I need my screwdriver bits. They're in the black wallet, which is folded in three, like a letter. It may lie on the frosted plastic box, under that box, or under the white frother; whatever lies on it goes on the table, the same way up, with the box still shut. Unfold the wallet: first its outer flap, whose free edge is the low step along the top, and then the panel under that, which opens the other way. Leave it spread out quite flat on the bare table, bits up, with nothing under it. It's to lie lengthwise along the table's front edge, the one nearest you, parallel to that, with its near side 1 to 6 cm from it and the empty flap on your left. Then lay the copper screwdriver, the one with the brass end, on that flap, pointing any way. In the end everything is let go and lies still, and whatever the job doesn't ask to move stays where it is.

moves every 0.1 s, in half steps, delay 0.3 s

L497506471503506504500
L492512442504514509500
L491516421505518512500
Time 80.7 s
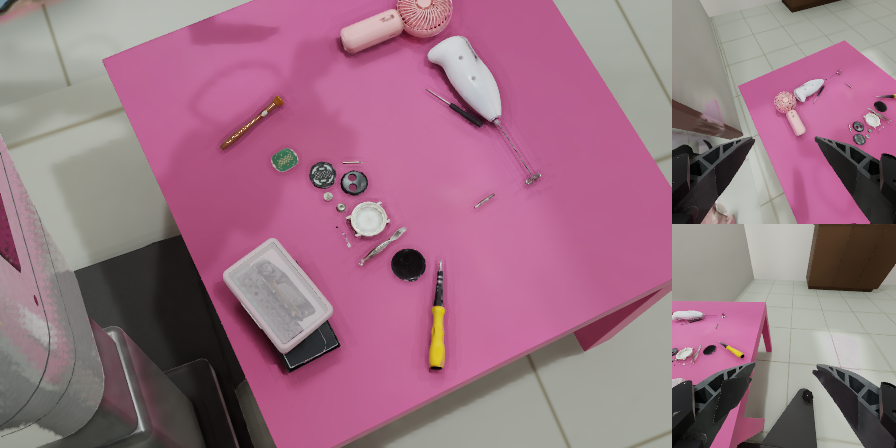C572 R524736259573560534543500410079e421648209 L501735414555584496492500400079e409661363

L492514424505518512500
L493514422505518512500
L492514424506518510500
L493514422504518509500
L491516421503518511500
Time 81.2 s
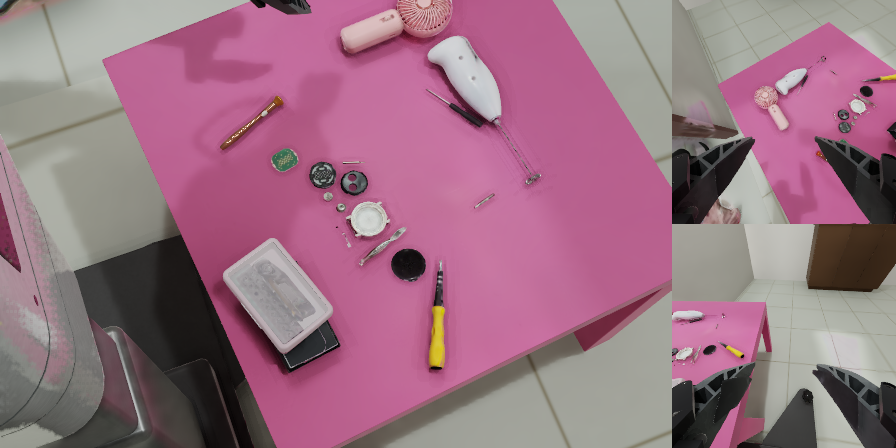C572 R524736259573560534543500410079e421648209 L499737400547588494481504402079e405661361

L492514424505518512500
L492514424506518510500
L493514422506518510500
L490514423503518511500
L493512422503518511500
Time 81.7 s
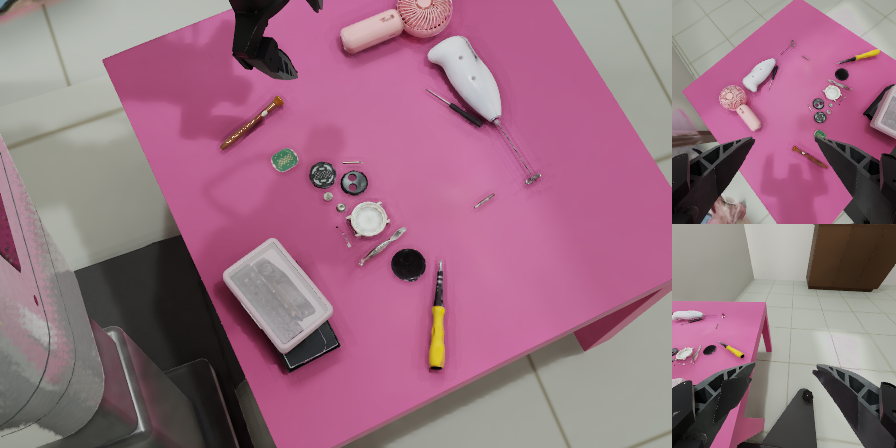C572 R524736259573560534543500410079e421648209 L497741382537593493466506406079e402661359

L492514424505518512500
L495512423506520510500
L495512423504520509500
L492512424504518509500e514512482
L493512427504518509500e515514476
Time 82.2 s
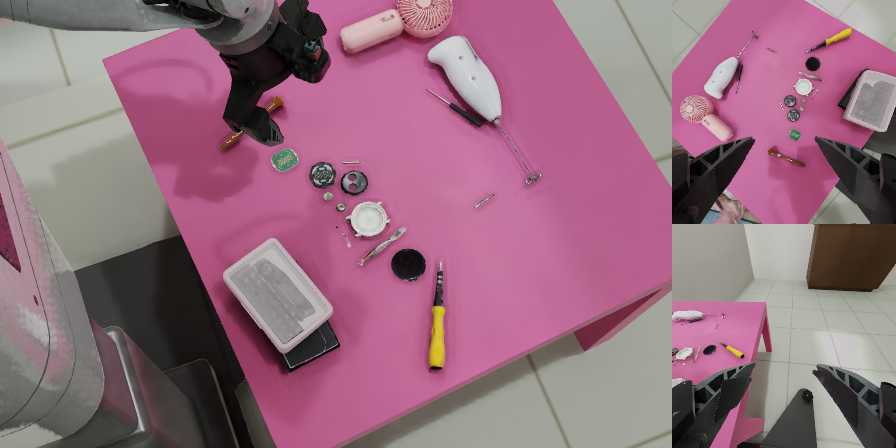C572 R524736259573560534543500410079e421648209 L495745364526596493452507412079e402661358

L494512420503518511500
L496512421505518512500
L493514422503518511500
L493514422503518511500e522518466
L491514426505518512500e522518457
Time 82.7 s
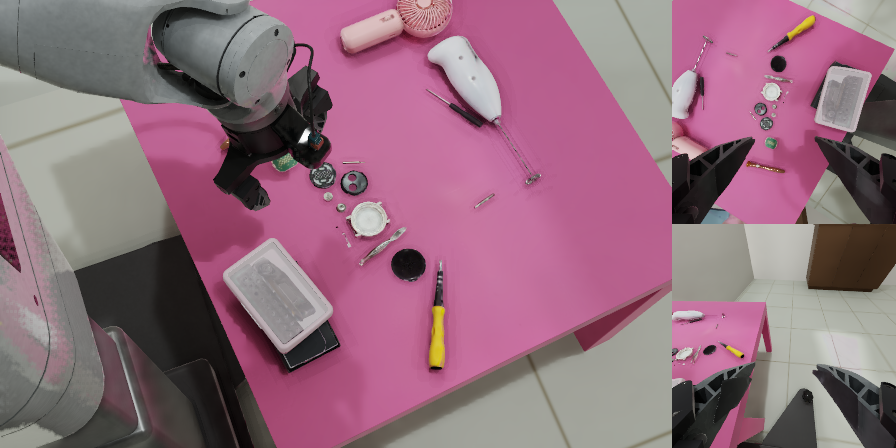C572 R524736259573560534543500410079e421648209 L493748349517598495440506420079e405663355

L492512424502514510500
L494510454502510505500
L496508464502510505500
L495508466503508506500e508510459
L497506462502508505500e505510446
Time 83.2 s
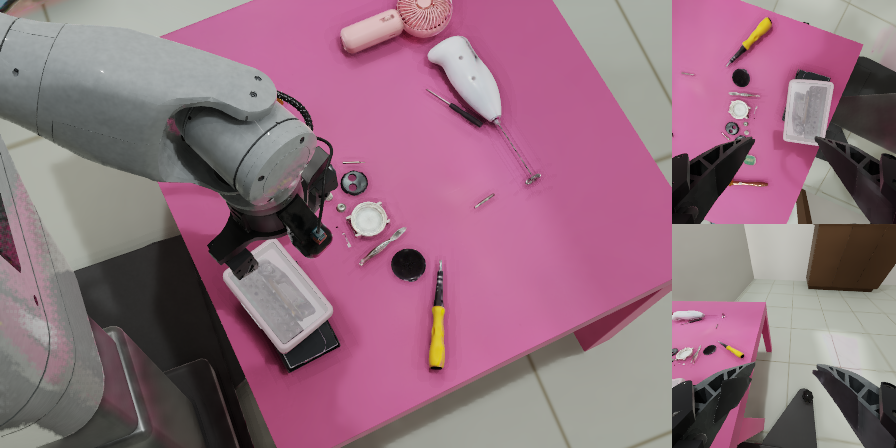C572 R524736259573560534543500410079e421648209 L491751330507600497428503430079e412667349

L492506467500504504500
L494506481501504503500
L495506479501504503500
L498504483501504503500e498502456
L498502486e496502446
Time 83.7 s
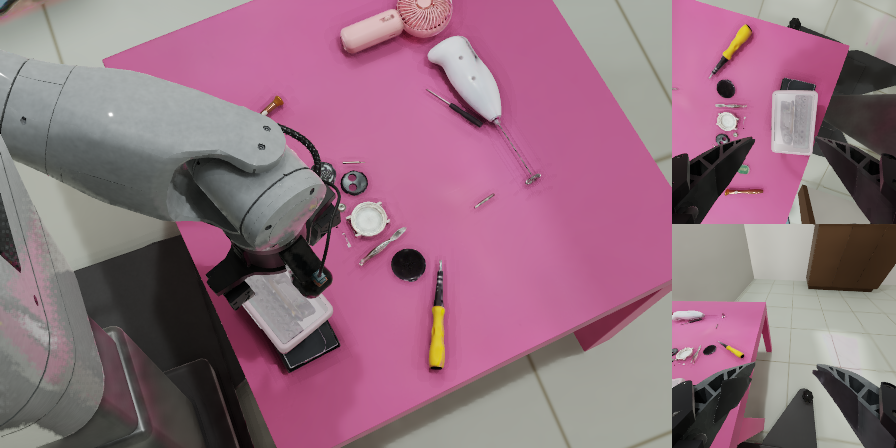C572 R524736259573560534543500410079e421648209 L490753322503600499424502435079e414669342

L493504487498500504500
L493506492
L497504489501502503500e500498466
L499502488e500498457
L496502491
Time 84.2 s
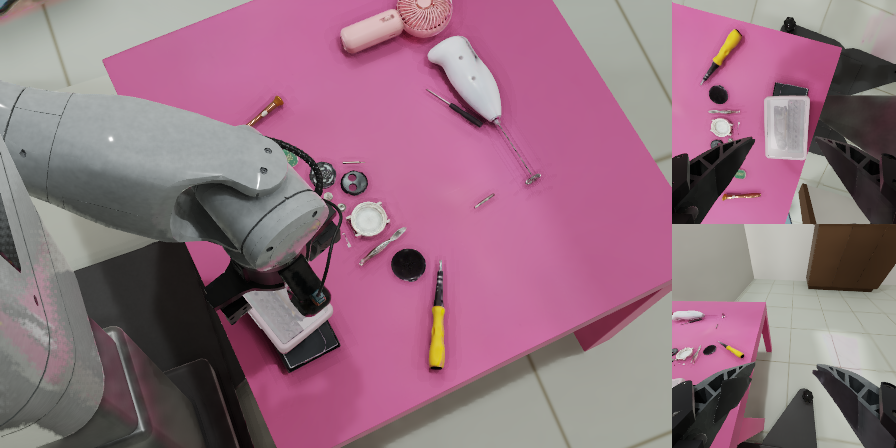C572 R524736259573560534543500410079e421648209 L489753319501600500422501437079e414669335

L496502500
hold
hold
hold
L495520502509500491500
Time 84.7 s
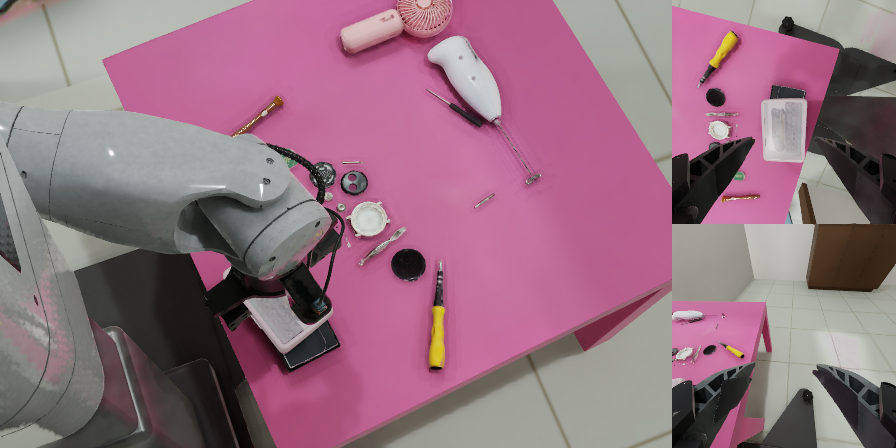C572 R524736259573560534543500410079e421648209 L490753318501600500422500438079e413669330

Re500500500 L495520502509500491500e483494489
L480530494511500492500
L496528500509500491500
L487530491
L500518500
L506514505
L510508507
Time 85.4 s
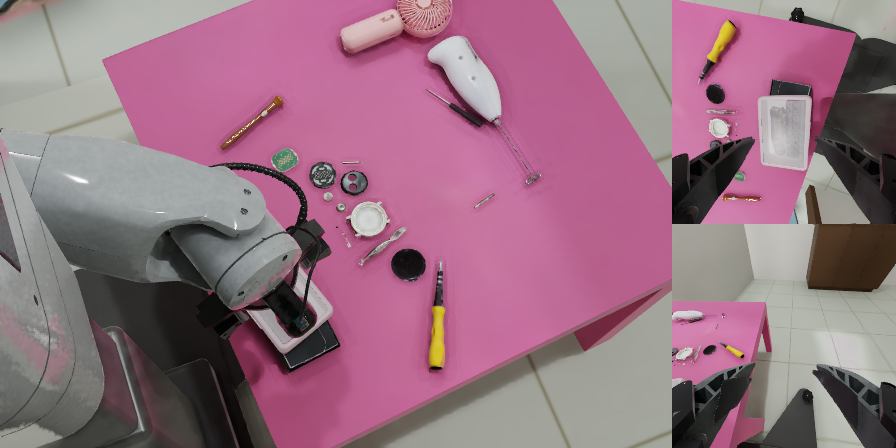C572 R524736259573560534543500410079e421648209 L488759318508599508422511438079e410667327

L510504507498500504500
L511506506494500508500e523504485
L511506508489500512500e532506485
L504510505490498511500
L507512508497498505500
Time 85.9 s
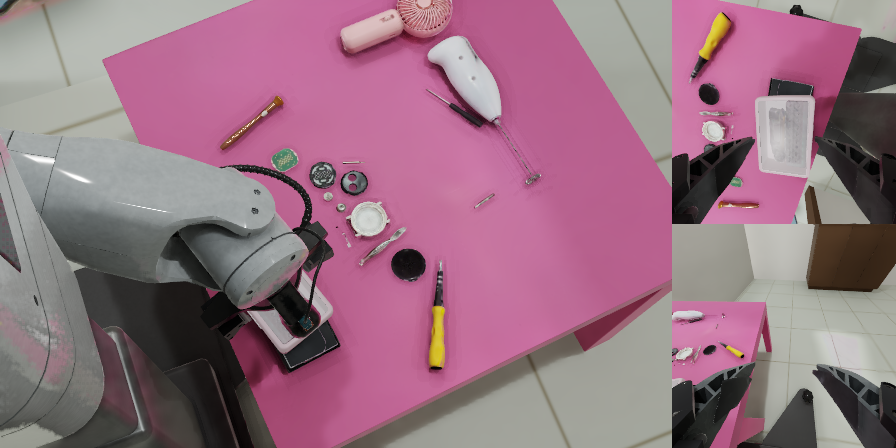C572 R524736259573560534543500410079e421648209 L489762319506600506422508438079e413668326

L504510502
L502508501
L502508501
L502510501502500496500e499496481
L503508499e497496480
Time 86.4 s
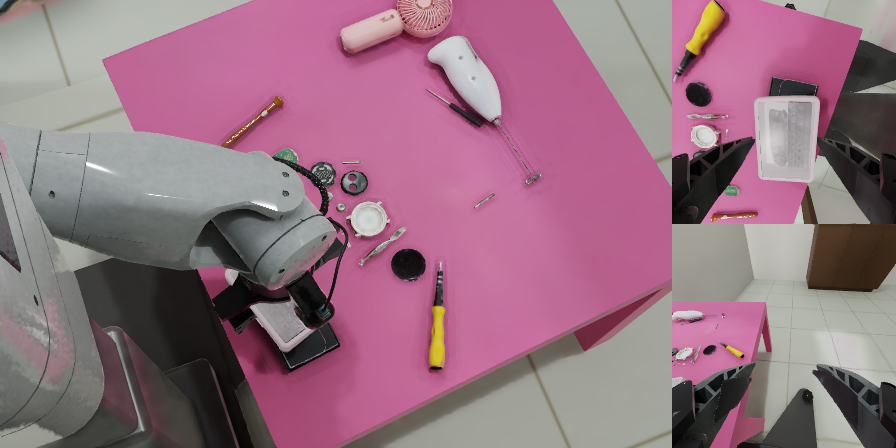C572 R524736259573560534543500410079e421648209 L490765319499600502422500438079e418669324

L496506498
hold
hold
hold
L502500501501500498460
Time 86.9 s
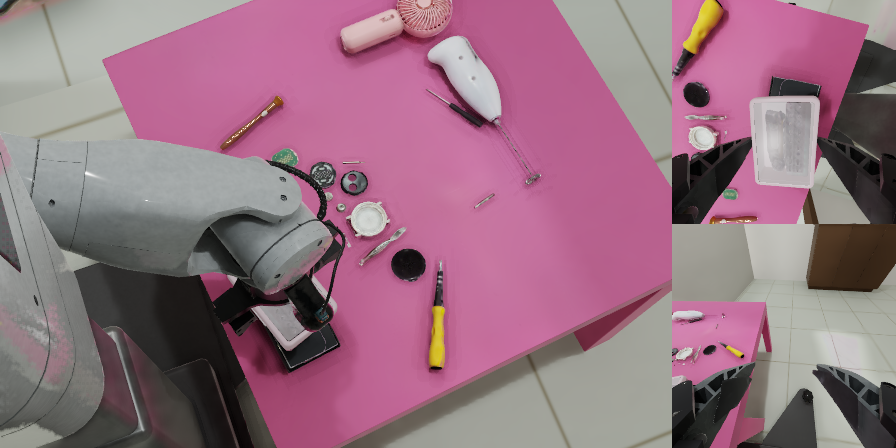C572 R524736259573560534543500410079e421648209 L490766319501600502422502438079e418669322

L500500500501500498460
L500500500500500500460
L500500500500500500460
L500500500500500500460
L510476521500498500490
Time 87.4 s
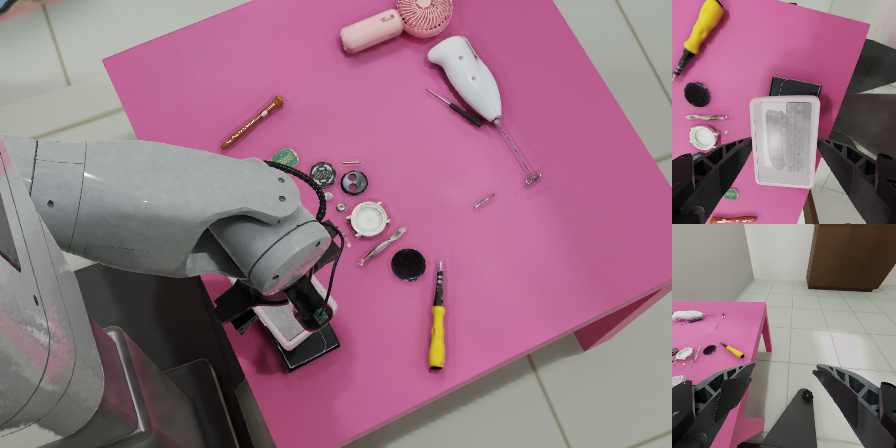C572 R524736259573560534543500410079e421648209 L490766320501600503422503438074e417669322

L519452541501494498490
L536462566505492496490
L540484570503492495490
L538496574502492496490
L523498550503494499490
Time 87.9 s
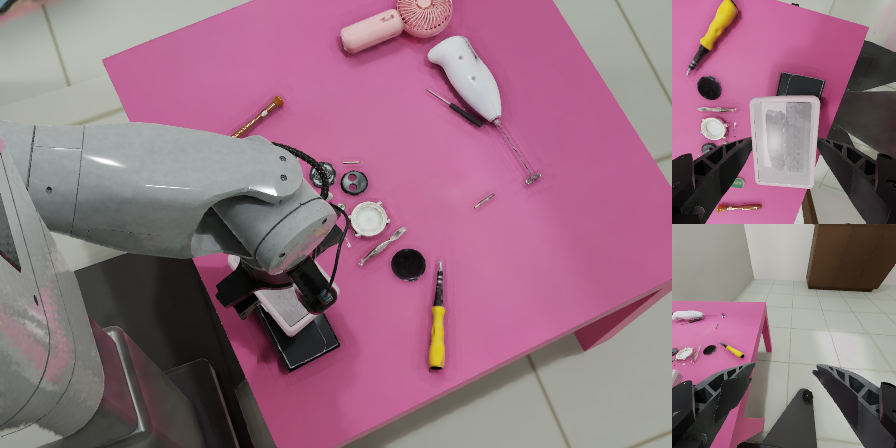C572 R524736259573560534543500410079e421648209 L492762324501600502423502436074e417669324

L524498549504494497490
L527500557501492498490
L534498574504492497490
L523498550504494497490
L523498546501494498490
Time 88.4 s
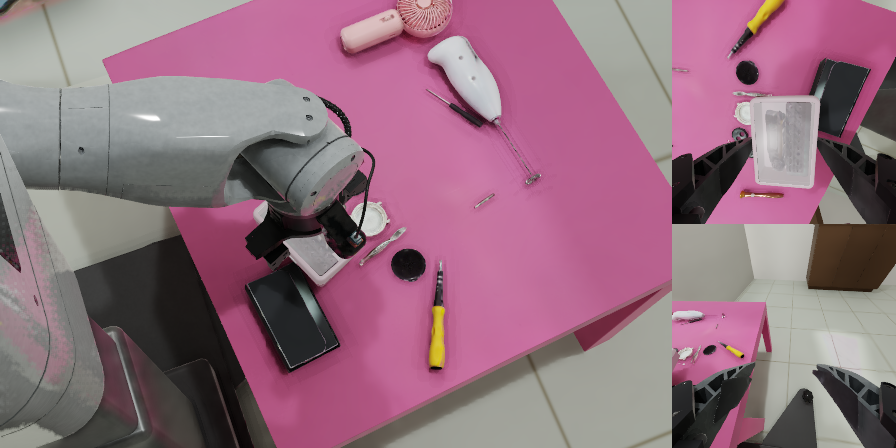C572 R524736259573560534543500410079e421648209 L499761338503600504427504431074e422670329

L529500558501494498490
L536498578504492497490
L523498550504494497490
L524498549504494497490
L529498558501492498490
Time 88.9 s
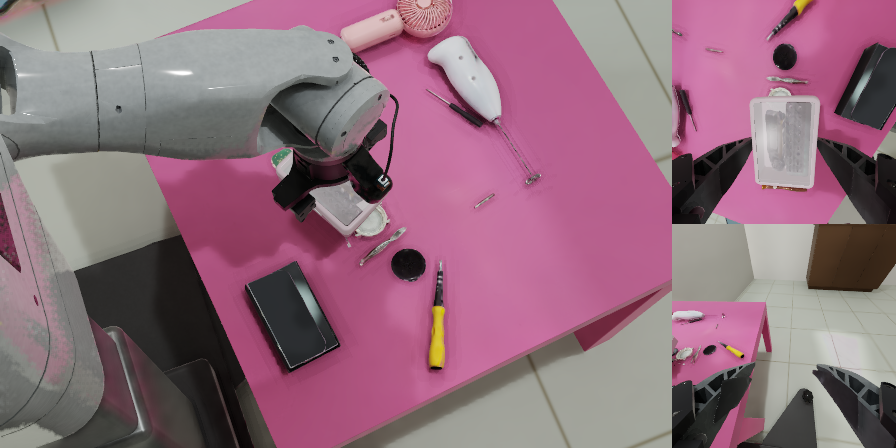C572 R524736259573560534543500410079e421648209 L504761350504600505431506428074e428671334

L537496576502490496490
L525496551504494497490
L522500548503494499490
L525506556501494498490
L530502568504492497490
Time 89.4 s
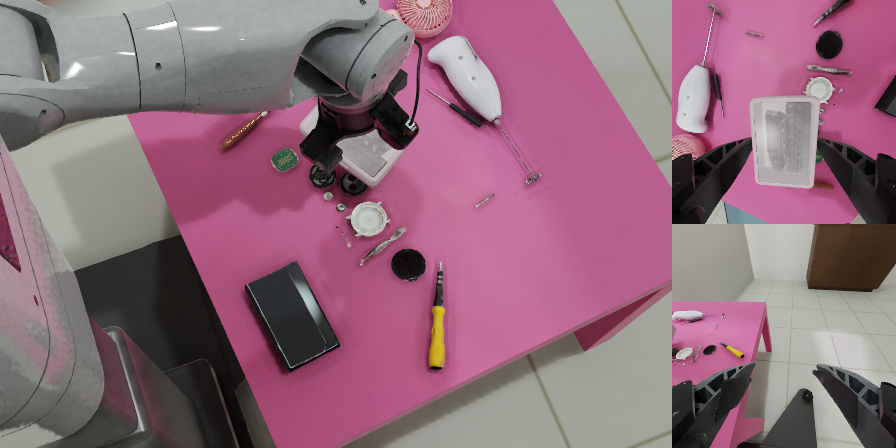C572 R524736259573560534543500410079e421648209 L511761365505600507436509423074e436671340

L520500544503494499490
L512514520
L506528510
L502530505
L504522505
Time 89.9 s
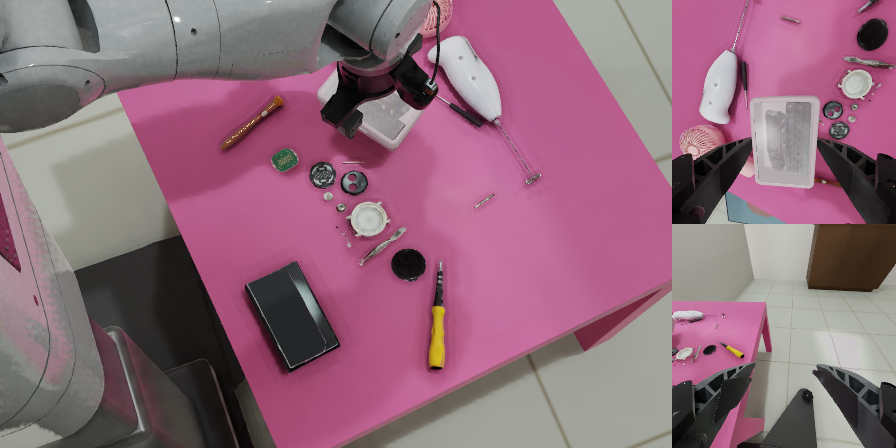C572 R524736259573560534543500410079e421648209 L516762376506599508440510421074e443670345

L504518505
L505514503
L504510502
L505508503
L505508503
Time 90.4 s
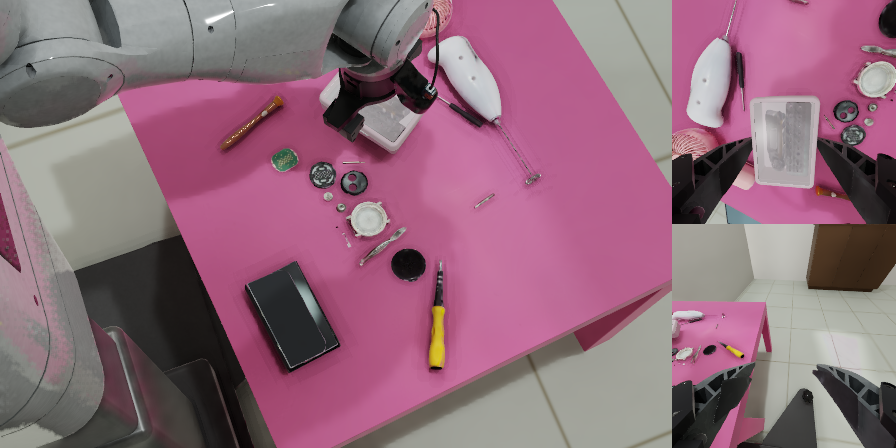C572 R524736259573560534543500410079e421648209 L517768378506599509440510421074e447669345

L504508502
L504508502
L504504502
L504500500
L504498500
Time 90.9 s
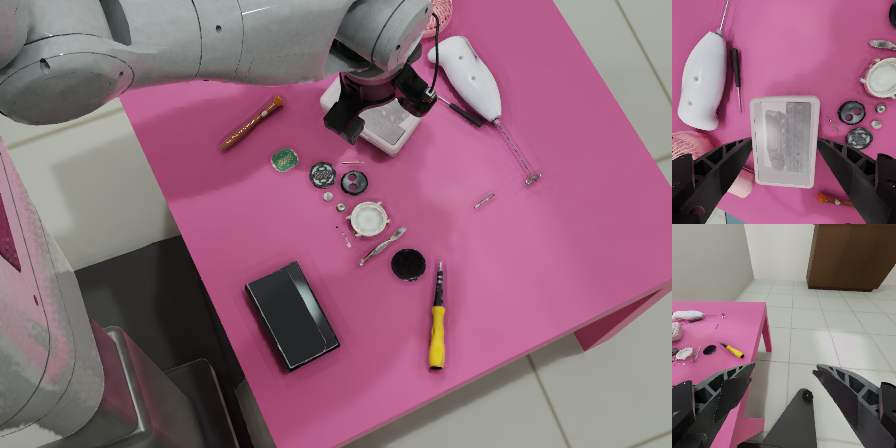C572 R524736259573560534543500410079e421648209 L517771378506599509440510421074e449669346

L504498500
hold
hold
hold
hold
L500500500501500498514
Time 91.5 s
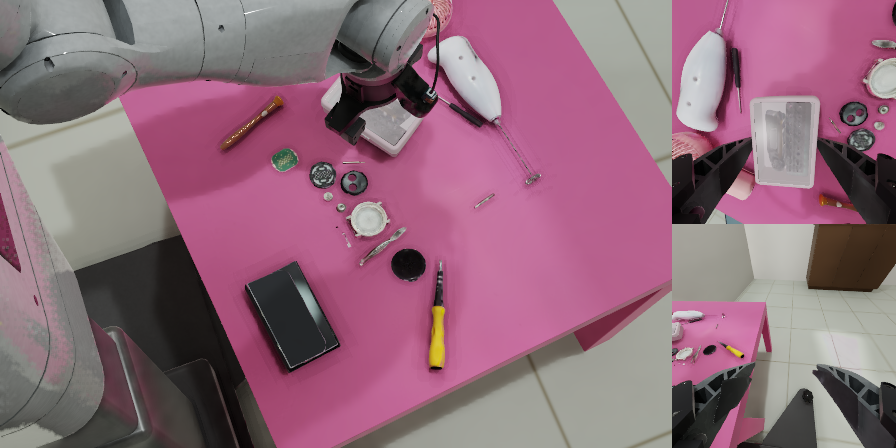C572 R524736259573560534543500410079e421648209 L517771378506599509440510421074e449669346

L500500500501500498506
L500500500500500500505
hold
hold
hold
L496478495
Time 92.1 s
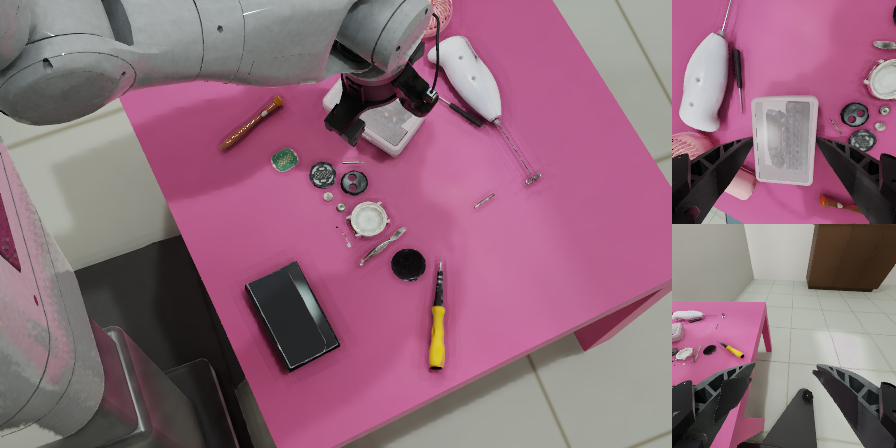C572 R524736259573560534543500410079e421648209 L517771378506599509440511421078e449669346

L493452492
L490450472500506500500
L482462452500510500500
L482478452500510500500
L482488448500512500500
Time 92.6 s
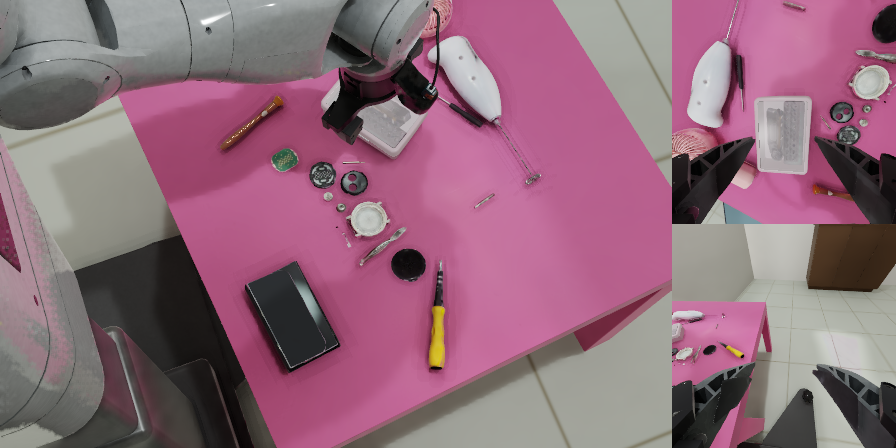C572 R524736259573560534543500410079e421648209 L516766376506600508440510421078e445670344

L480496438499514502500
L475500426496514503500
L484498449497510501500
L483498451499510502500
L479498442499512502500
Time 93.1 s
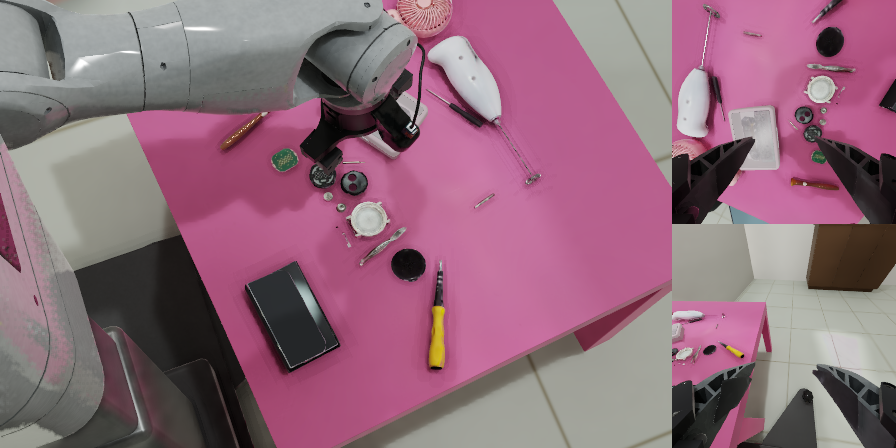C572 R524736259573560534543500410079e421648209 L511762363505600507432508427078e436671340

L474500424496514503500
L481500450499510502500
L484498449499510502500
L479498440499512502500
L476498424497516501500
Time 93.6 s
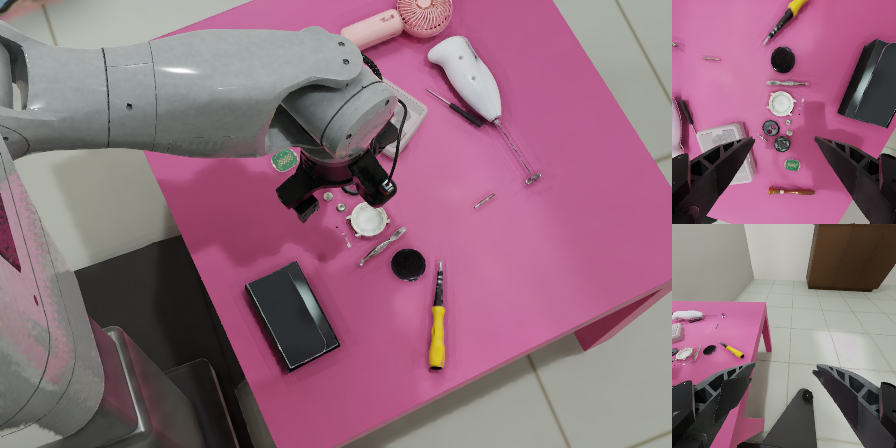C572 R524736259573560534543500410079e421648209 L506762349504600504426506433078e429671335

L481500450497512501500e481498497
L481498450497510501500e485498499
L479498444499512502500
L475498431498514504500
L484498449499510502500
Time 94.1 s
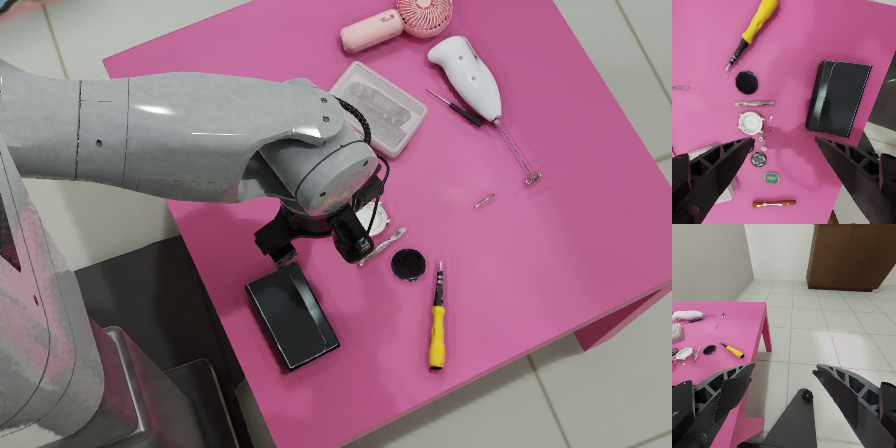C572 R524736259573560534543500410079e421648209 L501762335503600502419504441078e424671332

L486498457498508499500
L488498462498508499500
L488500462499508502500
L492498469499506502500
L491500473499506502500
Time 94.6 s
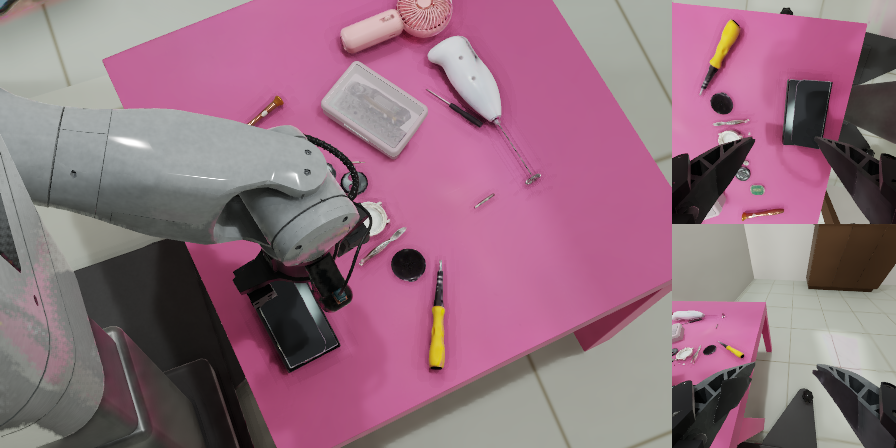C572 R524736259573560534543500410079e421648209 L496762324501600502415502448078e421670329

L492500480
L495500484
L494500486500502500500
L495500488
L497500489500504500500
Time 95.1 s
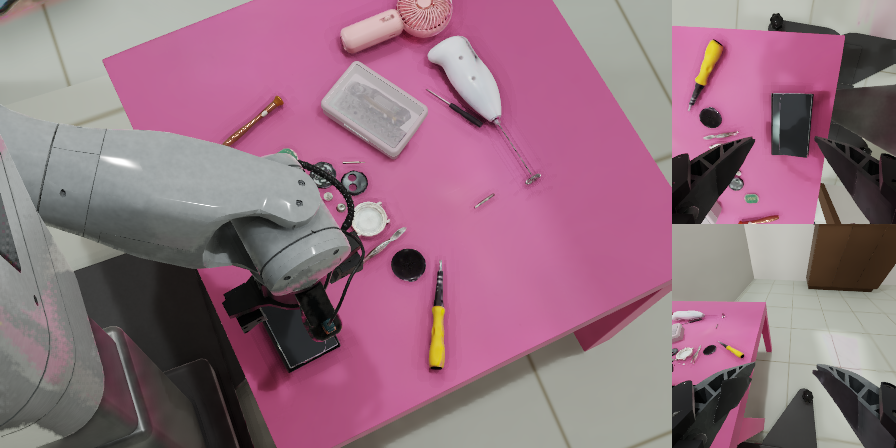C572 R524736259573560534543500410079e421648209 L494761317500600501412501452078e420670327

L498498490
L498498490
L499500493
L500500496
hold
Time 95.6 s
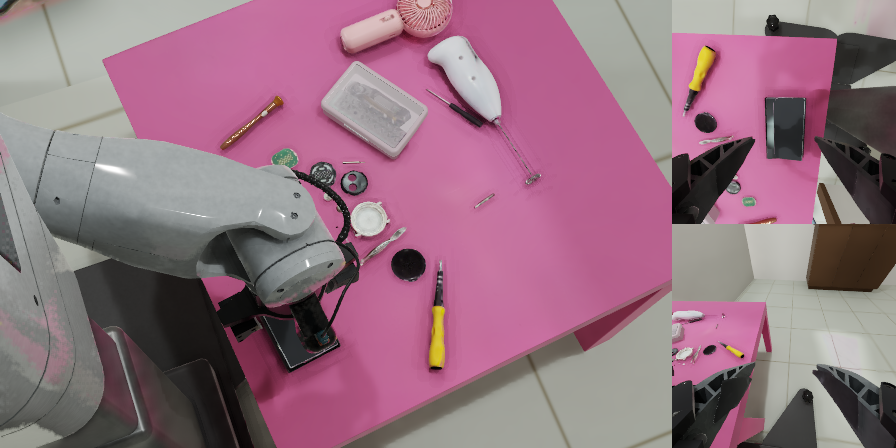C572 R524736259573560534543500410079e421648209 L493762314500600501411500454078e420670327

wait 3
L499518502
L498534504
L496538507
L498528508
L500522504
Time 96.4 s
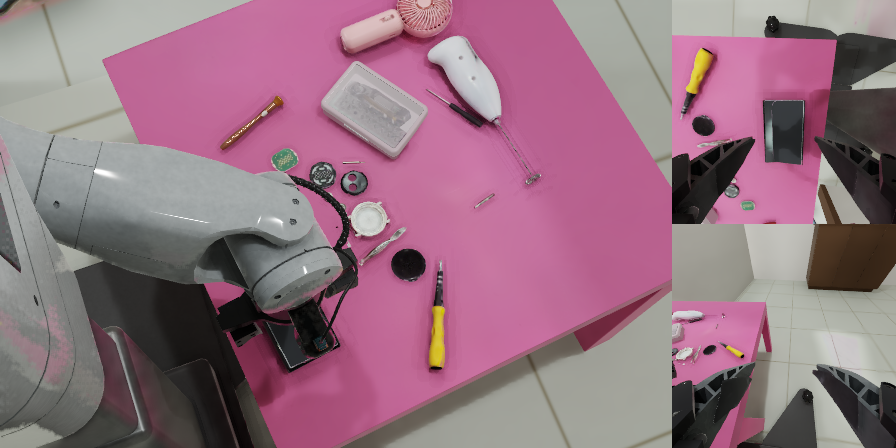C572 R524736259573560534543500410079e421648209 L493764313501600501411501454078e420670326

L501518503
L502516501
L501514503
L501512503
L501510503
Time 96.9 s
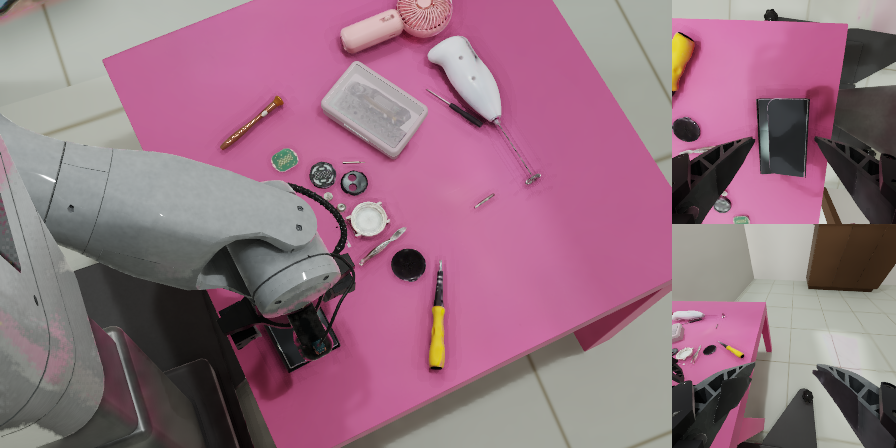C572 R524736259573560534543500410079e421648209 L492770314500600501411500454078e422670325

L502510501
L502510501
L501508503
L501504503
hold
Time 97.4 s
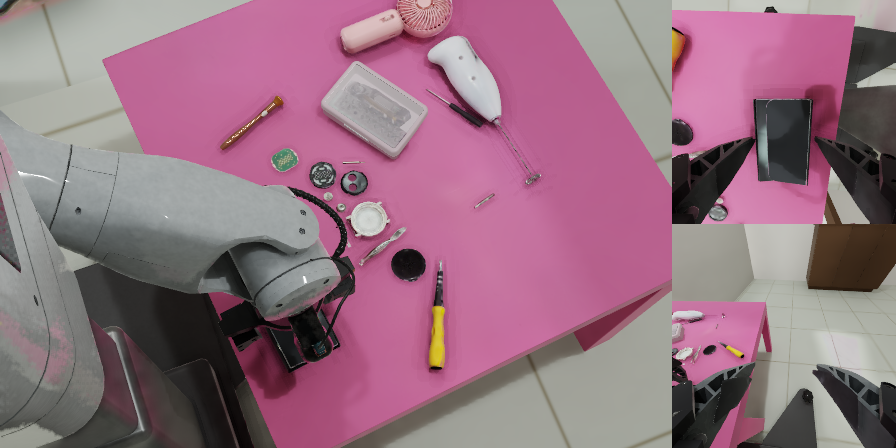C572 R524736259573560534543500410079e421648209 L492773314500600501411500454078e423670325

hold
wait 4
L500500500500500500479
L500500500500500500479
L500500500500500500488
L500500500500500500492
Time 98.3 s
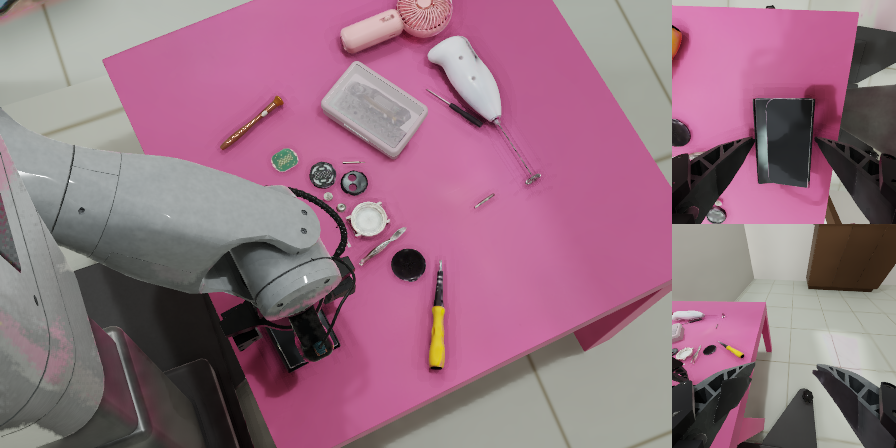C572 R524736259573560534543500410079e421648209 L492774314500600501411500454074e424670325

L500500500500500500492
L500500500500500500492
L502476505500504500490
L502452513500508500490
L508462529499518497490
L509486534499522497490
L507498535502518501490
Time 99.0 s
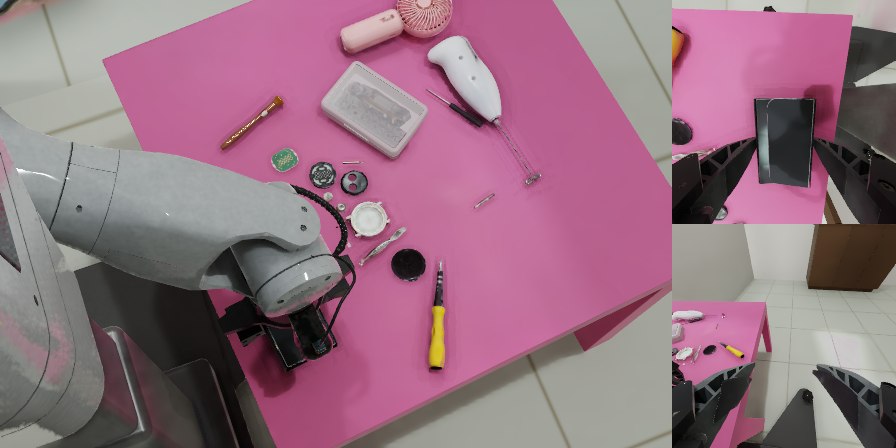C572 R524736259573560534543500410079e421648209 L492772314499600500411499454066e423670325

L507496517501552498490
L503498506501588498490
L500498504503602499490
L505498503501604498490
L504498502501604498490
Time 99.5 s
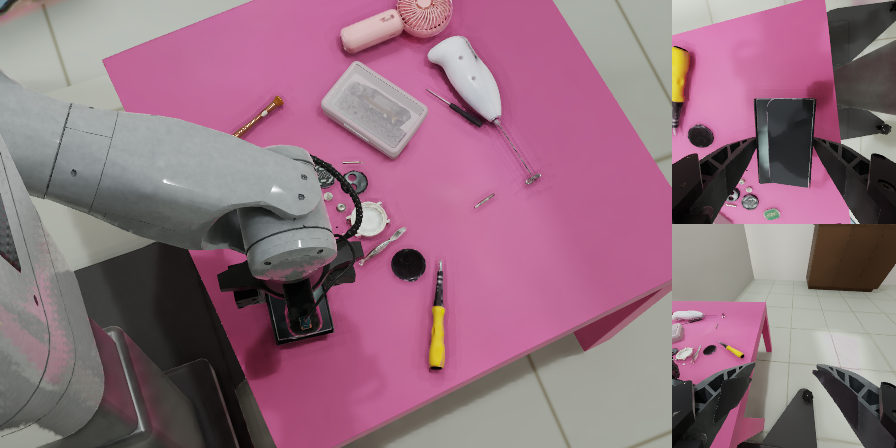C572 R524736259573560534543500410079e421648209 L493768320500600499403500478066e422671334

L503498504503602499490
L504498502503602499490
L505498503501602498490
L503508504501560498490
L500516504503518499490
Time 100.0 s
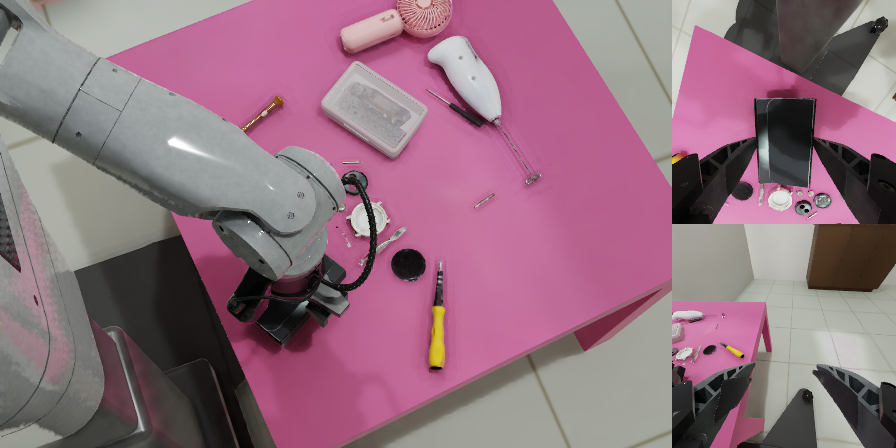C572 R524736259573560534543500410079e421648209 L493768320499600499430500572066e428670351

L497518501
L500514500
L500512500
L500510500
L501510498
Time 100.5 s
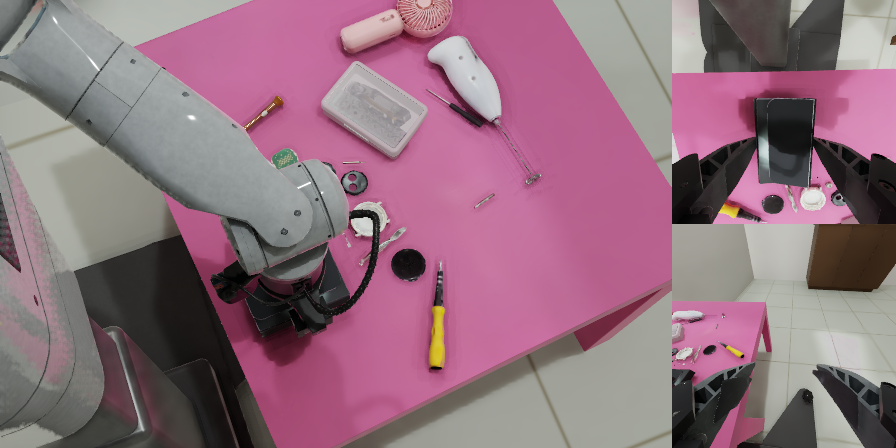C572 R524736259573560534543500410079e421648209 L493770321500600500459500591066e433668356

L501510498
L500508500
L500504500
hold
hold
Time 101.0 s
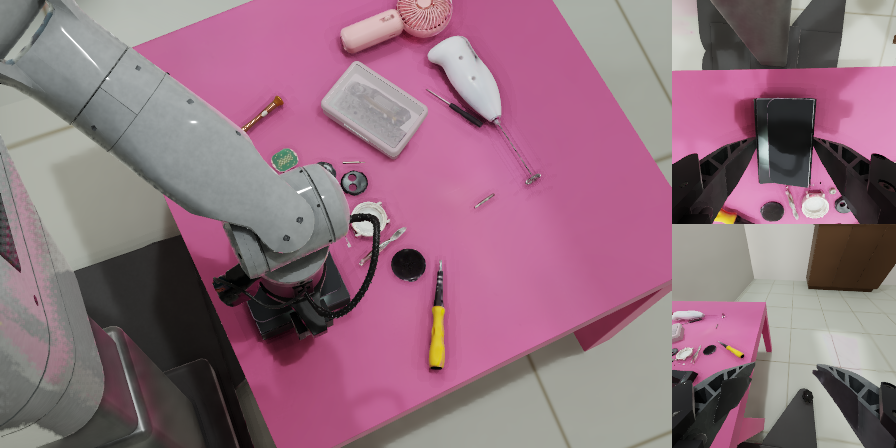C572 R524736259573560534543500410079e421648209 L493773321500600500459500591066e434668356

hold
hold
L500500500498500499514
L500500500498500499506
hold
hold
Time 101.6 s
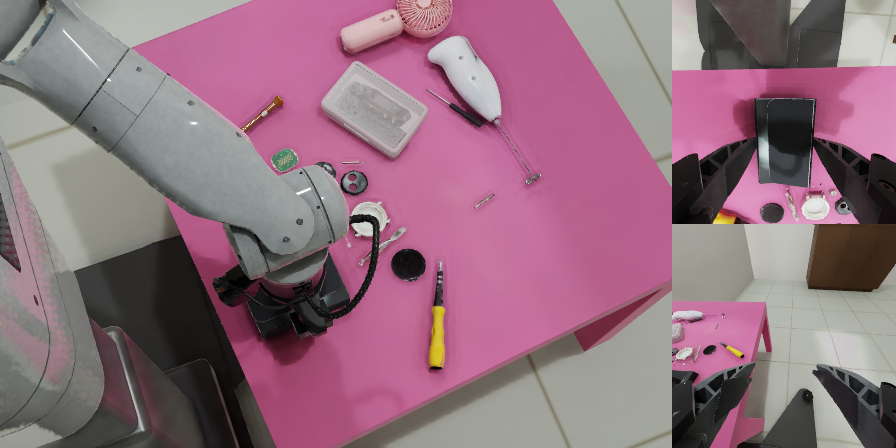C572 R524736259573560534543500410079e421648209 L493773321500600500460500591066e434669356

hold
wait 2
L500496500
L500492500
L500490500
L500494500
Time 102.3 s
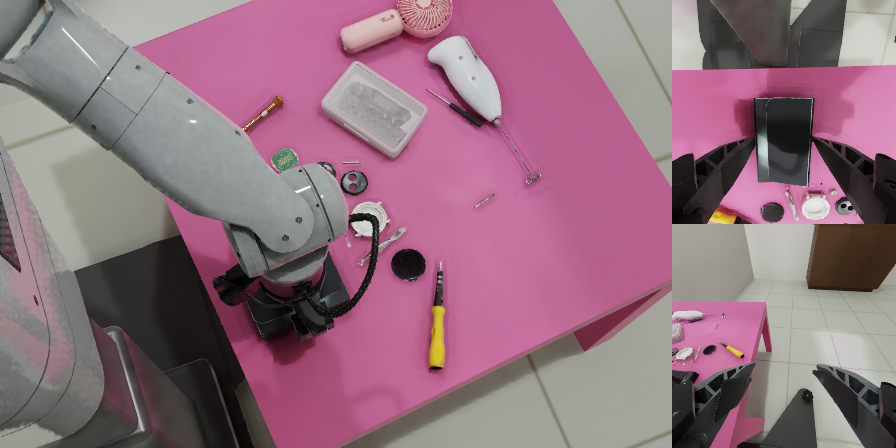C572 R524736259573560534543500410079e421648209 L494773321500600500460501591072e434668356

L500492500498500499500
L499490502
L499490502496500498500
L500494500
L500494500
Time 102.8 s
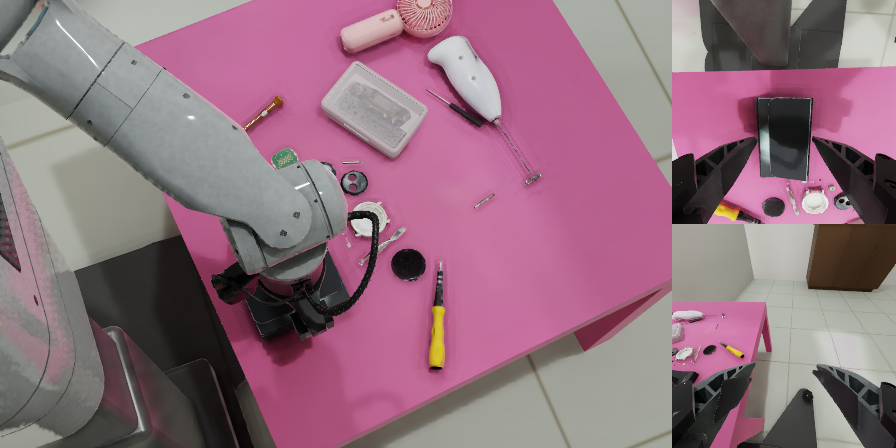C572 R524736259573560534543500410079e421648209 L494771321501600499460501592072e433668357

L501490498
L500488500
L499492502497500501500
L498498504496500500500
L498502508496500498500
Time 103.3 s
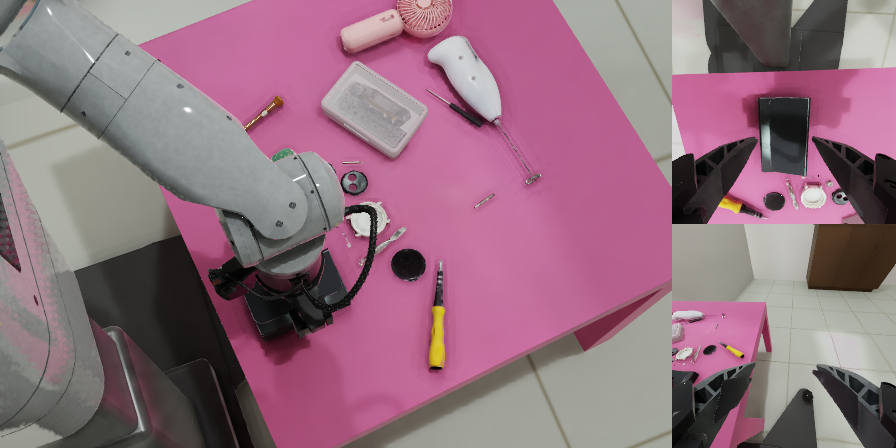C572 R524736259573560534543500410079e421648209 L493769321502600498460503592072e431668358

L497504510496500498500
L498502508
L498502508496500498500
L497502505
L494504511496500498500
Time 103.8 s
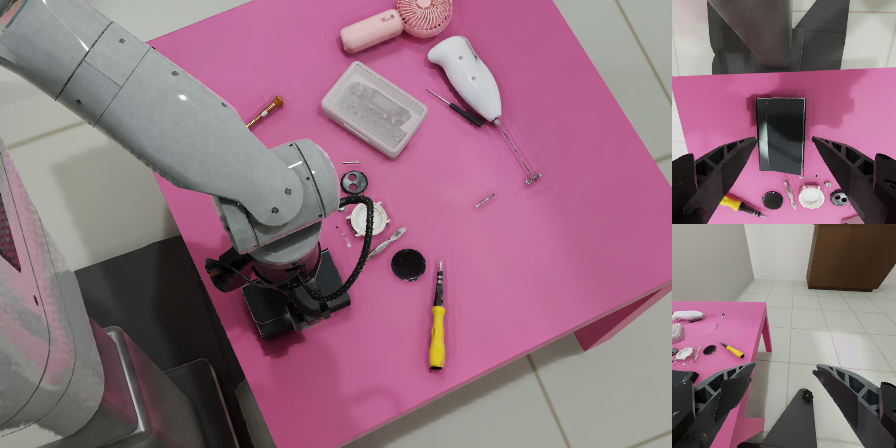C572 R524736259573560534543500410079e421648209 L493769322502600495460506591072e430667360

L498502504
L500502504
L502502501
L502504501
L501506503
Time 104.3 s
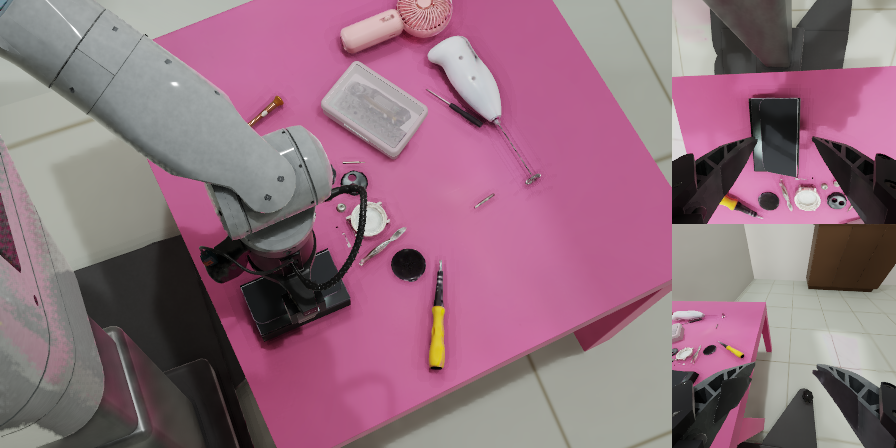C572 R524736259573560534543500410079e421648209 L492769324504600492460509591072e429666362

L502504501
L501504498
L501504498
L501506498
L501506498
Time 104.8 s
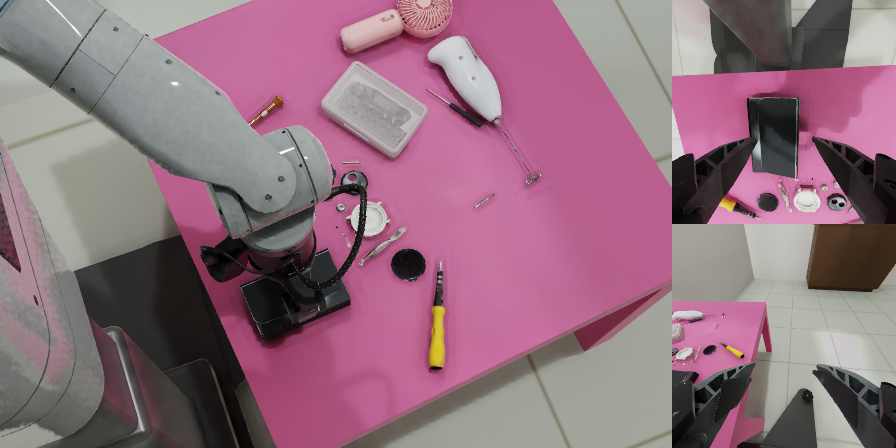C572 R524736259573560534543500410079e421648209 L492770324504600492460509591072e429666362

L501506498
L500500500
hold
hold
hold
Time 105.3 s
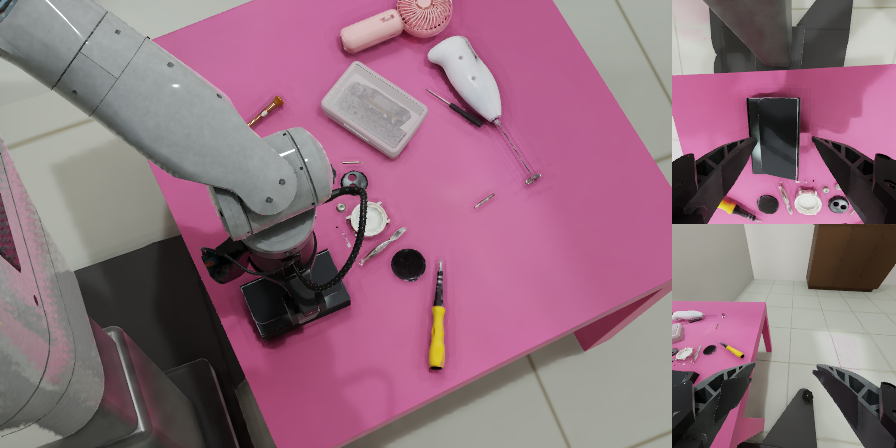C572 R524736259573560534543500410079e421648209 L492771324504600492460509591071e429666362

L500502500
L500504500
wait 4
L500502500500500500474
L500502500500500500474
L497504505502500501485
L496504507
L496504507
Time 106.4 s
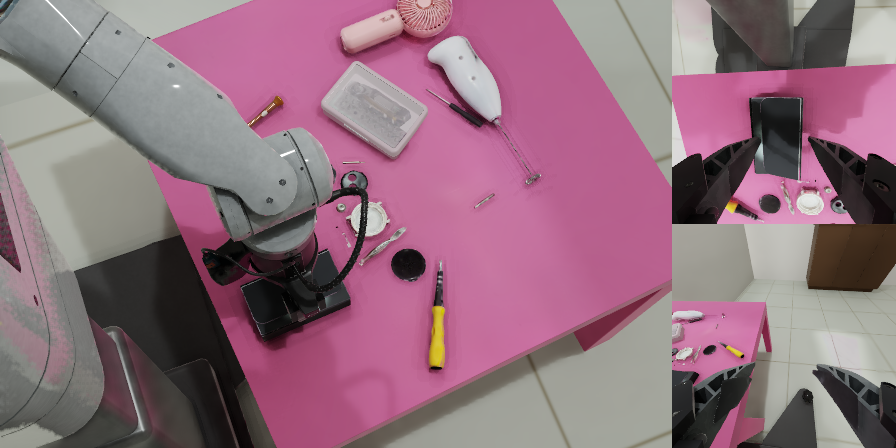C572 R524736259573560534543500410079e421648209 L493771323504599491460510591055e429666362

L496504507
L496500507489500494506
L495498509474500489500
L494496511469500486500
L494496512469500486500
L494496512469500486500
L494498512469500486500
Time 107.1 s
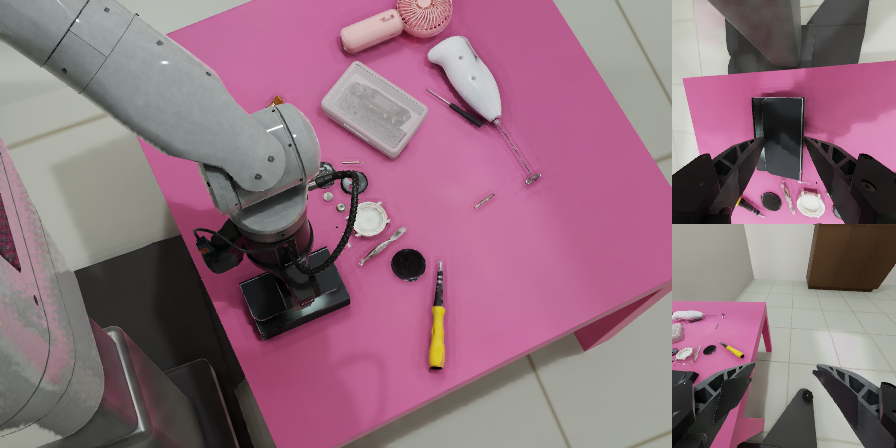C572 R524736259573560534543500410079e421648209 L493770323510597479461523589050e427664367

L494500512471500487500
L492500511471498487500
L492502511471498487500
L491502513469500486500
L493504510483500493500
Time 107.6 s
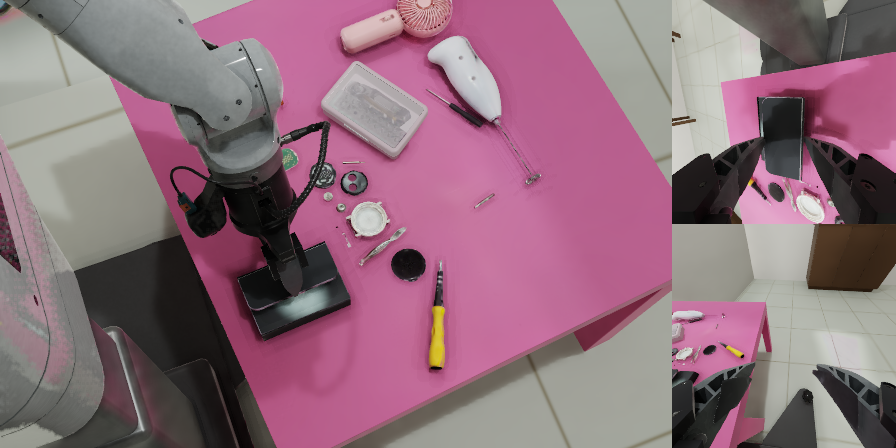C572 R524736259573560534543500410079e421648209 L492769325522585452467553578050e423659375

L495508509
L497506505
L497504505
L498504504
L498504504
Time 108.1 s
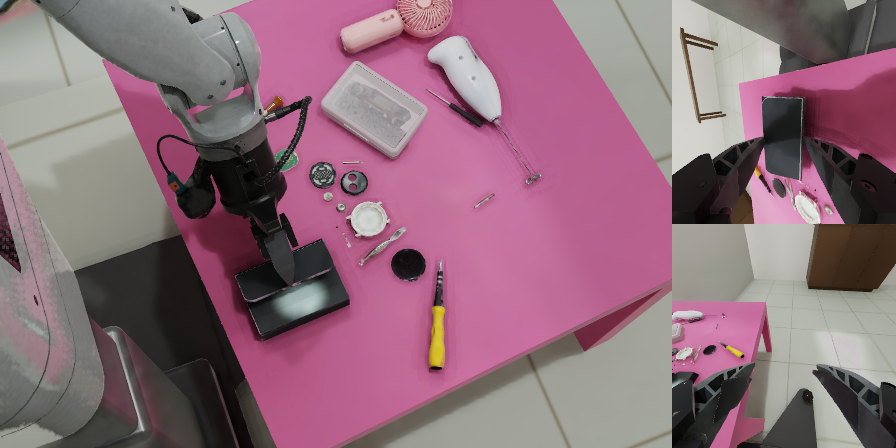C572 R524736259573560534543500410079e421648209 L491768326528573438471568568050e424658376

L498504504
L498504504
L500496500512500506517
L502490496523500512517
L503488495528500515511
L506488488529500513500
L505490491531500514500
L500492496531500514500
L499486506532502512500
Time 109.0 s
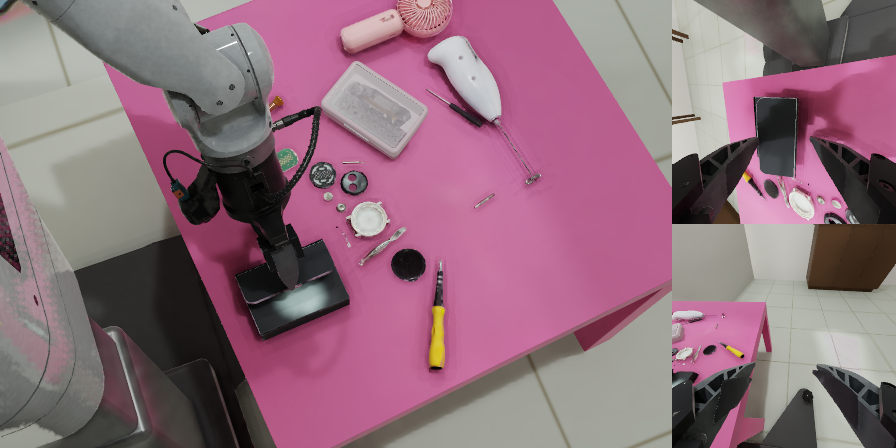C572 R524736259573560534543500410079e421648209 L490769327521586454465551579066e422658376

L494484515531502514500
L489478526531500514500
L488472532534500513500
L488478536530500511500
L485486537528500512500
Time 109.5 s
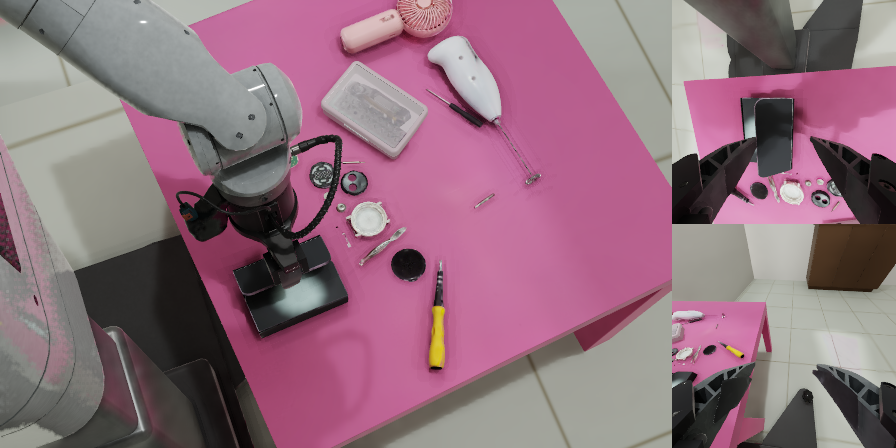C572 R524736259573560534543500410079e421648209 L488766331507598483460519590066e422661372

L480502546524500510500
L482510543517500507500
L481524542509500505500
L483530536
L496508495487500495500
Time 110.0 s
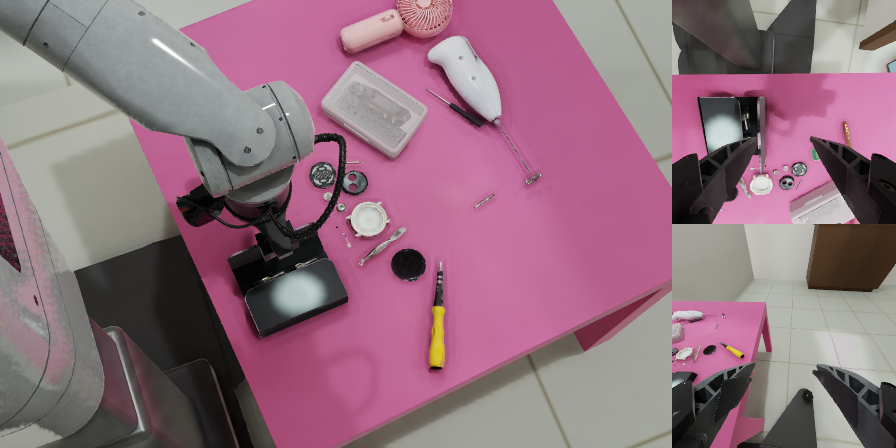C572 R524736259573560534543500410079e421648209 L484764343497600509460491591066e423662370

L505484455472500488500
L510478438465500484500
L505484442467500485500
L503492452467500485500
L500498457465500484500
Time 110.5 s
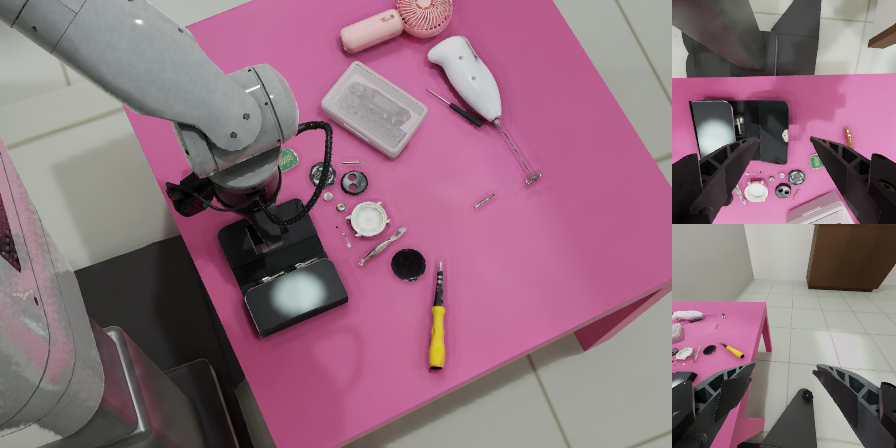C572 R524736259573560534543500410079e421648209 L482766342501600498459502591066e421660373

L496504464467500485500
L495506466468500488500
L494506468470500489500
L494506472476500490500
L493506478481500493500
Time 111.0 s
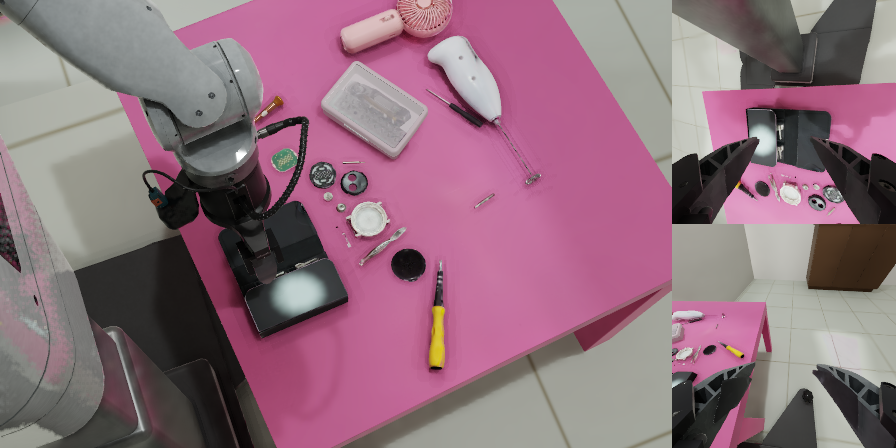C572 R524736259573560534543500410079e421648209 L483764330514595471462532587066e416656377

L495504488488500496500
L496504491490500497500
L498502487489500494500
L498502487491500495500
L498502487492500498500
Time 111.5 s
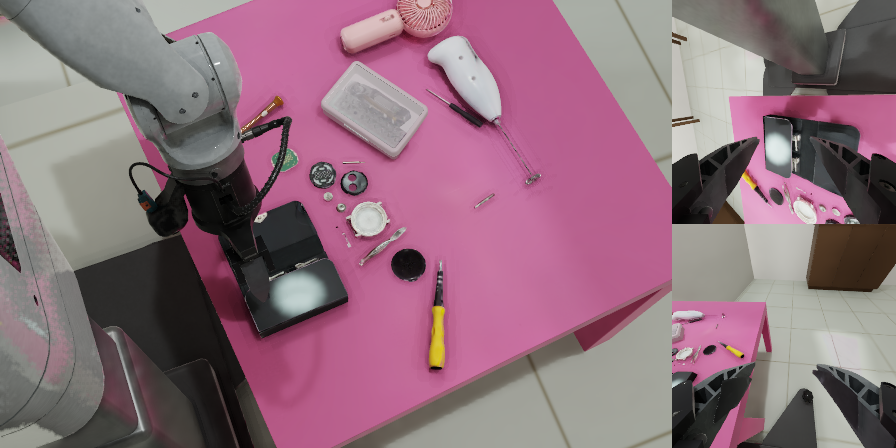C572 R524736259573560534543500410079e421648209 L483765323522585452466553578066e415655378

L498502486490500497500
L500500487491500495500
L501502489491500495500
L500500491494500499500
hold
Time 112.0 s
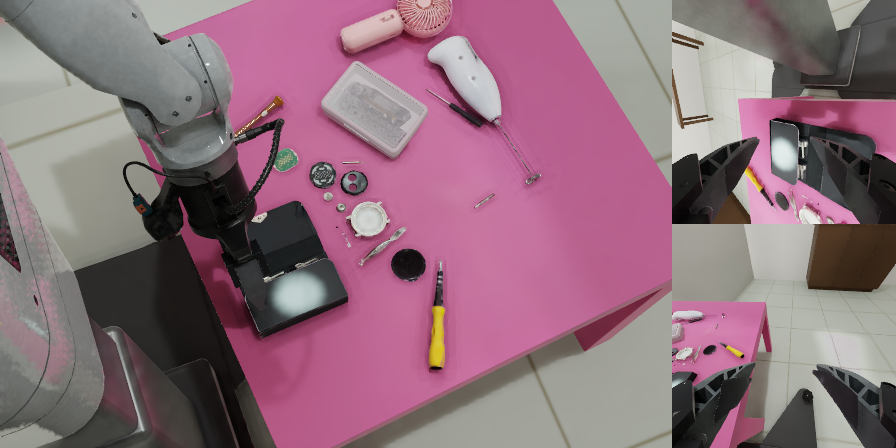C572 R524736259573560534543500410079e421648209 L482765321524580446467560573066e415655377

L502498496
L504498497
L504498497
hold
hold
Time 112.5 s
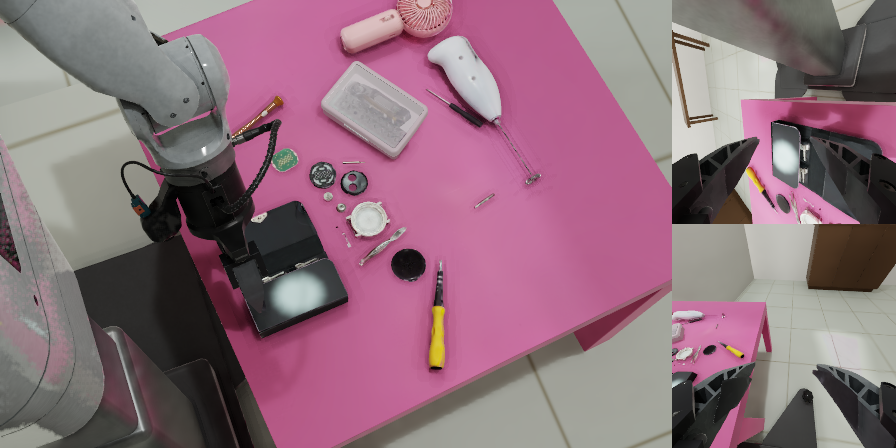C572 R524736259573560534543500410079e421648209 L482766320525578443468563571066e416656377

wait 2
L501510494498498499500
L500520487496498498500
L501516480
L508508477
L509488482
L506474489
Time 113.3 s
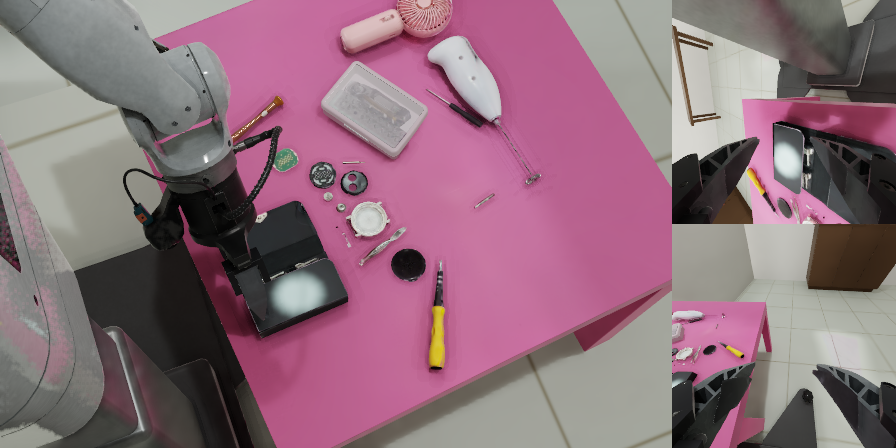C572 R524736259573560534543500410079e421648209 L483767317527576441468564569066e416657375

L506464488
L508462480
L514468469506500501500
L518476462513500505500
L524482449520500508500
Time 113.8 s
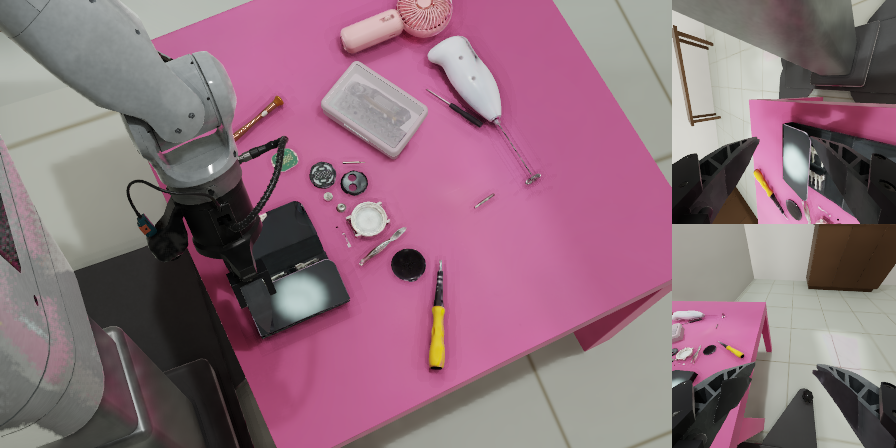C572 R524736259573560534543500410079e421648209 L485763313526577442468564570066e416658374

L524490445526500511500
L529500436528500512500
L532510431529500513500
L523508451519502507500
L519520460520502508500
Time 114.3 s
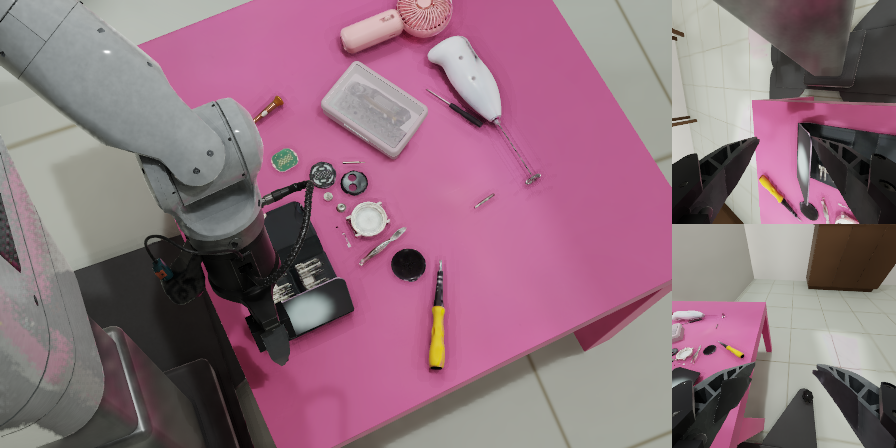C572 R524736259573560534543500410079e421648209 L489760304520588458463547580066e418662367

L518538466533500515500
L509520491520498510500
L496504547509494505500
L485502585507492504500
L492496550504494502500
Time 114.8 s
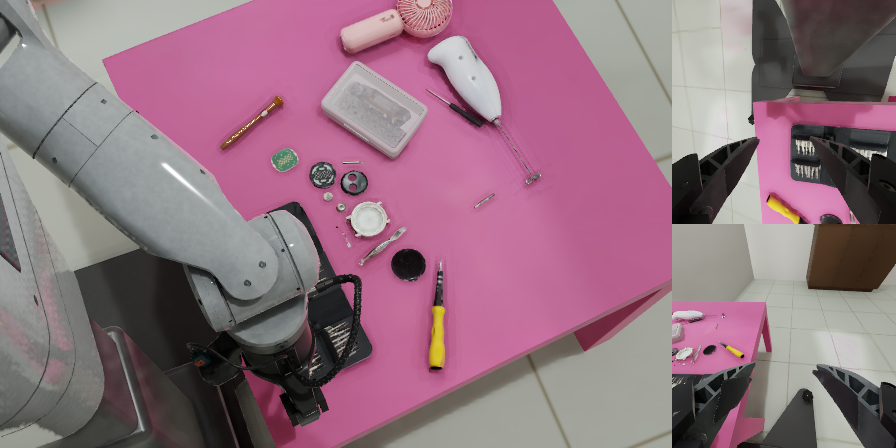C572 R524736259573560534543500410079e421648209 L494765292510597478459524588066e428670351

L491498552504494502500
L488496562504494502500
L487498581507492504500
L491496552504494502500
L492496550504496502500
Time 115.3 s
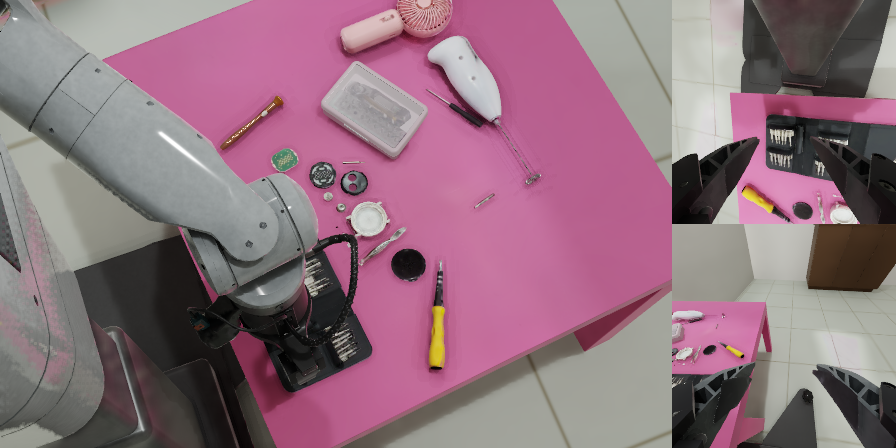C572 R524736259573560534543500410079e421648209 L492765306508598483454519587066e425668356

L488496562504494502500
L488498579505492503500
L491498552504494502500
L492496550504496502500
L488496562505494503500
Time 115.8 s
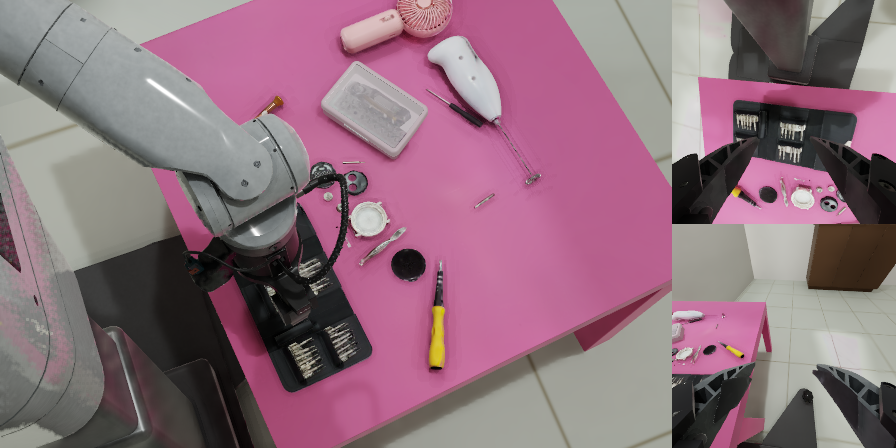C572 R524736259573560534543500410079e421648209 L489765322507599487449515585066e422665363

L487496581508492502500
L491496552504494502500
L492496550504496502500
L490496562504494502500
L488496579505492503500
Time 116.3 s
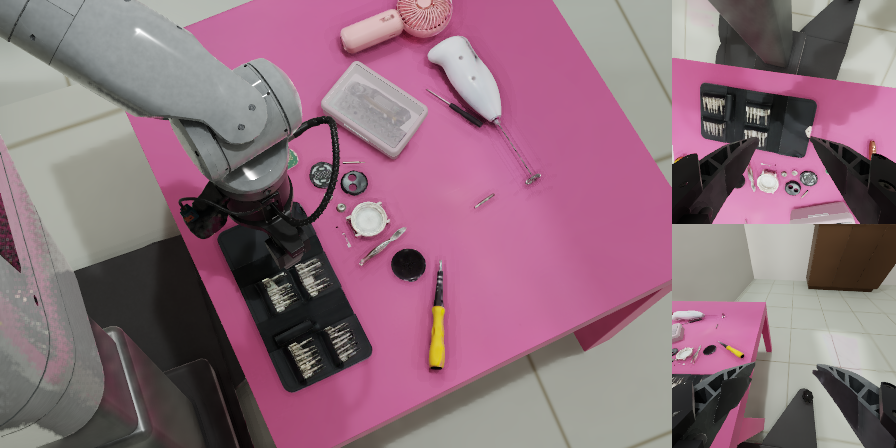C572 R524736259573560534543500410079e421648209 L486764337505599491444510583066e419661369

L490498554504494502500
L490498554505494503500
L485498564505494503500
L486498578507494504500
L489500555505494503500
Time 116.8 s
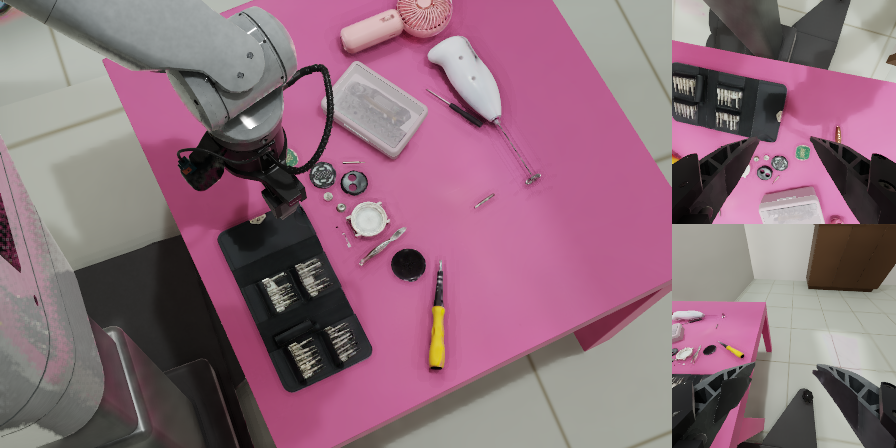C572 R524736259573560534543500410079e421648209 L485763350504600494440507580066e417658375

L493498544504496502500
L492498541502496501500
L491498543504496502500
L491500534
L492500528504498502500
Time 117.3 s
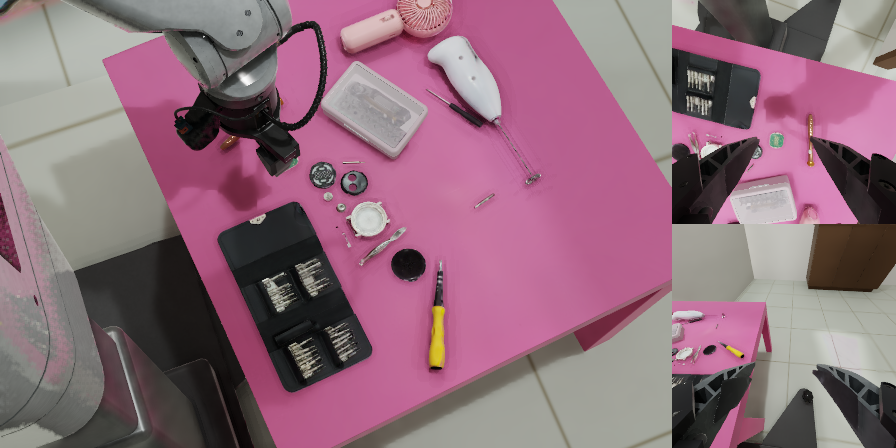C572 R524736259573560534543500410079e421648209 L482763363502600497437503577066e416655378

L493500526
L496498521
L497498519502498501500
L497500514
L497500514
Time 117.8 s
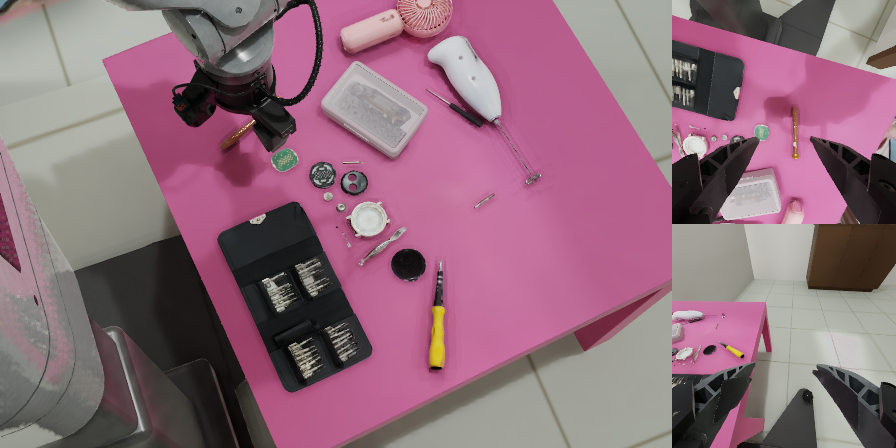C572 R524736259573560534543500410079e421648209 L481763370501600499435501576066e415653380

L498498517502498501500
L498498517
L498500512
L499500506
L500500504
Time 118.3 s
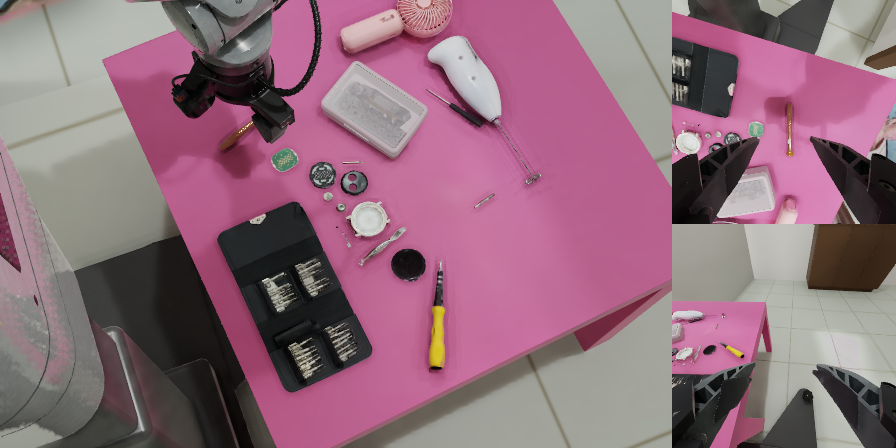C572 R524736259573560534543500410079e421648209 L480763372500600499435501576066e415652381

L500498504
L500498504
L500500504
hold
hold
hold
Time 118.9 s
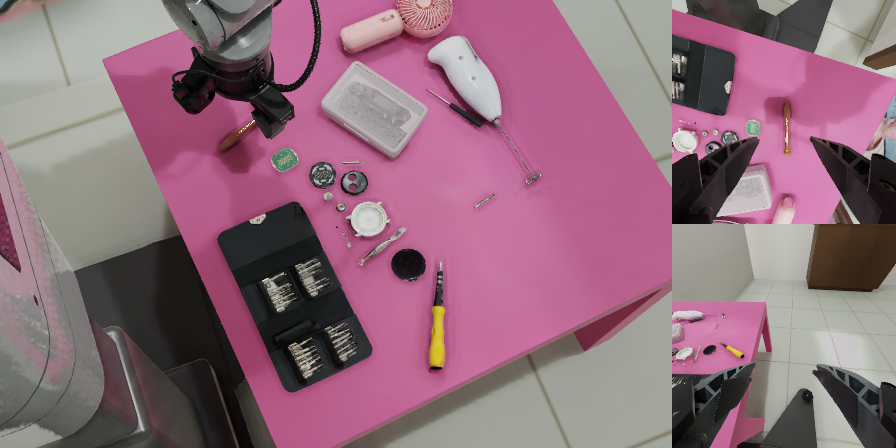C572 R524736259573560534543500410079e421648209 L480763373500600500434500575066e415652381

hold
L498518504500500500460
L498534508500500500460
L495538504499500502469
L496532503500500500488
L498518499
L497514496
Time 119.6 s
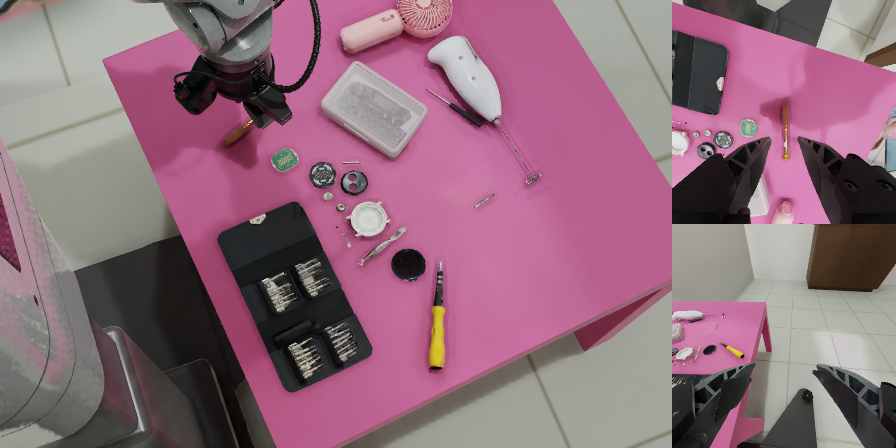C572 R524736259573560534543500410079e421648209 L480767375501600500434500575030e416653380

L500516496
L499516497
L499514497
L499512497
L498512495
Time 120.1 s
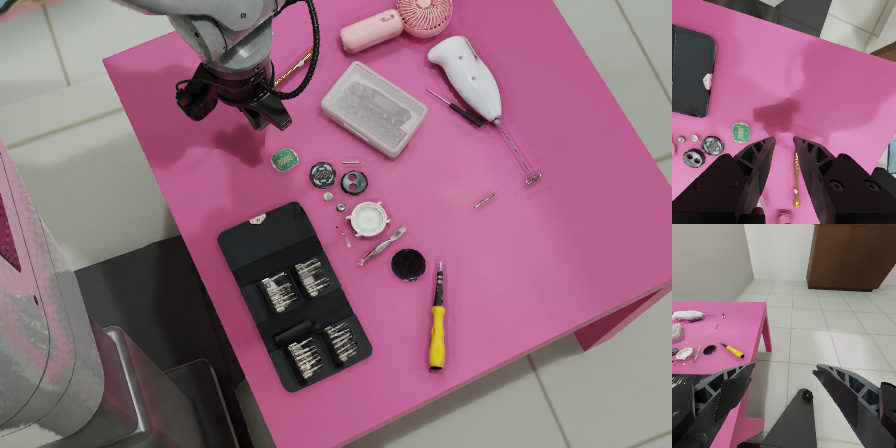C572 R524736259573560534543500410079e421648209 L480771375501600500434500575023e418655379

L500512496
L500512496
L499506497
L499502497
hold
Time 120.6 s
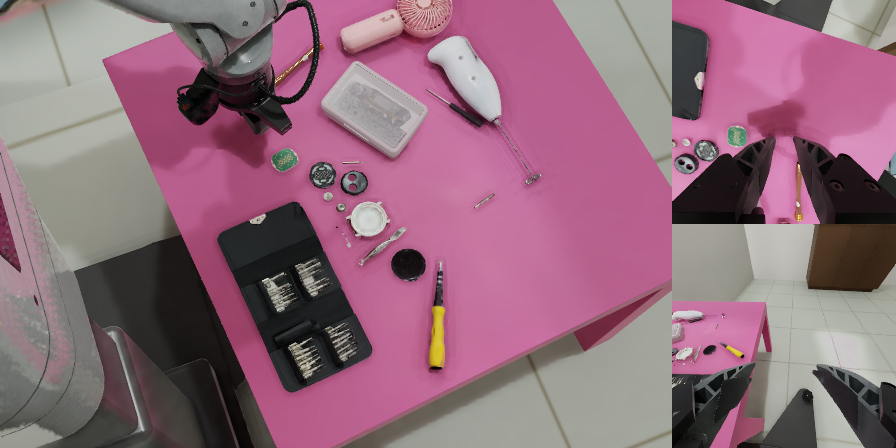C572 R524736259573560534543500410079e421648209 L480774375501600500434500575023e419656378

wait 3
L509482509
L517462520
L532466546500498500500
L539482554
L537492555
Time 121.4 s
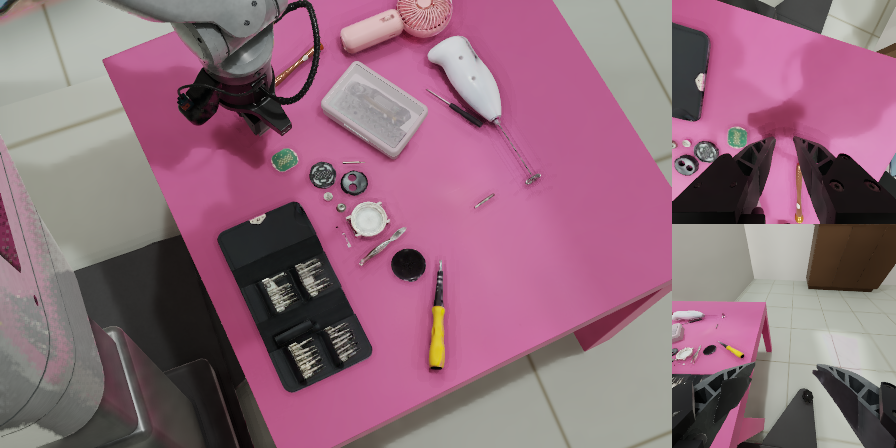C572 R524736259573560534543500410079e421648209 L480773376500600500434500575023e420656378

L521496529
L517498524
L515498523
L517496527501498498500
L512498520
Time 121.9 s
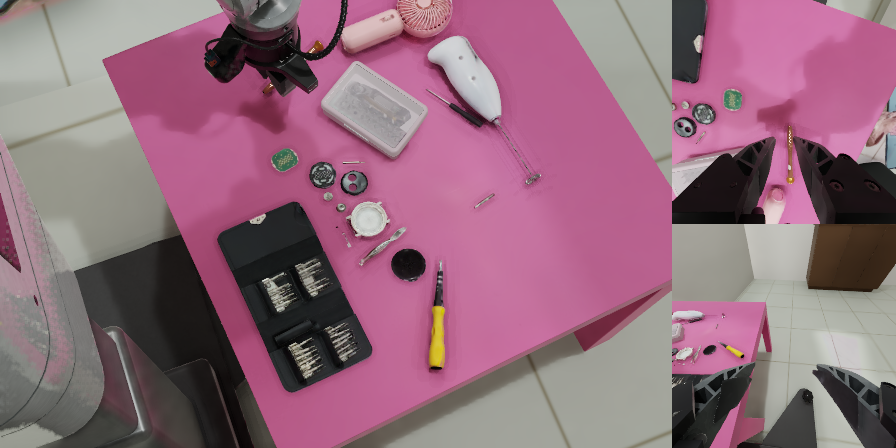C572 R524736259573560534543500410079e421648209 L487769386500600500434500575023e424655381

L510500516
L509500514
L508500511e515492510
L506500510e514492512
L503498515
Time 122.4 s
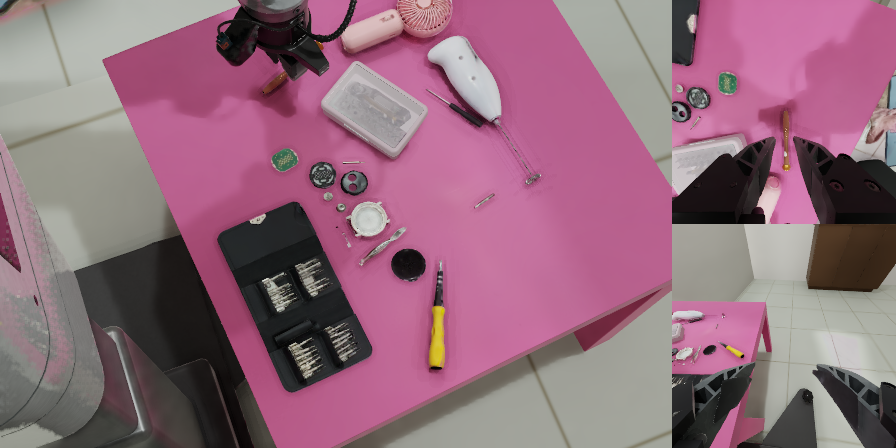C572 R524736259573560534543500410079e421648209 L490769390501600500433501574023e427655381

L502498513
L503498511
L501500507
hold
hold
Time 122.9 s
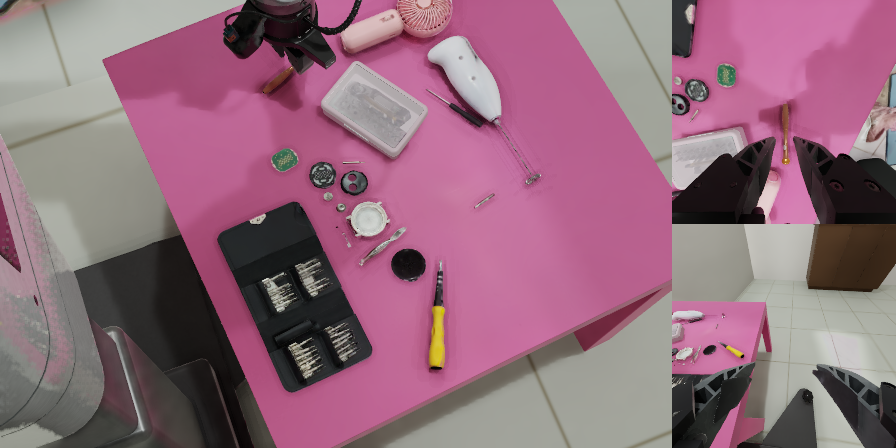C572 R524736259573560534543500410079e421648209 L492768392501600500433501574023e430654383

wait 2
L501510503500498500500
L501518503500496500500
L503518504
L501512503
L502510501
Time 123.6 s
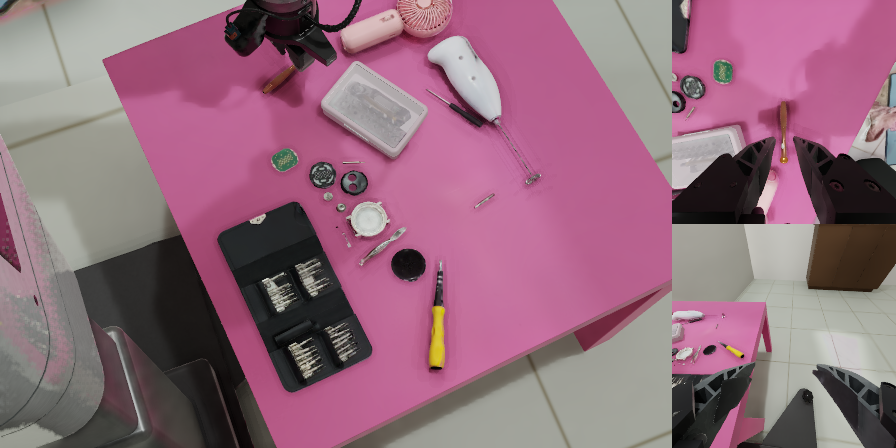C572 R524736259573560534543500410079e421648209 L492769394501600500433501574023e431654383

L500510500
L503510499
L502510501
L502510501
L500510500
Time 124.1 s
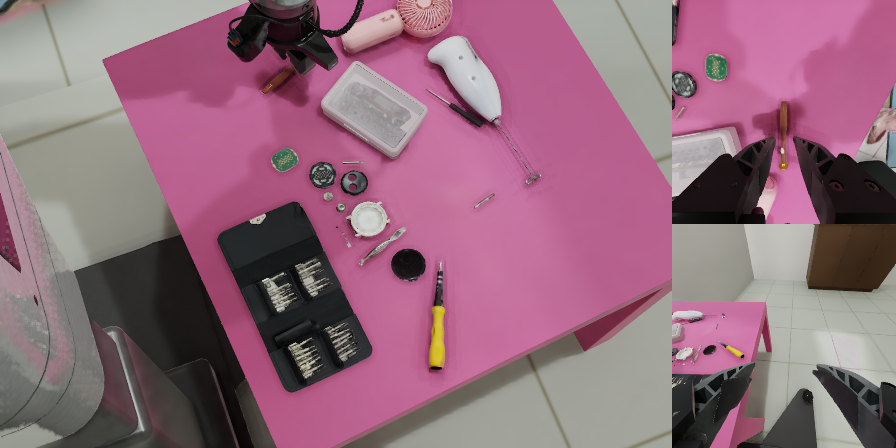C572 R524736259573560534543500410079e421648209 L492772394501600500432501573023e433655381

L500504500
Le508494506
Le505494507
hold
hold
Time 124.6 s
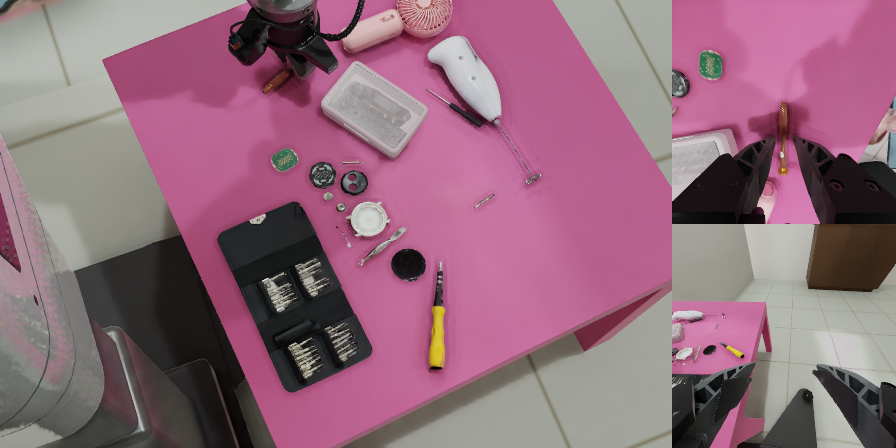C572 R524736259573560534543500410079e421648209 L492775394501600500432501573023e435656380

hold
hold
hold
hold
hold
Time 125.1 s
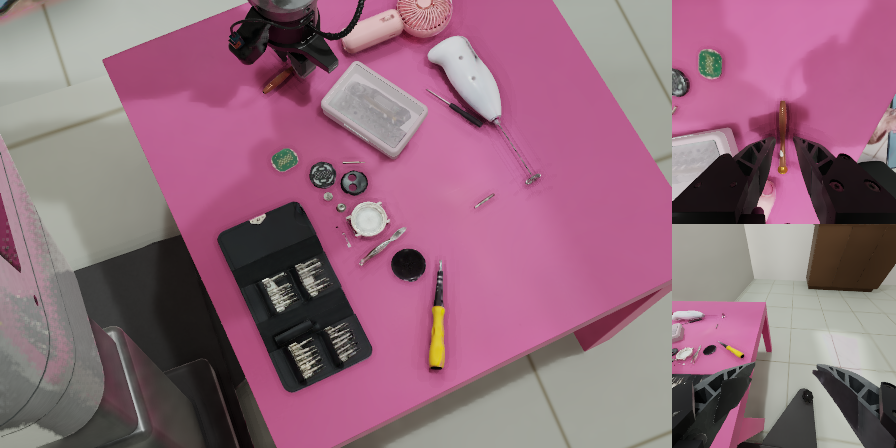C572 R524736259573560534543500410079e421648209 L492774394501600500432501573023e435655381

hold
L500500500502498501477
L500500500500498500477
L501500498500500500490
L500500500500500500495
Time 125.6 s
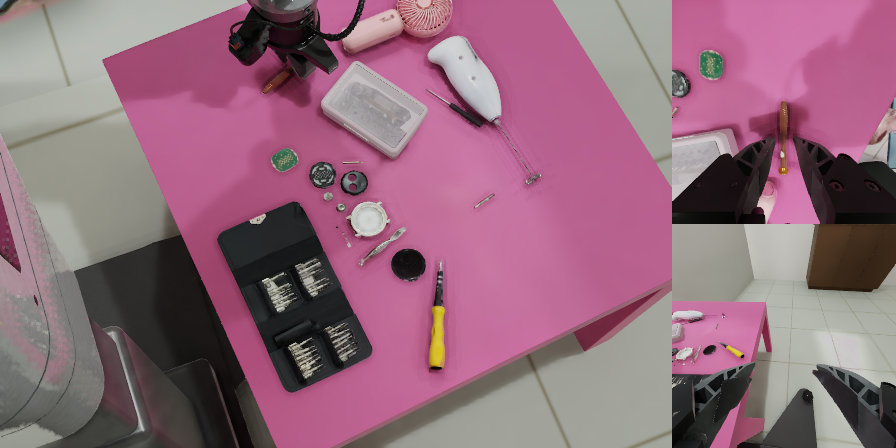C572 R524736259573560534543500410079e421648209 L492774394501600500432500573017e435655381

L499502502500500500495
L500502500500500500495
L496462495
L491424491
L494438463498506499495
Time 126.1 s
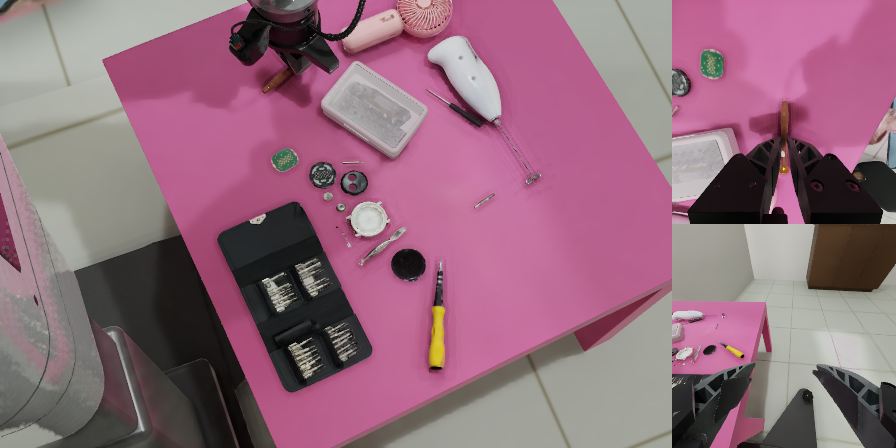C572 R524736259573560534543500410079e421648209 L493774394501600500432501573006e434655381

L493472435498512499495
L492492437498510499495
L490498441500510500495
L489504435500510500495
L490506425498512499495
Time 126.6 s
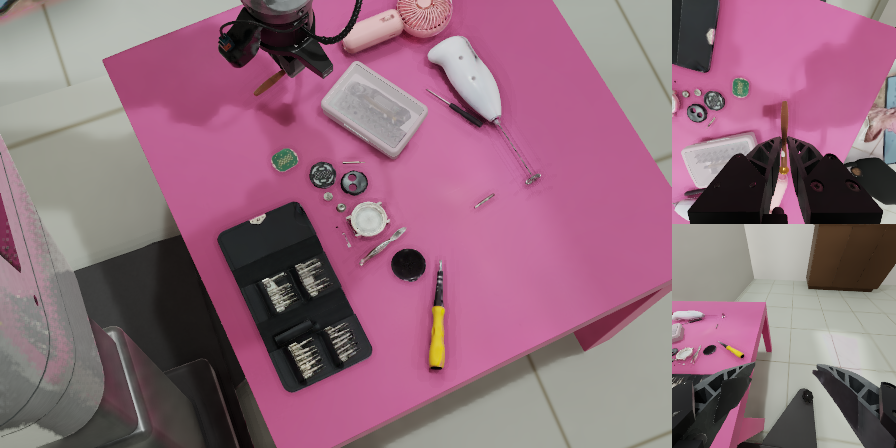C572 R524736259573560534543500410079e421648209 L491764388500600500434500575006e427652385

L488506424498512499495
L489506422499512502495
L488506424497512501495
L490504423498512499495
L488504424500512500495
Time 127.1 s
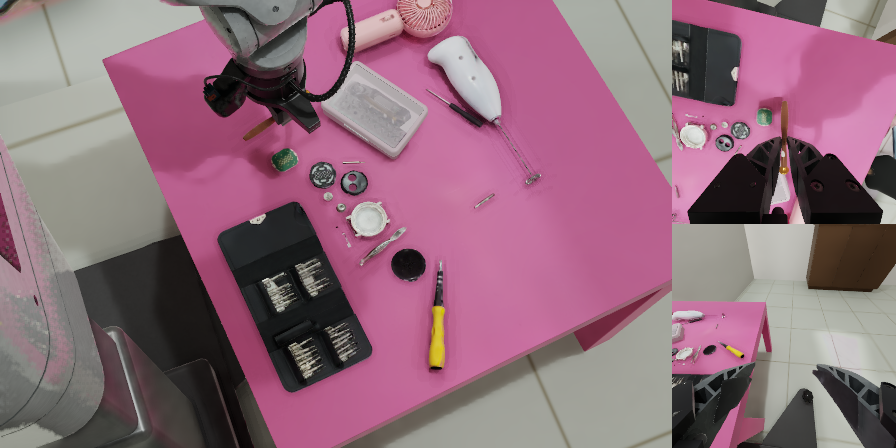C572 R524736259573560534543500410079e421648209 L488764371500600501441500581006e424654382

L491504421497512501495
L490506425498510499495
L490506432500510500495
L489504435497510501495
L494502452498508499495
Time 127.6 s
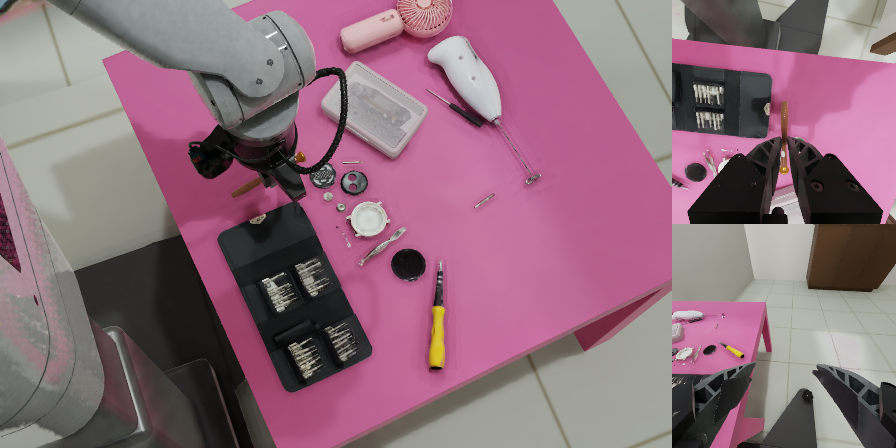C572 R524736259573560534543500410079e421648209 L486765355500600500448500586006e423657377

L495514470
L495522479
L495524488
L498518490500502500495
L499516493
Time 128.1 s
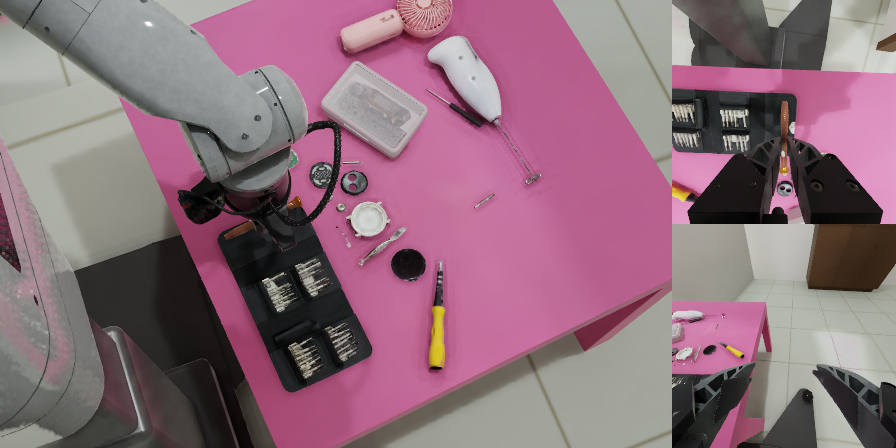C572 R524736259573560534543500410079e421648209 L485767342501600500454500589006e424661373

L498514495
L498512495
L499510493
L498510495500502500495
L500510496
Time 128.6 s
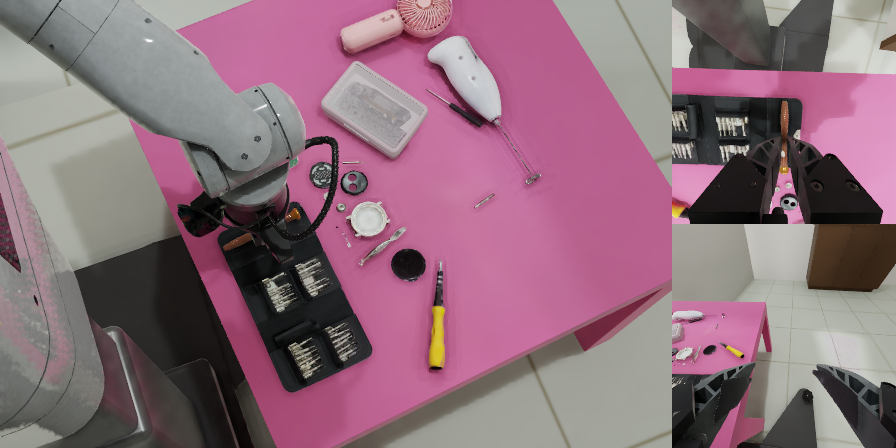C572 R524736259573560534543500410079e421648209 L484771340501600500455500589006e425662370

L499506497
L499504497
hold
hold
hold
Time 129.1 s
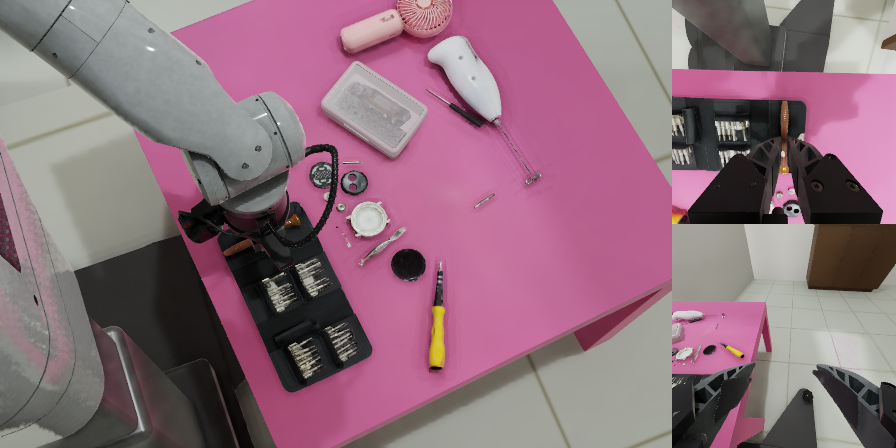C572 R524736259573560534543500410079e421648209 L484773339501600500455500589006e426663369

hold
hold
hold
L500500500500500500521
L500500500500500500521
L500500500500500500516
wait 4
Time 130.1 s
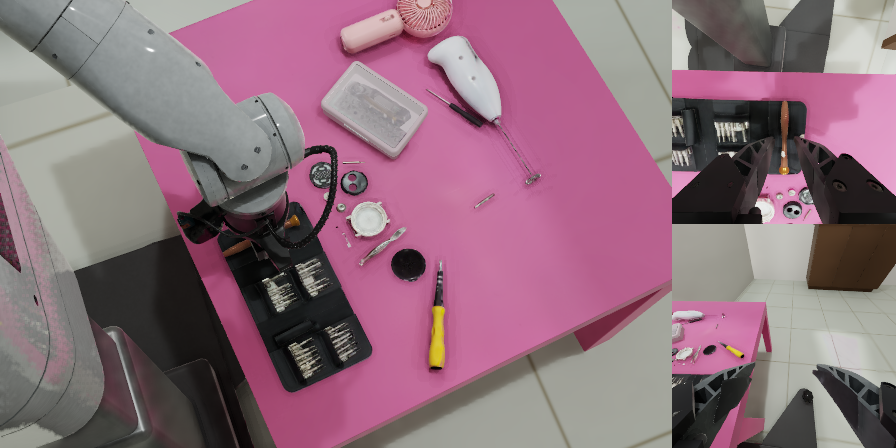C572 R524736259573560534543500410079e421648209 L484774338501600500455500590025e426663369

L500486500
L500474500
L503444499
L502422501
L505404498
L504396497
L504434497
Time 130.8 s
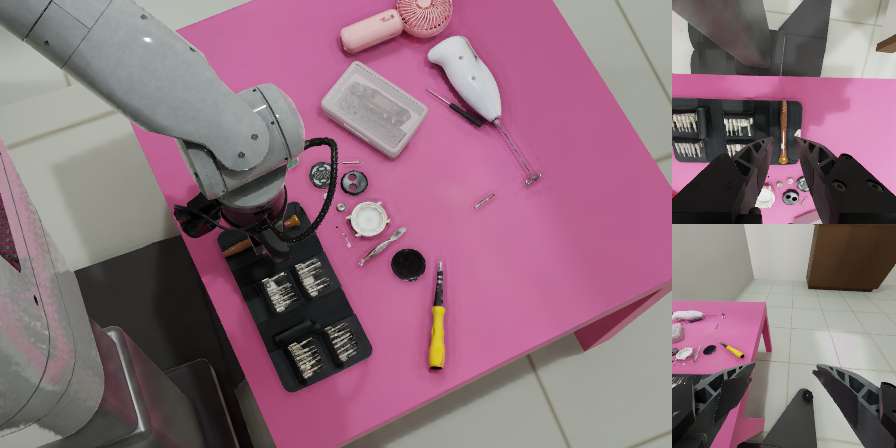C572 R524736259573560534543500410079e421648209 L484766339500600501455499589025e424661371

L503476499
hold
hold
hold
hold
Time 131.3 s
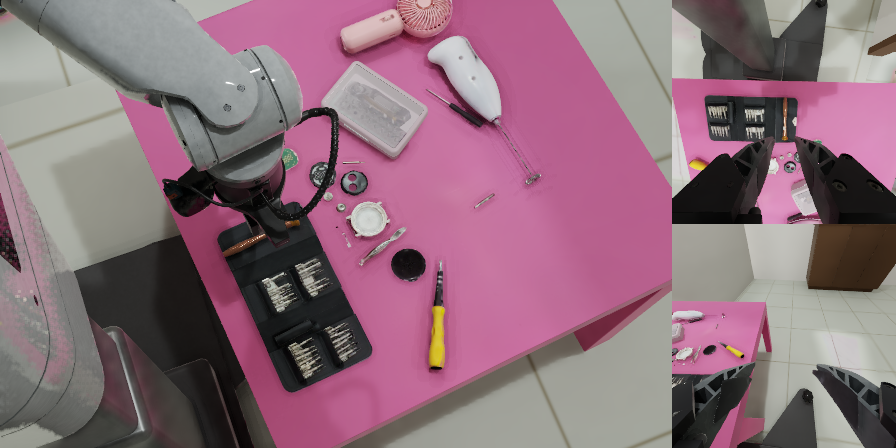C572 R524736259573560534543500410079e421648209 L484751338501600500455500590025e420658376

hold
hold
hold
hold
hold
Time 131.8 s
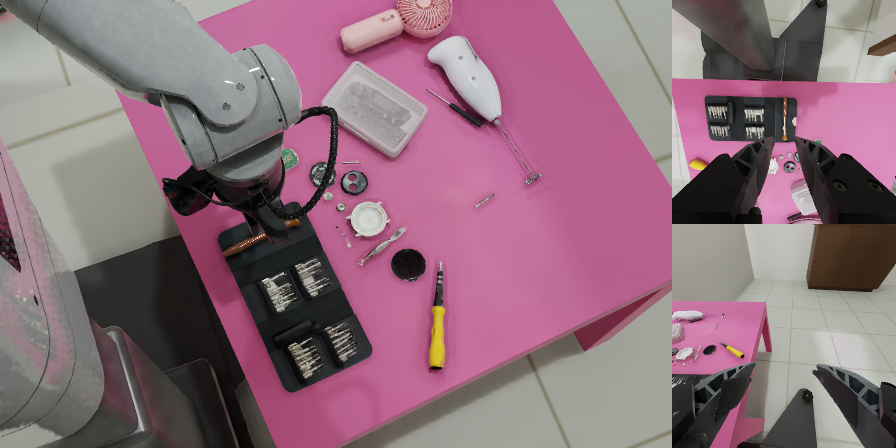C572 R524736259573560534543500410079e421648209 L484751338501600500455500590025e420658376

hold
hold
hold
hold
hold
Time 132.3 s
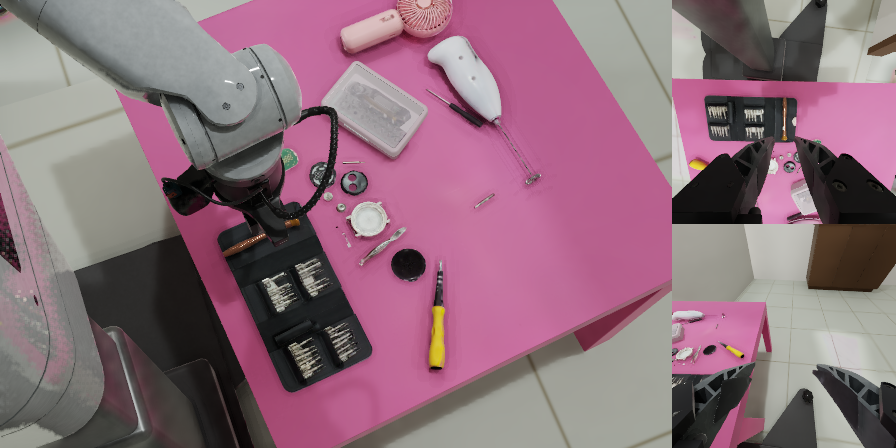C572 R524736259573560534543500410079e421648209 L484751338501600500455500590025e420657376

hold
hold
hold
hold
hold
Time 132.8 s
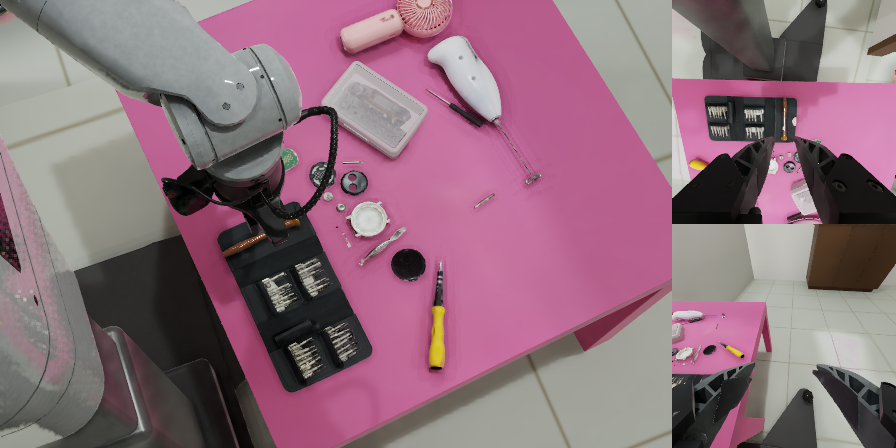C572 R524736259573560534543500410079e421648209 L484751338501600500455500590025e420657376

done
